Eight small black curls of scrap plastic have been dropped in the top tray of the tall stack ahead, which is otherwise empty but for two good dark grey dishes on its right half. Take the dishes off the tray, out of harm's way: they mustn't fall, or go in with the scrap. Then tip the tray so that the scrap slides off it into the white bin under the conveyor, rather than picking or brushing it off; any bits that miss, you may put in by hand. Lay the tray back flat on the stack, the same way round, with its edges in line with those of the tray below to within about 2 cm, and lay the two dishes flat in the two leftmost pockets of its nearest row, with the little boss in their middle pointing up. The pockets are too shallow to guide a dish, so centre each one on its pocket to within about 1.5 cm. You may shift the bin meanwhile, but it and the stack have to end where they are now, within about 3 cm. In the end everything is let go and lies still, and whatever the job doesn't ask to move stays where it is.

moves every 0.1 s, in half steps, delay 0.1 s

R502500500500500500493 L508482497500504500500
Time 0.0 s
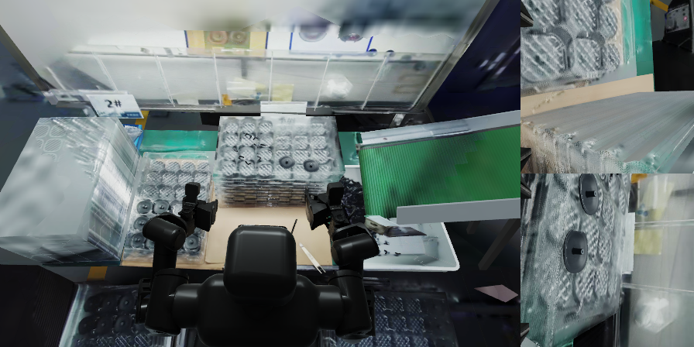C557 R556742406489529595599498512105e575768289 L440775406511560579599502486105e416767296

R504500498500502500493 L515466494500506500500
R505498495500504500477 L527424491502510500490
R507498495500504502481e519494490 L539398485502516500490e445460579
R511498495502506502469e524492485 L538376483502520502485e411434593
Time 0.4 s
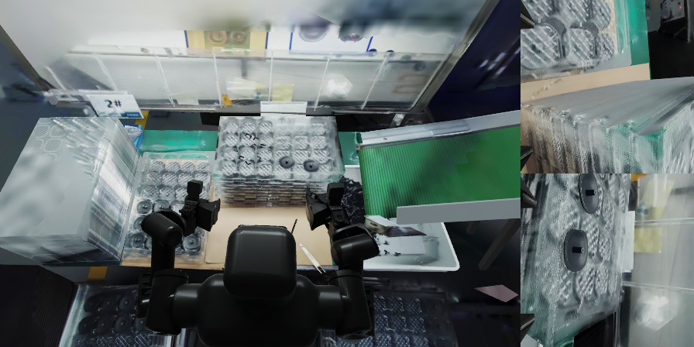C557 R556742405490528595599499511084e576768288 L446766403516561578598501479098e413764303

R517502494500506500479 L546362478500522502490e387406598
R511504493500504502469 L558356479498526502487e379380601
R511498493500506502478 L562360478496526502491e387364602
R509500493500506500475e519494490 L578398499497524504486e438382600
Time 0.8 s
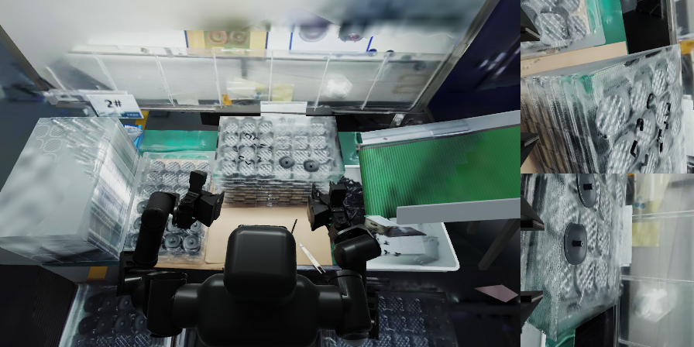C557 R559742405493528596600499507054e578767286 L455745400526560576594501466084e401753317

R505496495502504500485e529490488 L590446525498522504490
R508502497500502500490 L607480537498524502485
R504504498 L612484547500522502489e550458585
L616490546498522502485e554454578
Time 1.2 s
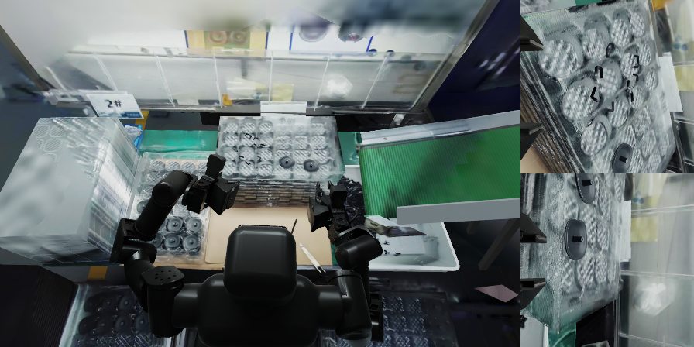C557 R560741404495527596600500505033e581766284 L477734407539561569586502450066e402736337

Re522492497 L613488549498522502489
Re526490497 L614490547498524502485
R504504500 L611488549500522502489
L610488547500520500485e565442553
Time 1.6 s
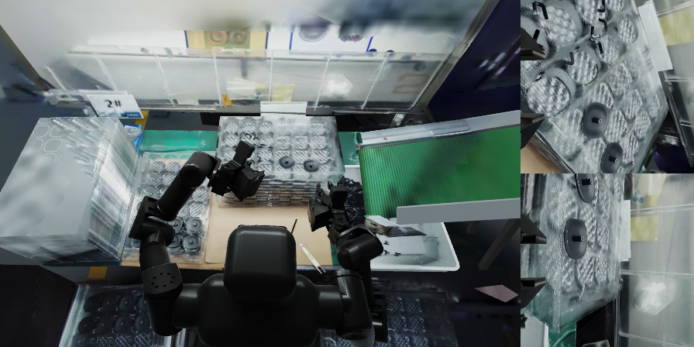C557 R560741404496527596600500505033e583765284 L498732415548562562578502437051e414729350

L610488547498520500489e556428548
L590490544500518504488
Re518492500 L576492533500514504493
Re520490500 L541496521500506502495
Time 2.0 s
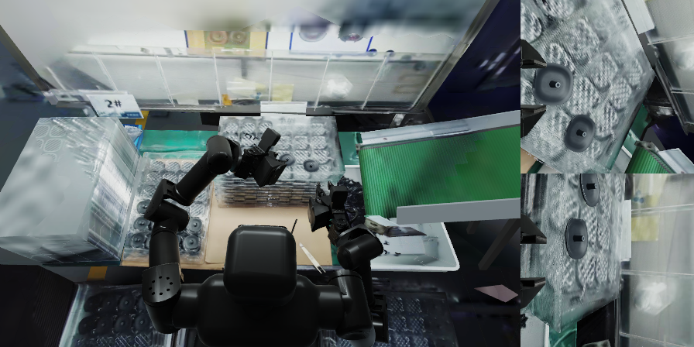C557 R560741404495527596600500505033e584765284 L521729425557562554567502426034e427718359

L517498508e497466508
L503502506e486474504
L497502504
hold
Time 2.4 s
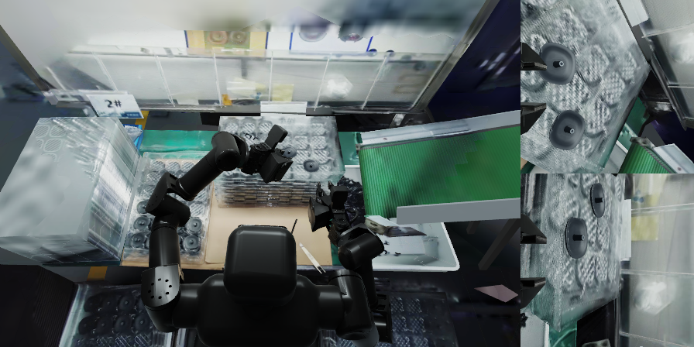C557 R560742404496527596600500505033e586764283 L524729426557562553567502425032e428713360

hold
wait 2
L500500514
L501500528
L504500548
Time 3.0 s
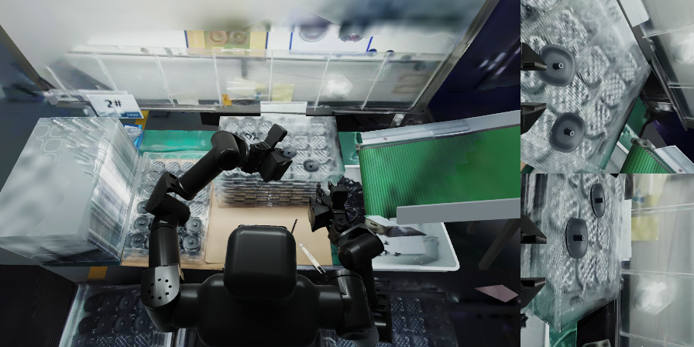C557 R560742404496527596600500505033e586764283 L523729428558562553567502425032e429712361

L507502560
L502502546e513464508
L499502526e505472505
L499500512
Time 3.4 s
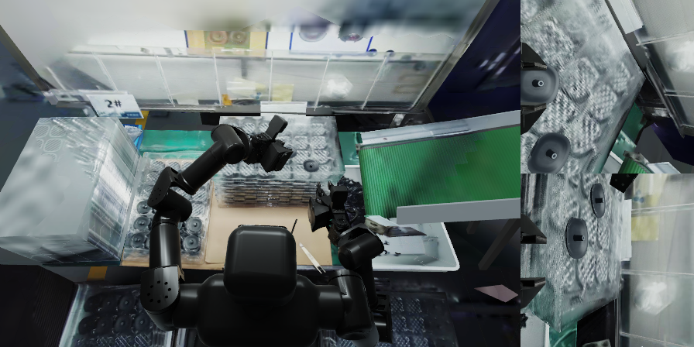C557 R560742404496527596600500505033e586764283 L524729437558562553567502425032e431707362

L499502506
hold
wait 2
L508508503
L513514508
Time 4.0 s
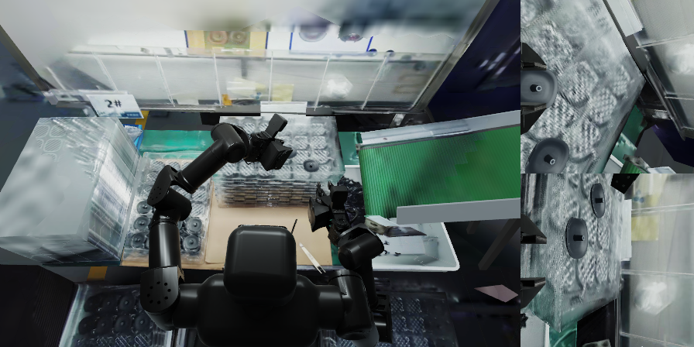C557 R560742404496527596600500505033e586764283 L524729439557562553567502426032e432706362

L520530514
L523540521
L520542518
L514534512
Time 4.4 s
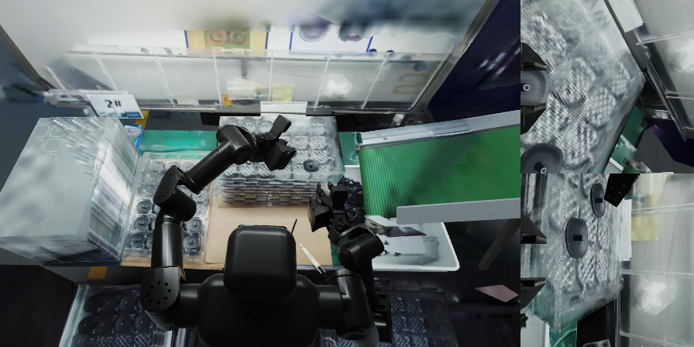C557 R560742404496527596600500505033e586764283 L529735442558562553567502425032e435706363

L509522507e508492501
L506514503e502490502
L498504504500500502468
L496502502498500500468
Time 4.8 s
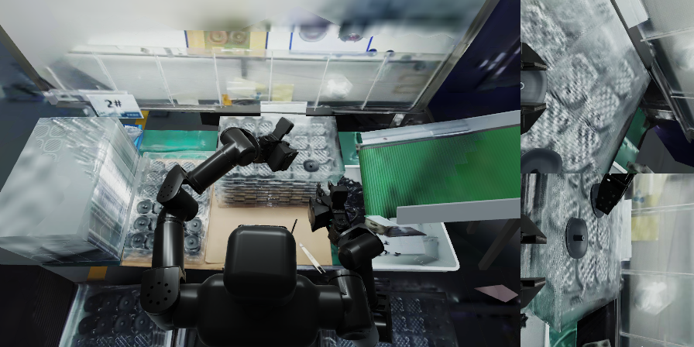C557 R560742404496527596600500505033e586764283 L530738443557562553567502425020e437706363

L498500500500500500480
L500500500500500500493
L500500498500500500493
L500502500500500500493
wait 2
L500490498
L499480494
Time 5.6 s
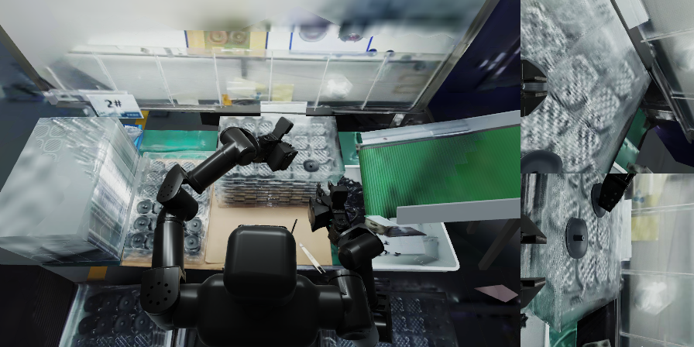C557 R560742404496527596600500505033e586764283 L530738443557563553567502425007e437705363

L501466492
L501458492
L502468496
L502482498
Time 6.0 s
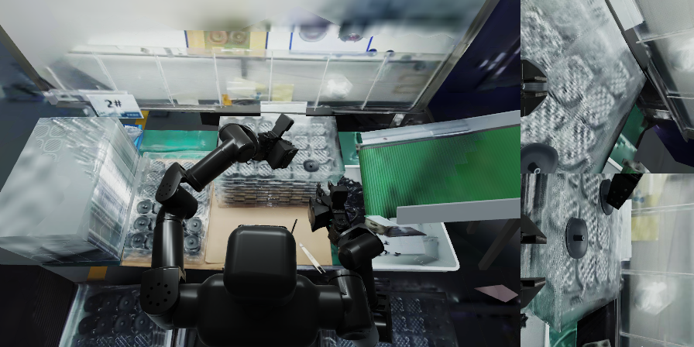C557 R560742404496527596600500505033e586764283 L530732442557562553567502426007e437703363

L502496496
L502496498
L502496498e498490500
L502498498
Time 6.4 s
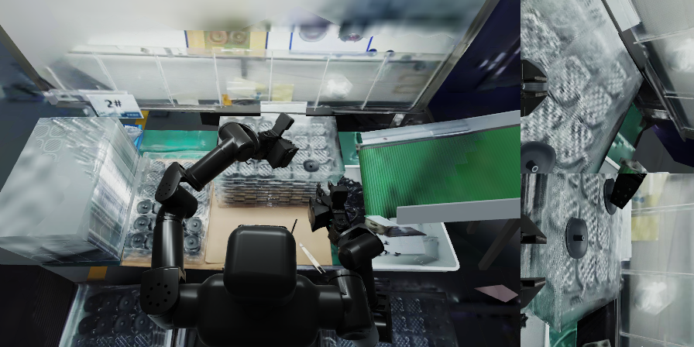C557 R560742404496527596600500505033e586764283 L530732442558562552566501425007e437702363

hold
hold
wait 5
L494498481
L486498463500498500493
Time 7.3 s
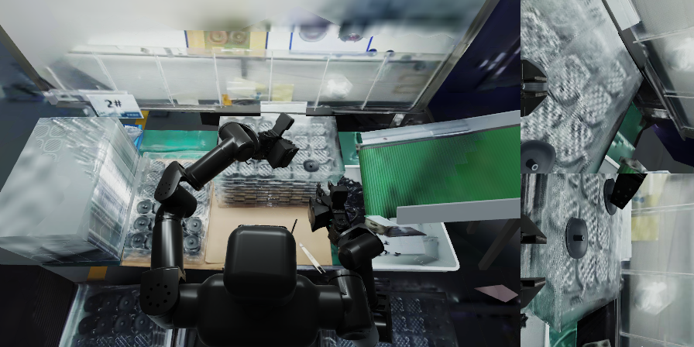C557 R560742404496527596600500505033e586764283 L530731441557562553567502426007e435702363

L473500429500496500493
L466498399500494498493
L462496384500494496493
L461496380500494496493
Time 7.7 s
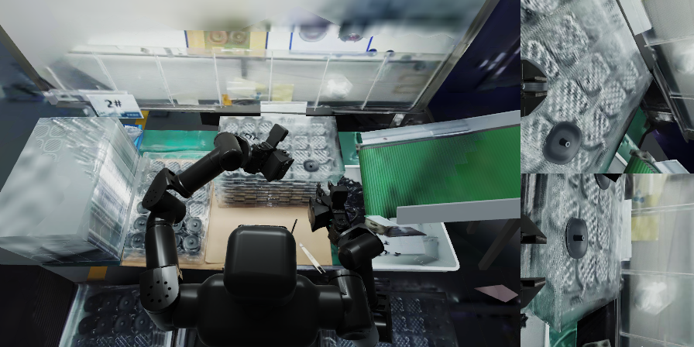C557 R560742404496527596600500505033e586764283 L522731427554562557571502430007e425710360

Re514494500 L459496380502494498493
Re514492500 L460496382502494498493
R495498507498506500500 L456516399502494498493
R490492513496512500500 L450534417502492498493e446558450
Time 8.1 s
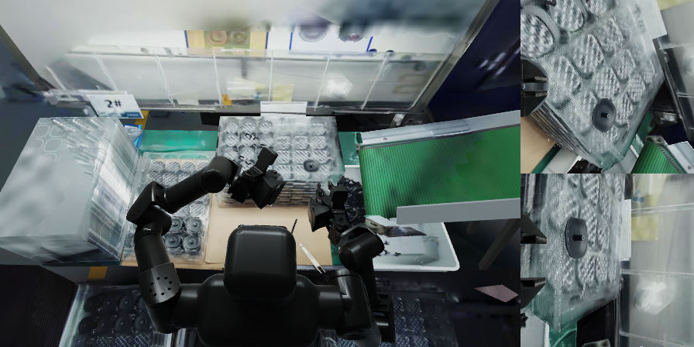C557 R561742404497528596600500503033e586764285 L513731404551561561576502435007e412720353

R473478529495520505500 L439568447500490498493e444568436
R467468542495528507500 L436590469500492496493
R454458550495528509500e404504626 L429602480498490498493
R452456552495530507500e408488620 L431602480498488498493
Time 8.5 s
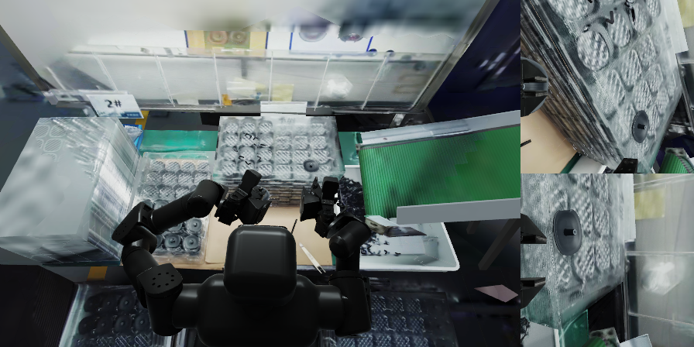C557 R557740409515534593599501484033e572767300 L499745395547560565580502440007e399731339

R456462552495528505500 L431602482500488498493
R453464546493526507500 L429606480500488498493
R466474532495518505500 L431606480498488498493
R477482523498508502500 L433606480496490498493
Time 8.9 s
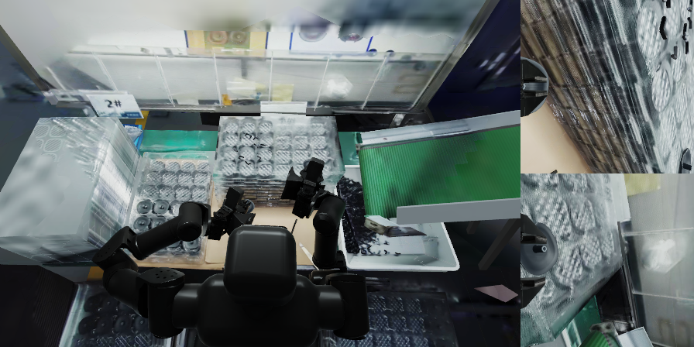C557 R551734417533540586593503463033e557764319 L485765393542558570586501448007e387736321

R491490509e518490516 L452598486498492498493e480514432
R495494505e531494508 L465592490498494500493e496522450
L483574496
L492564501
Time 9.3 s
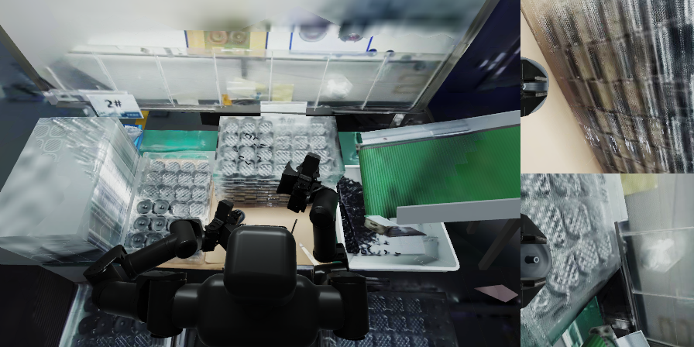C557 R549733419535541584592504460033e559762323 L475785391539558572588500452007e382739308

L500546500
L500532498
L500516500
L500512498
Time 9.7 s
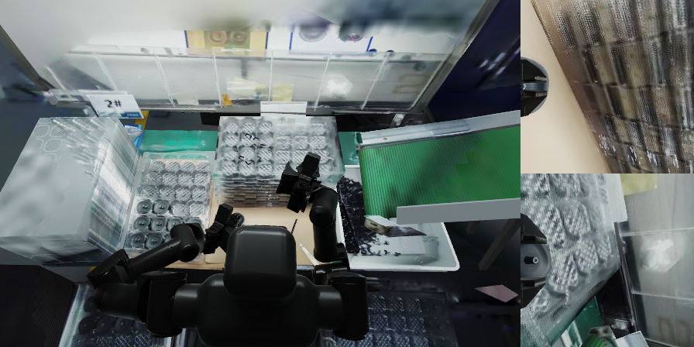C557 R549732419535541584592504460033e560762323 L475791391538558572588500453007e383741307

L502506498498500500525
L502504498498500500525
L502502500500500500520
L500502502500500500506
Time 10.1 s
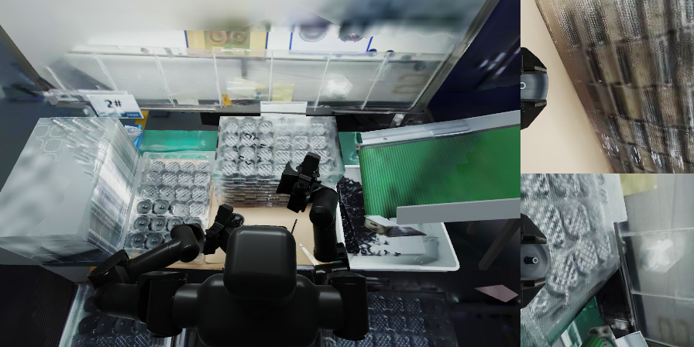C557 R549732419535541584592504460033e560762323 L475792391538559571588500453030e383741307

hold
hold
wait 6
R503506508 L497490494
R508512513 L495480491
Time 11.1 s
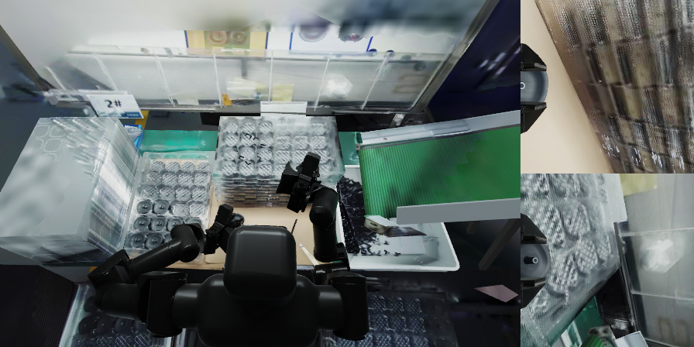C557 R549733420535541585592504460033e560762323 L475792391538559571588500453031e383740307

R513524525 L488458487505506505500
R516532532e540496497 L484442484509512509500
R513532527e540496497 L482428498520526518500
R511524521 L479426509527538527500
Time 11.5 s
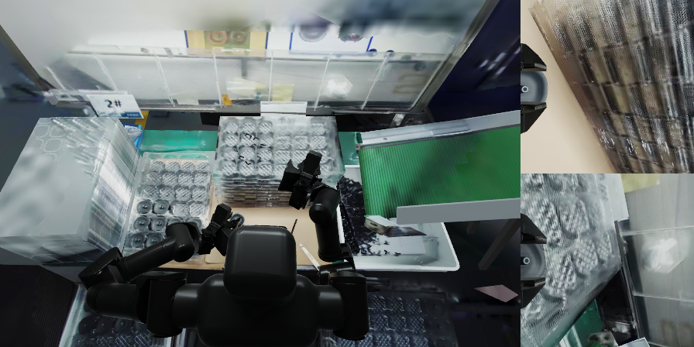C557 R551737425535541585592504460033e565761323 L473784388540558571584507446031e379734306

R503512512 L474424517532542532500
R503508506 L476424517532546534500
R500504502500500500468 L476426515532546534500
R502502500500500500468 L474428515532544534500
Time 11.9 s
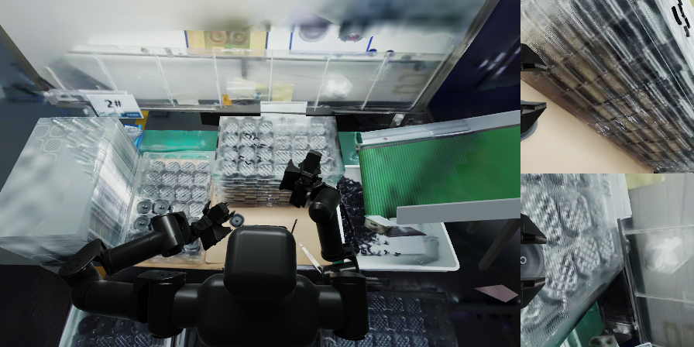C557 R552739427535541584592504460027e568761323 L468769391550553568558538428031e372720307

R500502500500500500480e518496500 L474430515532546534500
R500502500500500500494e520496502 L474428519532546532500
R500502500500500498494 L464430533532544532511
R500502500500500500494 L455430546532542534511
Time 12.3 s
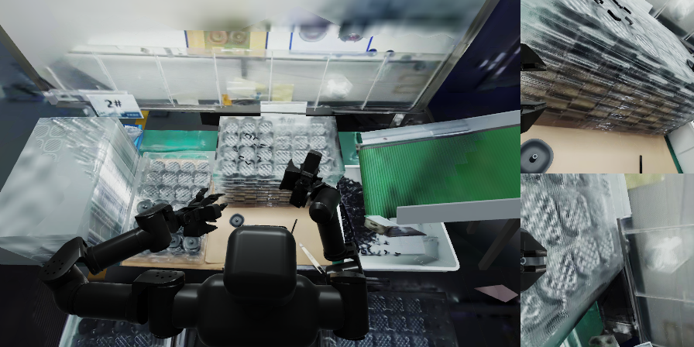C557 R552739427535540585592504460007e570760323 L462752395562552559513567427034e368708303

R500492498 L447428559532540534519
R500482496 L445426563532542532513
R501466494 L450434572530538529516
R501458492 L459442577527532525510
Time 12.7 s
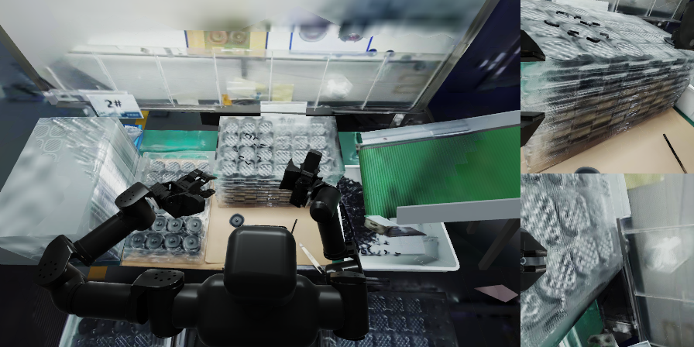C557 R552737426535541584592503460007e570759325 L453739406566556550474580446054e370708308

R502470496 L482464587520524518507
R500484500 L498482597516516512500e551560593
R500496500e513494505 L510494598511512509500e562550595
Re515494504 L510496600509508507500
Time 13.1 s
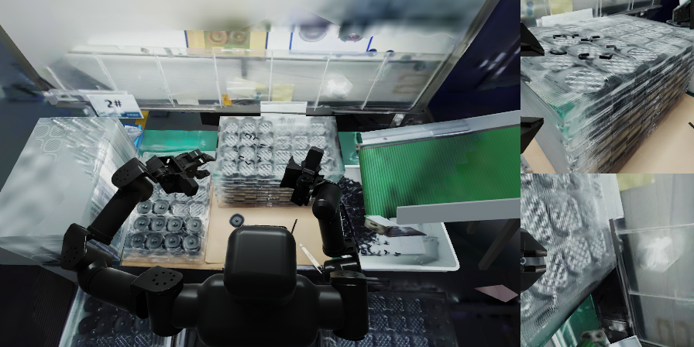C557 R552733426535541585592505460007e569758327 L453735424567558546457581461061e379716324

L509498596509508507500
L511502589507510507500
L504502564505506505500
L499500542
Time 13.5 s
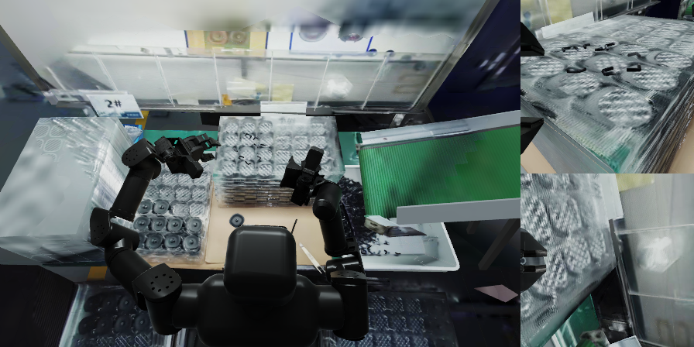C557 R552733426535540585592504460007e570758327 L456735441568558545451581469061e391718340

L496502519
L500500504
hold
hold
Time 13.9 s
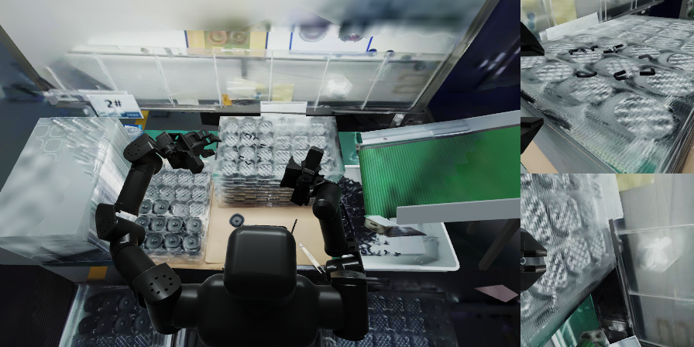C557 R552733426535540585592504460007e571758326 L456735443568558545451581468061e393718342

R492498483500494498494 L505502489
R482498468500486498494 L510502479
R466498434502474498494 L518504466
R455498409502464498494 L521504459
R449500397502460498494 L525502459
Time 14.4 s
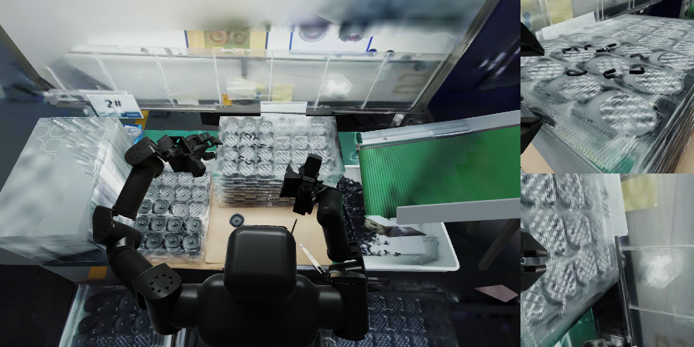C557 R544732414519540590598503478007e574760320 L458736438567559545451581468061e391719339

R451502397503462496494 L526502463
R450532419502468496494e545512424 L524500463
R448562440502474498494e538514411 L522500463
R447596462500480496494 L524500465
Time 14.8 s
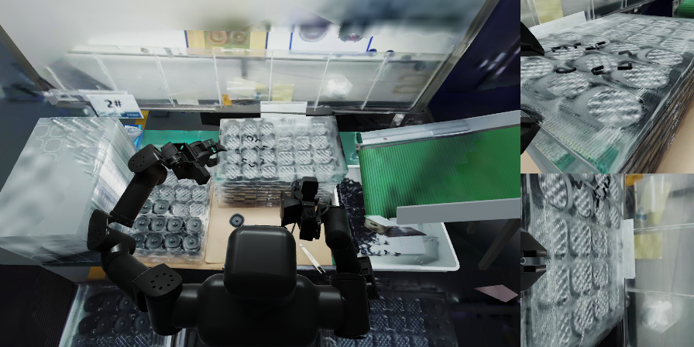C557 R535734399499537593600502500007e581763309 L462736432567559545451581468061e387721335

R442616473496484498494 L524500465
R439626477494484499494 L519498472
R439628479496484497494 L512498478
R439630479496484497494 L496496482
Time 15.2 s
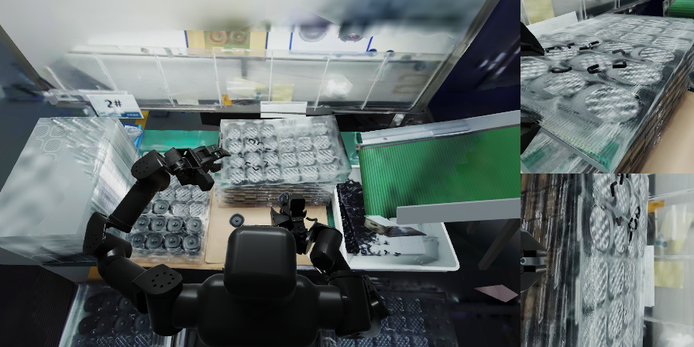C557 R524754396489535593599501511007e586764292 L466736426567559545451581468061e384721331

R439630477496484498494 L482494482
R443622481496484498494 L465494464507498493500
R447616482496486497494 L457494445511496489500
R464580486496492498494e482508486 L459502426514494484500
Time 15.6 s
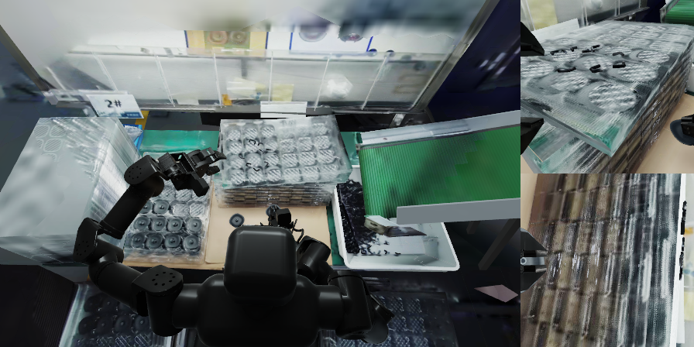C557 R512778393480536591598500522007e588763286 L461734421569554548454584471061e379719323

R476548489496494500494e484506488 L470500419517494478500
R492518497 L491516427521494473500
R498508498 L509524441524490469500
L522538451522490467500
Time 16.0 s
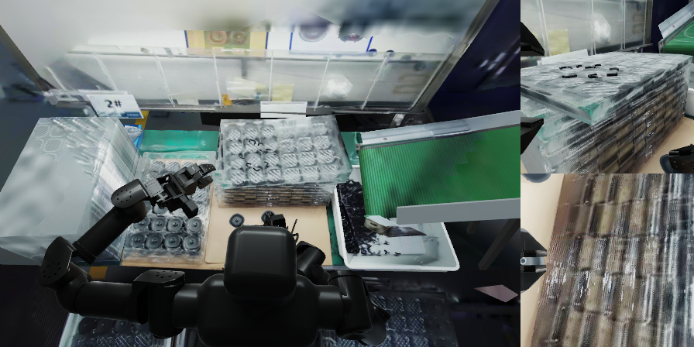C557 R509786392477537590597500525007e586764285 L455733407574526562477596486061e369709303

L529544458522492467500
L523534471513494478500
L516524482507496487500
L509506493503498494500
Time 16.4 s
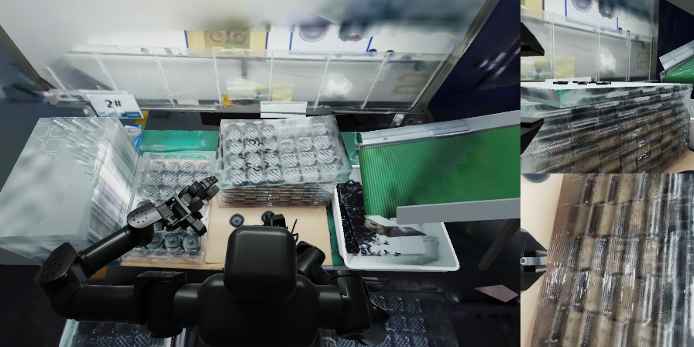C557 R509786392477537590597500525007e586764285 L459738402573505568494600499061e368708299

L505508493
L503502496
hold
hold
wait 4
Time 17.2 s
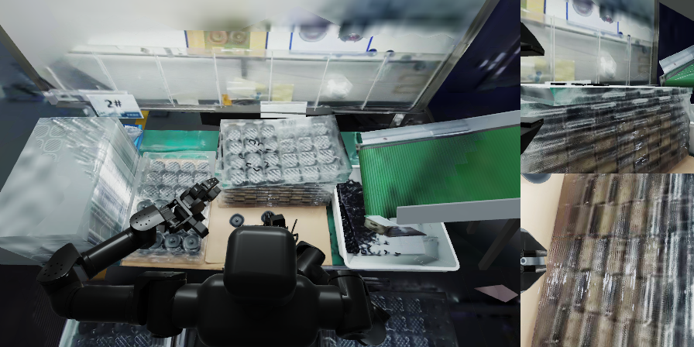C557 R508786392477537590597500525007e586764284 L460739401573505568495600498061e368710300

hold
L506500503
L515500506
L532498512502498500500
L542498517502496500500
L540496515
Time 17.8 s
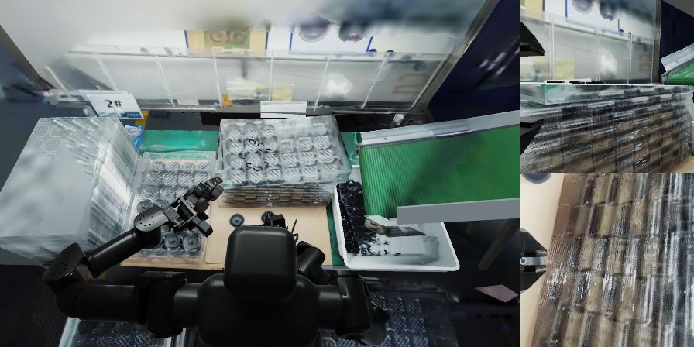C557 R508786392477537590597500525007e586764284 L464740403572506570495600498061e369713301

L530496515
L516496512
L505498509
L499498506500498500460
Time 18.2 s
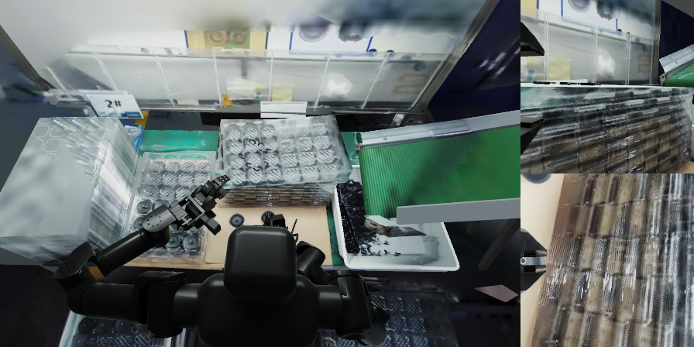C557 R508786392477537590597500525007e586764284 L469740405572505570495600498061e371720304

L498498504500498500460
L500498502500500500460
L502498500500500500469
L500498500500500500480
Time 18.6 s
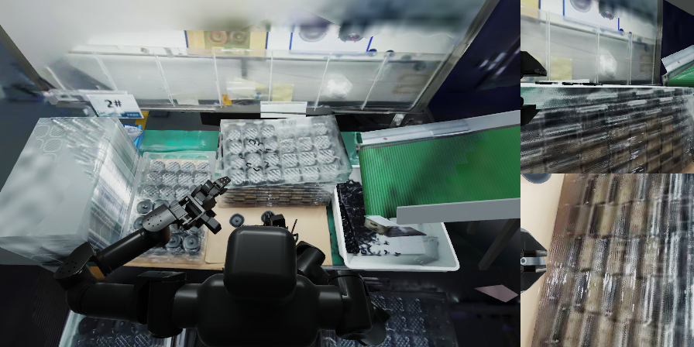C557 R508786392477537590597500525007e586764284 L469740406571505570495600498006e372720304

L500498500500500500494
hold
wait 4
L500492498
L496486497
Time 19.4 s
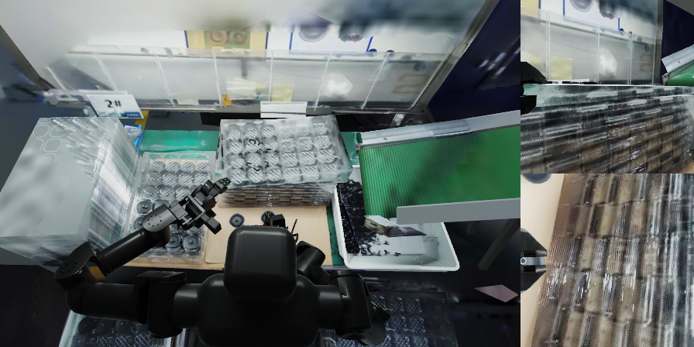C557 R508786392477537590597500525007e586764284 L469740406571505570495600497004e371719304

L491478495
L489470495
L495474495
L498482498
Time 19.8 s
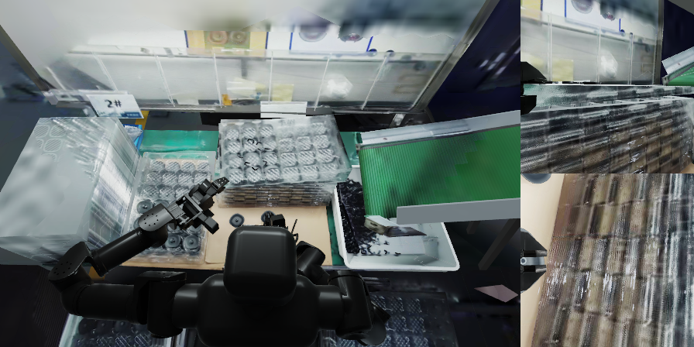C557 R508786392477537590597500525007e586764284 L467737404571506570495600496004e370716303

L500490500
L498492502
L500492502
L500492502
L500492502
L500492502
L500494502
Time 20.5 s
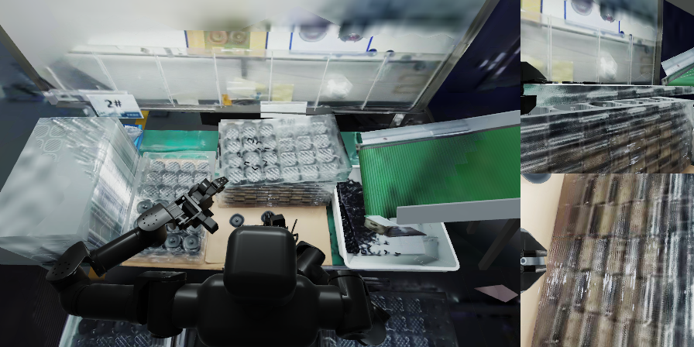C557 R508786392477537590597500525007e586764284 L467735404571506570495600497004e370715302

L500496500
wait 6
L493490495500504502497
L484482488502506504497
L473464479503510508497
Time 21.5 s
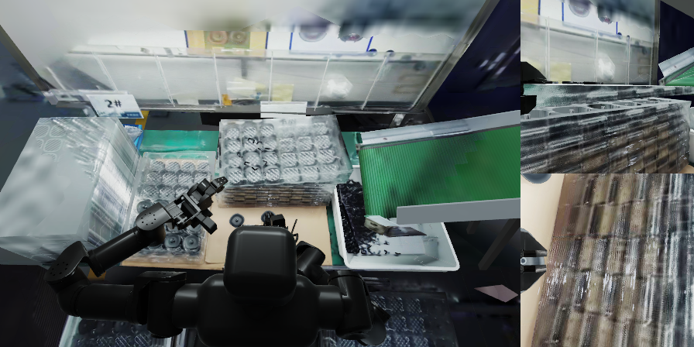C557 R508786392477537590597500525007e586764284 L466733403573506569494600498004e369710301

L468454468501514510497
L481446460501516512497
L499450456500516514497
L513446456500516516497
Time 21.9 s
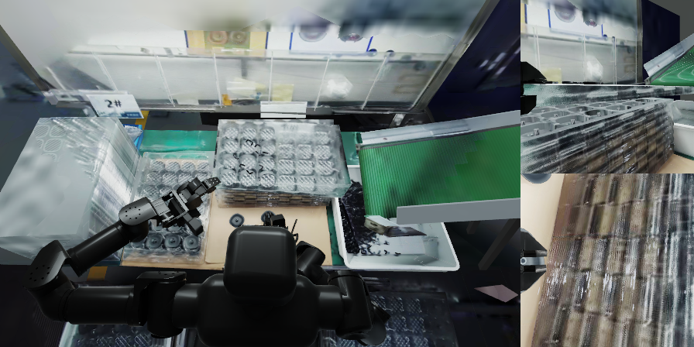C557 R508786392477537590597500525007e586764284 L462725396578511561486599499004e366698297

L518442462500514516497
L523428477500510518497
L527416489500506520497
L532402496504502520497
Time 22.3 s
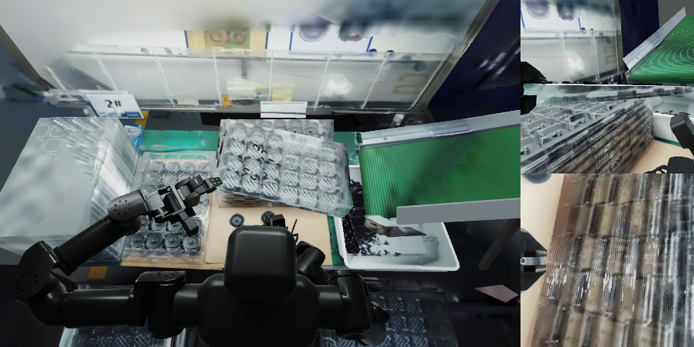C557 R508786392477537590597500525007e586764284 L466711389580526554471596498004e367693296

L534402498504502520497
L530410500504502516497
L525418503503500512497
L513446505503498506497
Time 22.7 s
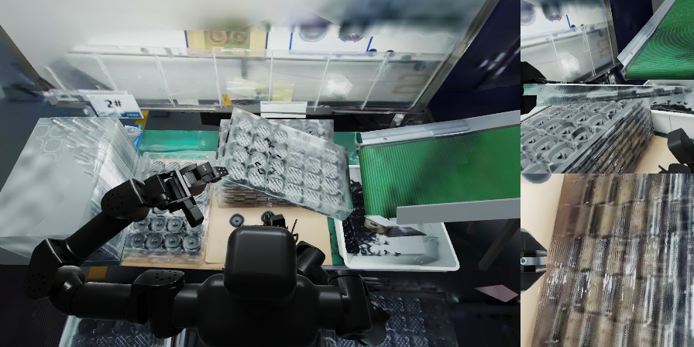C557 R508786392477537590597500525007e586764284 L472695389576537553457590499004e368702305

L506470503e511524527
L500492504e506516513
L498498504
L497502504
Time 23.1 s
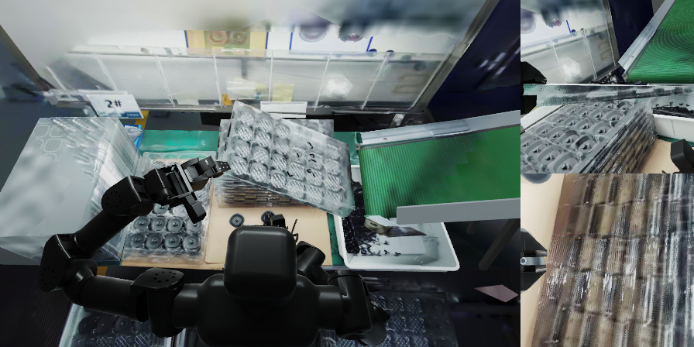C557 R508786392477537590597500525007e586764284 L473691389576536554457590500004e370707310

L497502504
L498502504
L498500504
L498500502
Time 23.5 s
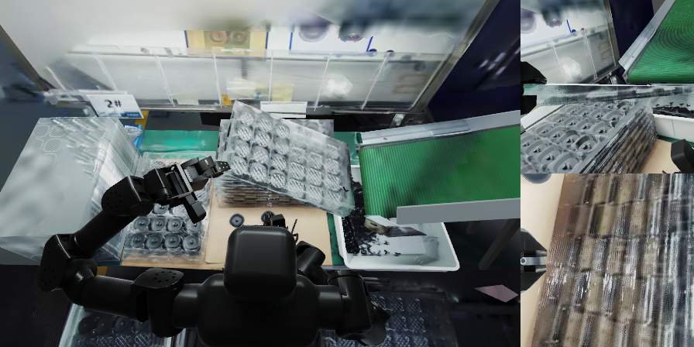C557 R508786392477537590597500525007e586764284 L473691389576536554457590500004e370707310

L498500502
hold
hold
hold
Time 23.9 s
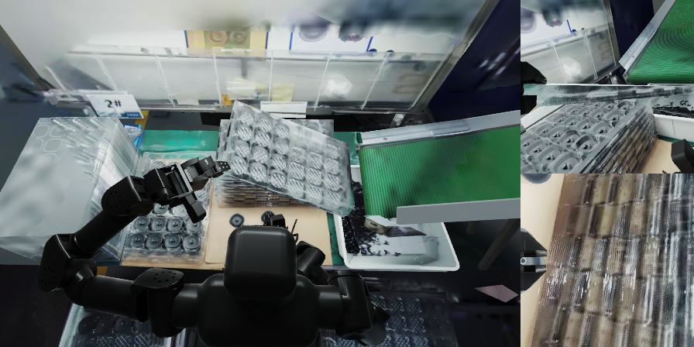C557 R508786392477537590597500525007e586764284 L473691389576536554457590500004e370707310

hold
hold
hold
hold
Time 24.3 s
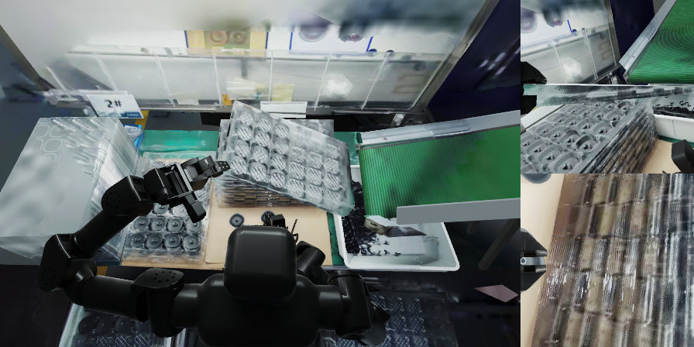C557 R508786392477537590597500525007e586764284 L473691389576536554457590500004e370707310

hold
L493516509500500496497
L486530516501500492497
L471564530500496486497
L463588541500494480497
L457608545498494480497
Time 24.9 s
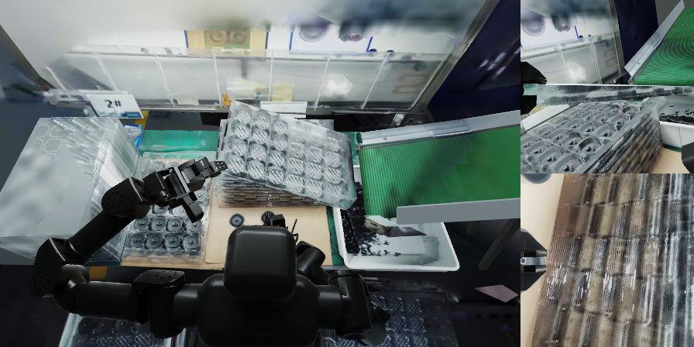C557 R508786392477537590597500525007e586764284 L470698394579527556467594502004e368705304

L455610548495494478497
L464608551495494478497
L474600555495494478497
L487592558496496480497
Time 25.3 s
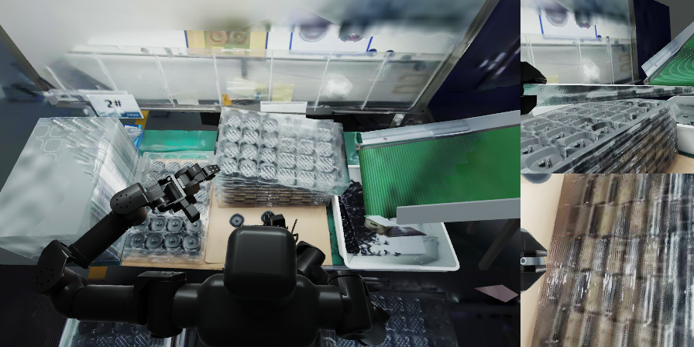C557 R508786392477537590597500525007e586764284 L461720406579513559484599500004e369711303

L489586562496494482497
L494572549496496486497
L494562535499498490497
L498542516
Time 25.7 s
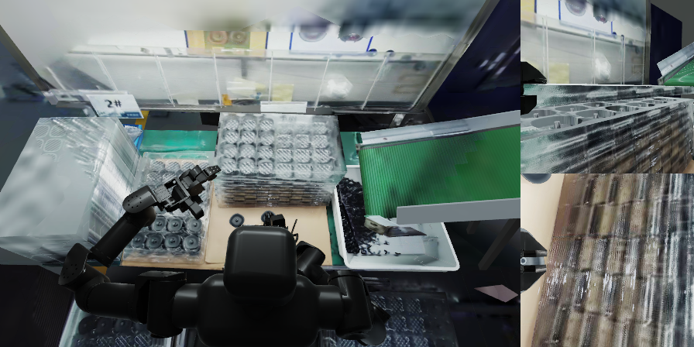C557 R508786392477537590597500525007e586764284 L460735416579505562494600499004e374725307

L498532504
L502516498
L503512496
L505504495
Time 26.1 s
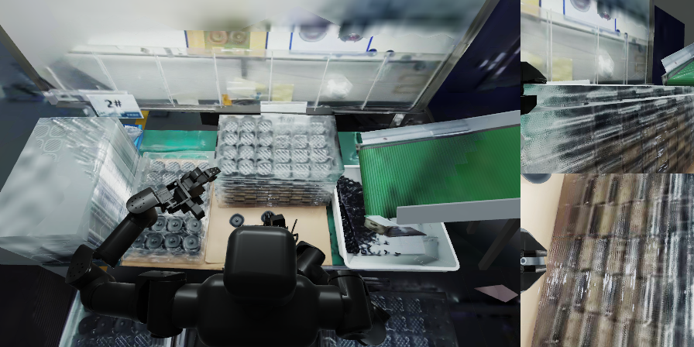C557 R508786392477537590597500525007e586764285 L459739417578505562495600498004e376728308

L505504495
L503502496
L503502496
L504502498
L504502498
L503502496
L505500495
L505500495
L503500496
L503500496
L504500498
L503500496
R496482500 L503500496500500500514
R490464501 L504498498500500500505
R481422508 L503498496500502500507
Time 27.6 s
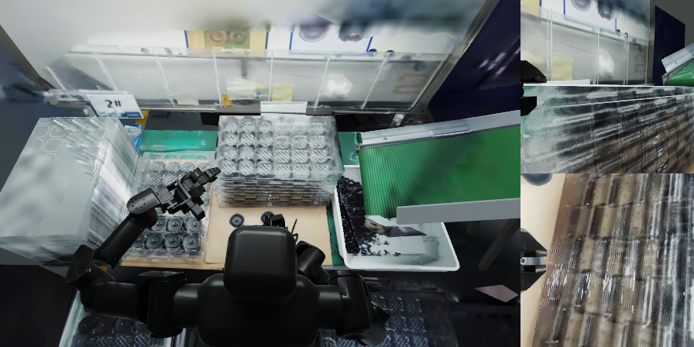C557 R508785391477538589597500525007e585764285 L459740417578505562495600498008e376729308

R473392511502500504494 L504500498
R467368514505498505494
R467368514
R468364516505500505494 L495500491
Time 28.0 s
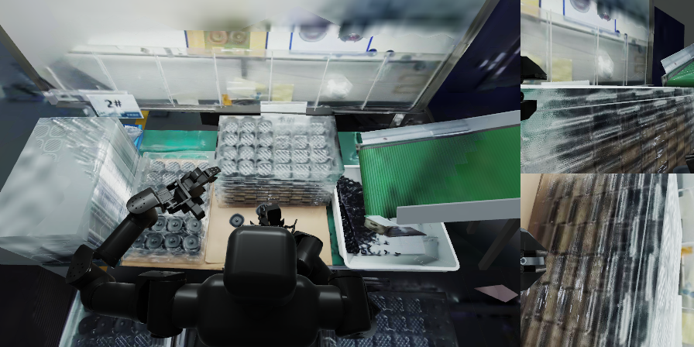C557 R502766392476539589597501526007e577767293 L459739417578505562495600499013e376728308

R468364516503500506494 L488500485
R470366518503500506494 L473500475
R470368522505500505494e417472613 L465502464
R471398546505500505494e474456622 L470514455487494493500
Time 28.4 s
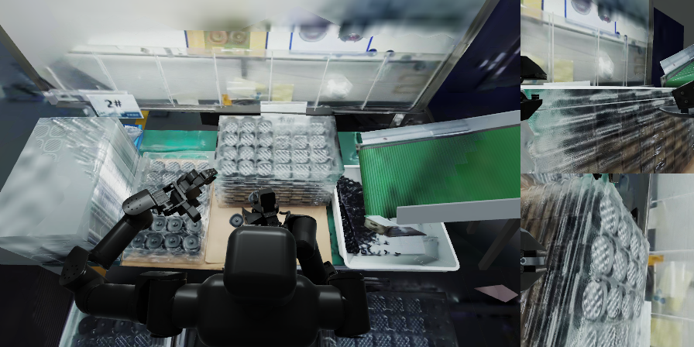C557 R495741393474539588596503527007e556768308 L455739414578504562495600499013e373724305

R477428573 L484526450476488487500
R477460591 L505544439465480478508
R478478603e524450580 L516554436456474473508
R481498595e538452568 L528564428450476470512
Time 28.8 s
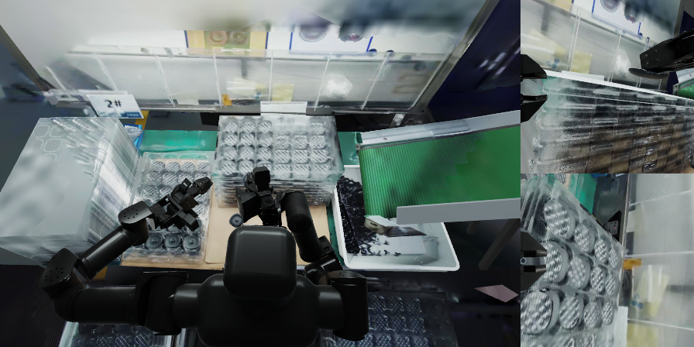C557 R490730408473538589596505527007e553759327 L450744405570507571510598481017e368711298

R484508585502502498494 L526564428450476468508
R485522556 L526564434450474470509
R488532534e530482519 L527562440450474470506
R494528515e538484514 L537558453452474468500
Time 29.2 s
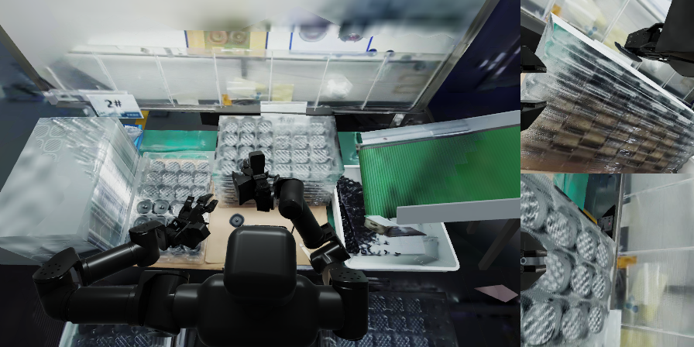C557 R486732422473537589596506527007e558753336 L454756394556519580539580454029e367706296

R499522508 L542558467452472468500
R498510502 L546556476452472468500
R500506502e525486511 L546552484454474467500
R502502502500500500526e530480515 L545548489456472467500
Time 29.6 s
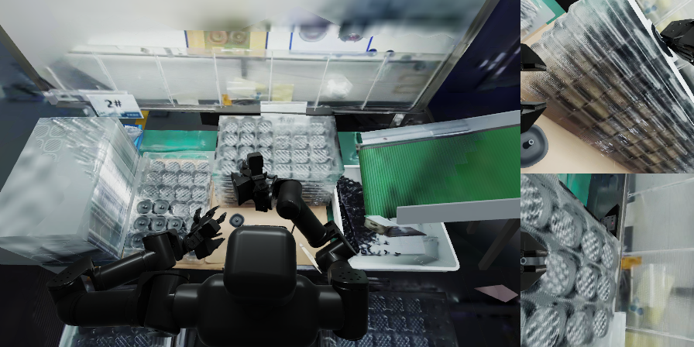C557 R485736423473537589596505527007e563752337 L461770387545538581566547441031e370721294

R502500502500500498526 L543548489456472469500
R502500502500500500520 L541546489458474471500
R502500502500500500506e519486510 L534544494460474473500e558586497
Re522482513 L522530497474482481500e544560495
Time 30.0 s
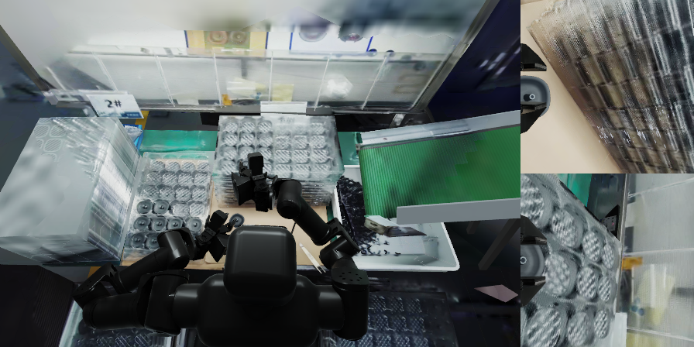C557 R485736423473538589596506527031e566749339 L471782384539556573586507449031e380740295

L510518501487490490500
L502510500494494497500
L500504498
hold
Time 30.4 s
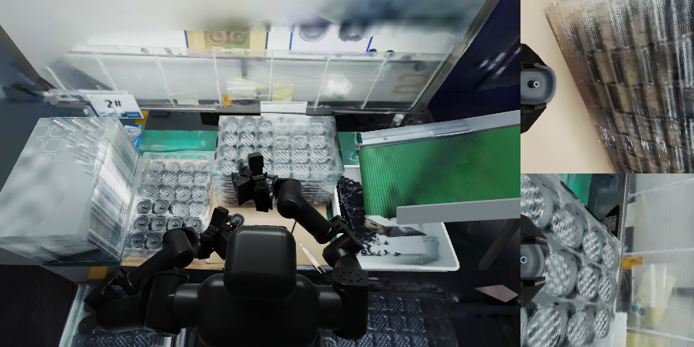C557 R486736424473538589596505527031e568748340 L472784384538559571588500453031e385746294

hold
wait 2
R501490494 L503508506
R503482488 L506514513
R512468468502500502500 L509528525
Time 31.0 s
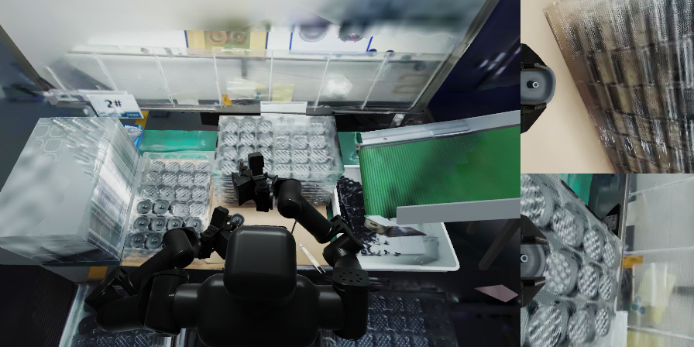C557 R486735423474538589596505526031e570747340 L472785386538559571588500453031e386748295

R522462451504500502500e532496494 L512536535
R538474433508500503500e553510471 L510536529
R551488421512500503500 L509528521
R551500419510500503500 L506518513
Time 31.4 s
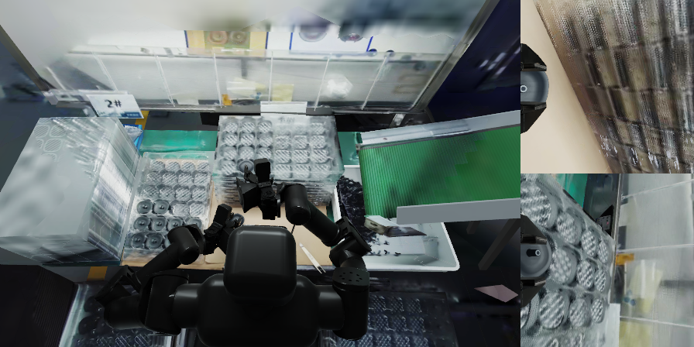C557 R492729412474534590596505526031e575748337 L474791391538559571588500453031e390751297

R547502424508500503500 L505508507
R532504450506500501500 L502502504500502500469
R519504472 L502502502500502500469
R509502489e500512482 L500502500500500500480
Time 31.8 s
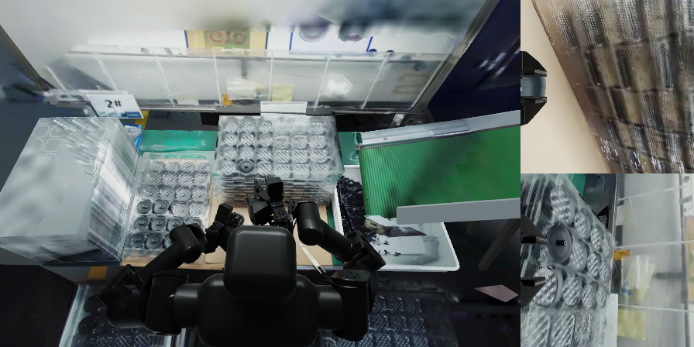C557 R500729400473528592596505526031e585752327 L475793392539559571588500452007e391752298

R503500496e495512489 L500502500500500500494
L500502500500500500494
L500502500500500500494
L500492498
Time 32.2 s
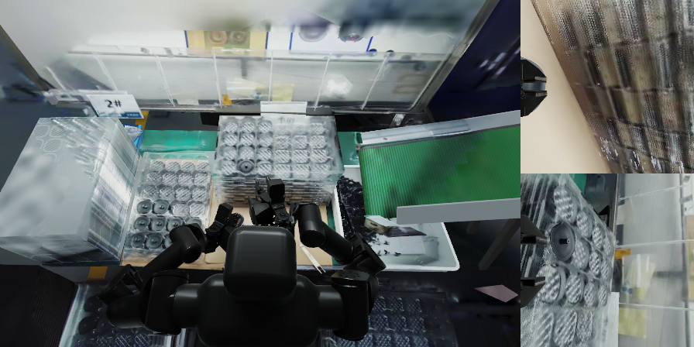C557 R501729399473528592596505526031e585753326 L475793392539559571588500453007e391752298

L499482494
L499468494
L499460494
L500470498
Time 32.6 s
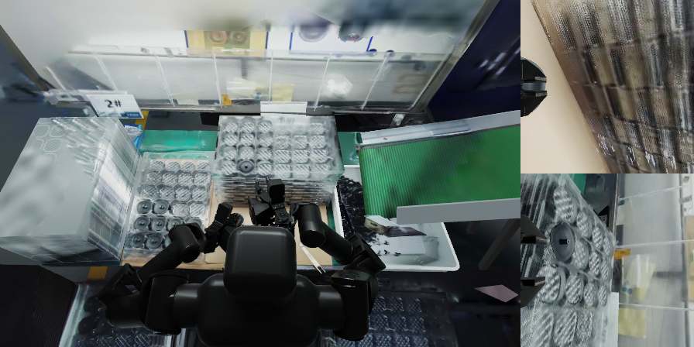C557 R501729399473528592596505526031e585753326 L475788391539559571588499453007e390751298

L500482500
L498494500
Re493508495 L500496500
Re493508495
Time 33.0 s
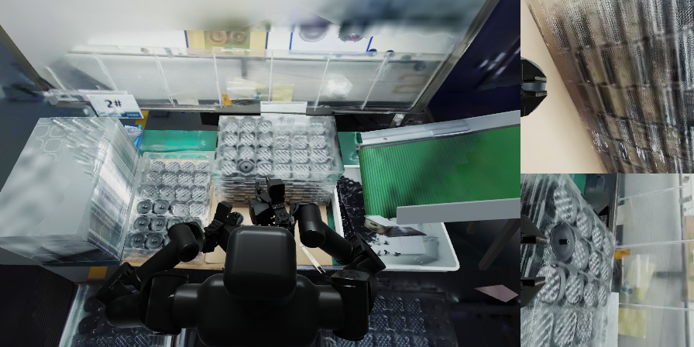C557 R501729399473528592596504527031e585753325 L475786391539559571588499453007e390751299

hold
hold
hold
L496480502
L494462503500502502494
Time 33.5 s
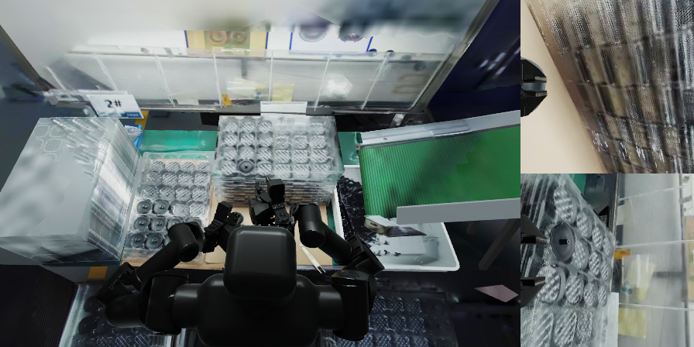C557 R501729399473528592596505526031e584754325 L475785390539559571588499452007e389750300

L491420509502504502494
L487392510500506502494
L484372516504506503494
L482368518504506503494
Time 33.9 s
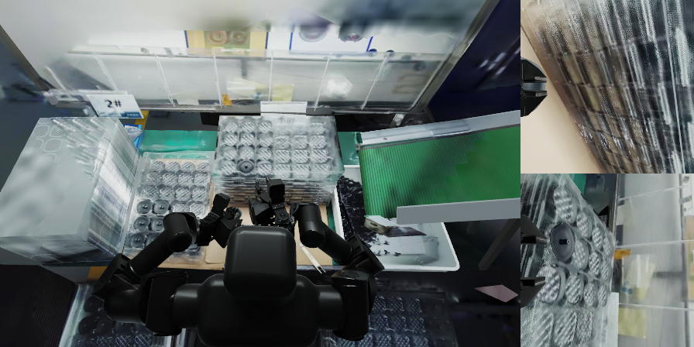C557 R501729399473528592596505526031e584754325 L473770390540561568586499449007e388746306

L484368516504506502494e499462573
L480370519504504503494e497450573
L485376522502504502494
L483382526502504502494
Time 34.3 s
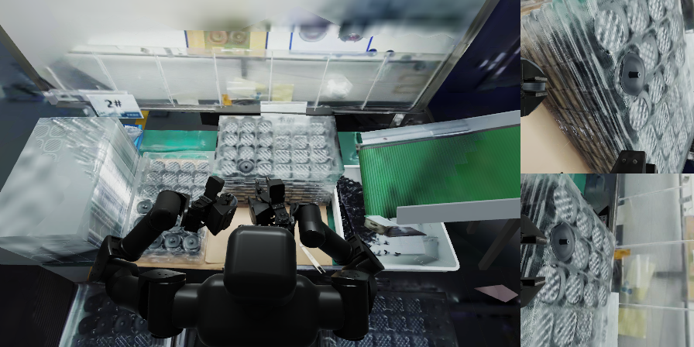C557 R501729399473528592596505526031e584754325 L470741392543561566583501445007e387736321

L488416550
L494446571500502502494
L503474588
L502486602500502502494
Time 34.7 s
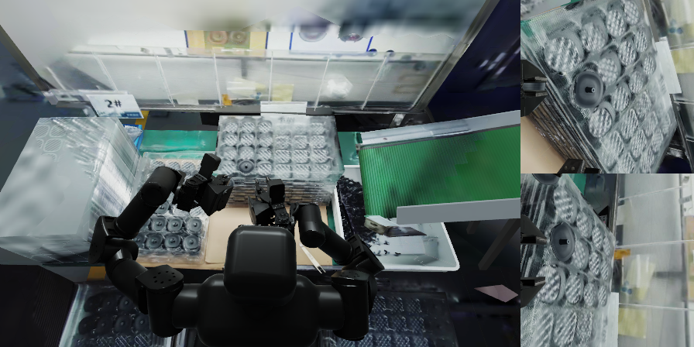C557 R501729399473528592596505526031e584754325 L469728405544561566582503443007e389726333

L503504594e529476543
L504512582e515474528
L499526557
L502536532
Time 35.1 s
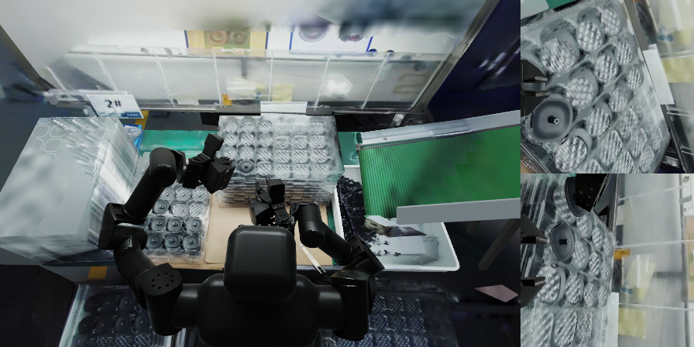C557 R501729399473528592596505526031e584754325 L469730422543562566582504442007e394723340

L504532514
L504524503e485490492
L502512502e481480492
L498506498
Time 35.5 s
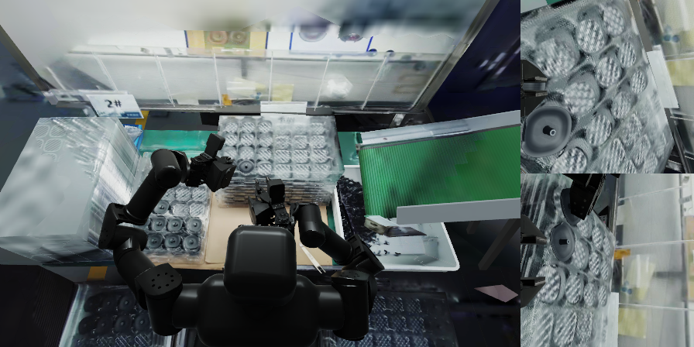C557 R501729399473528592596505526031e584754325 L470734424543562566582503443007e394723340

L502502498498502500526
L502500500500502500526
L500500502500500500520
L500502500500500500506
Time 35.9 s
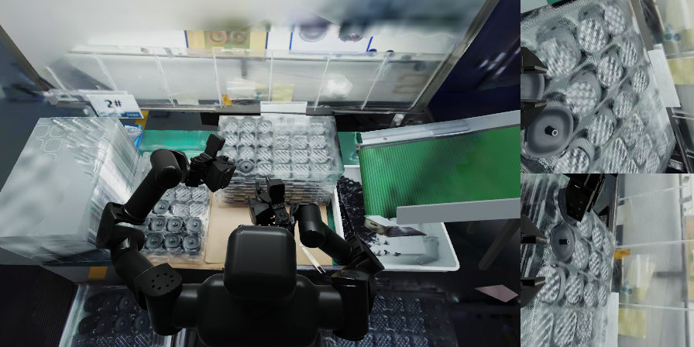C557 R501729399473528592596505526031e584754325 L470735424544562565581503442028e393722340

hold
hold
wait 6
L498490496
L495480493
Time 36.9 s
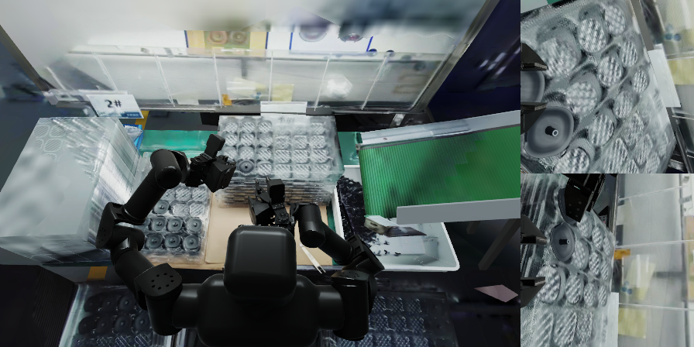C557 R501729399473528592596505526031e584754325 L470735423544562565581503442032e392721339

L481462478502500498500
L470452465504500498500
L454466451509498495500
L446484436513500492500e422490403
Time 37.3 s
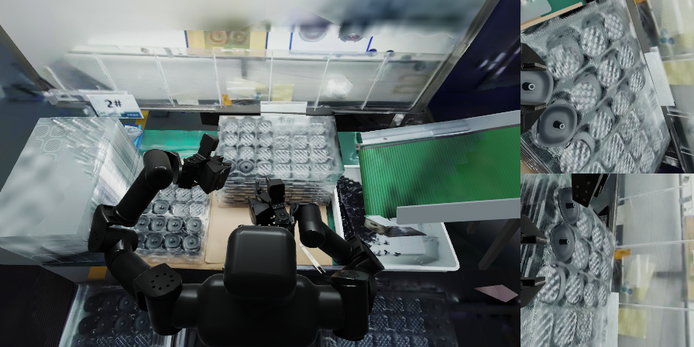C557 R501729399473528592596505526031e584754325 L464728417545559567582502442032e386719333

L453496441511502495500e430484402
L464498454508500497500
L483500474
L495500493
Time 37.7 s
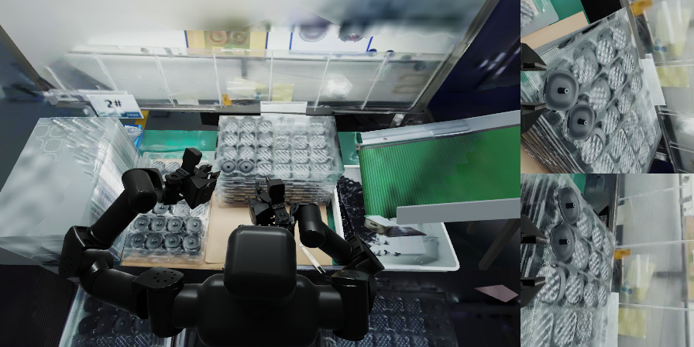C557 R501729399473528592596505526031e584754325 L456727408547554570582503442032e375717319

hold
hold
hold
hold
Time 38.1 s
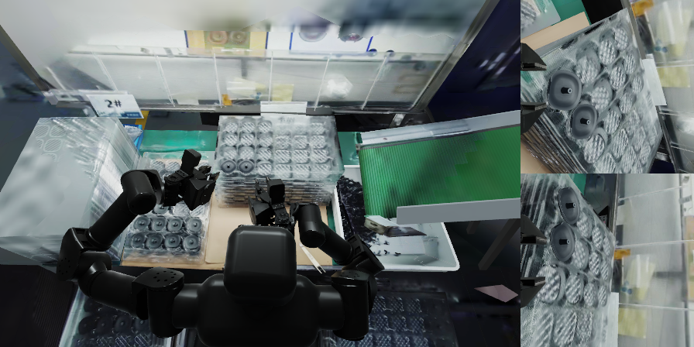C557 R501729399473528592596505526031e584754325 L456727407547554570582503442032e375716317

hold
hold
hold
hold
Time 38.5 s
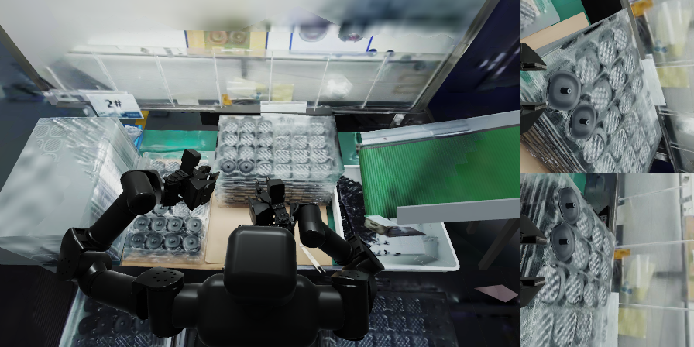C557 R501729399473528592596505526031e584754325 L456727407547554570582503442032e375716317

hold
hold
hold
hold
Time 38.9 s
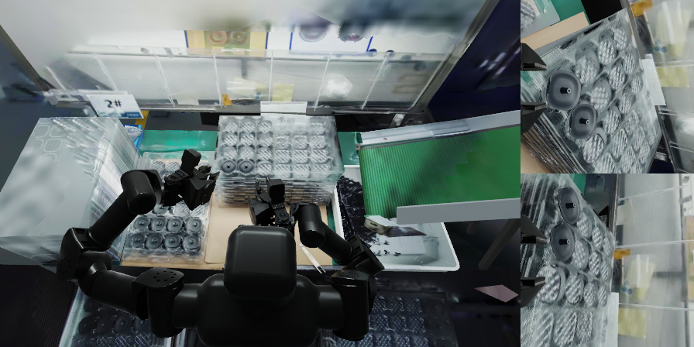C557 R501729399473528592596505526031e584754325 L456727407547554570582503442032e375716317

done
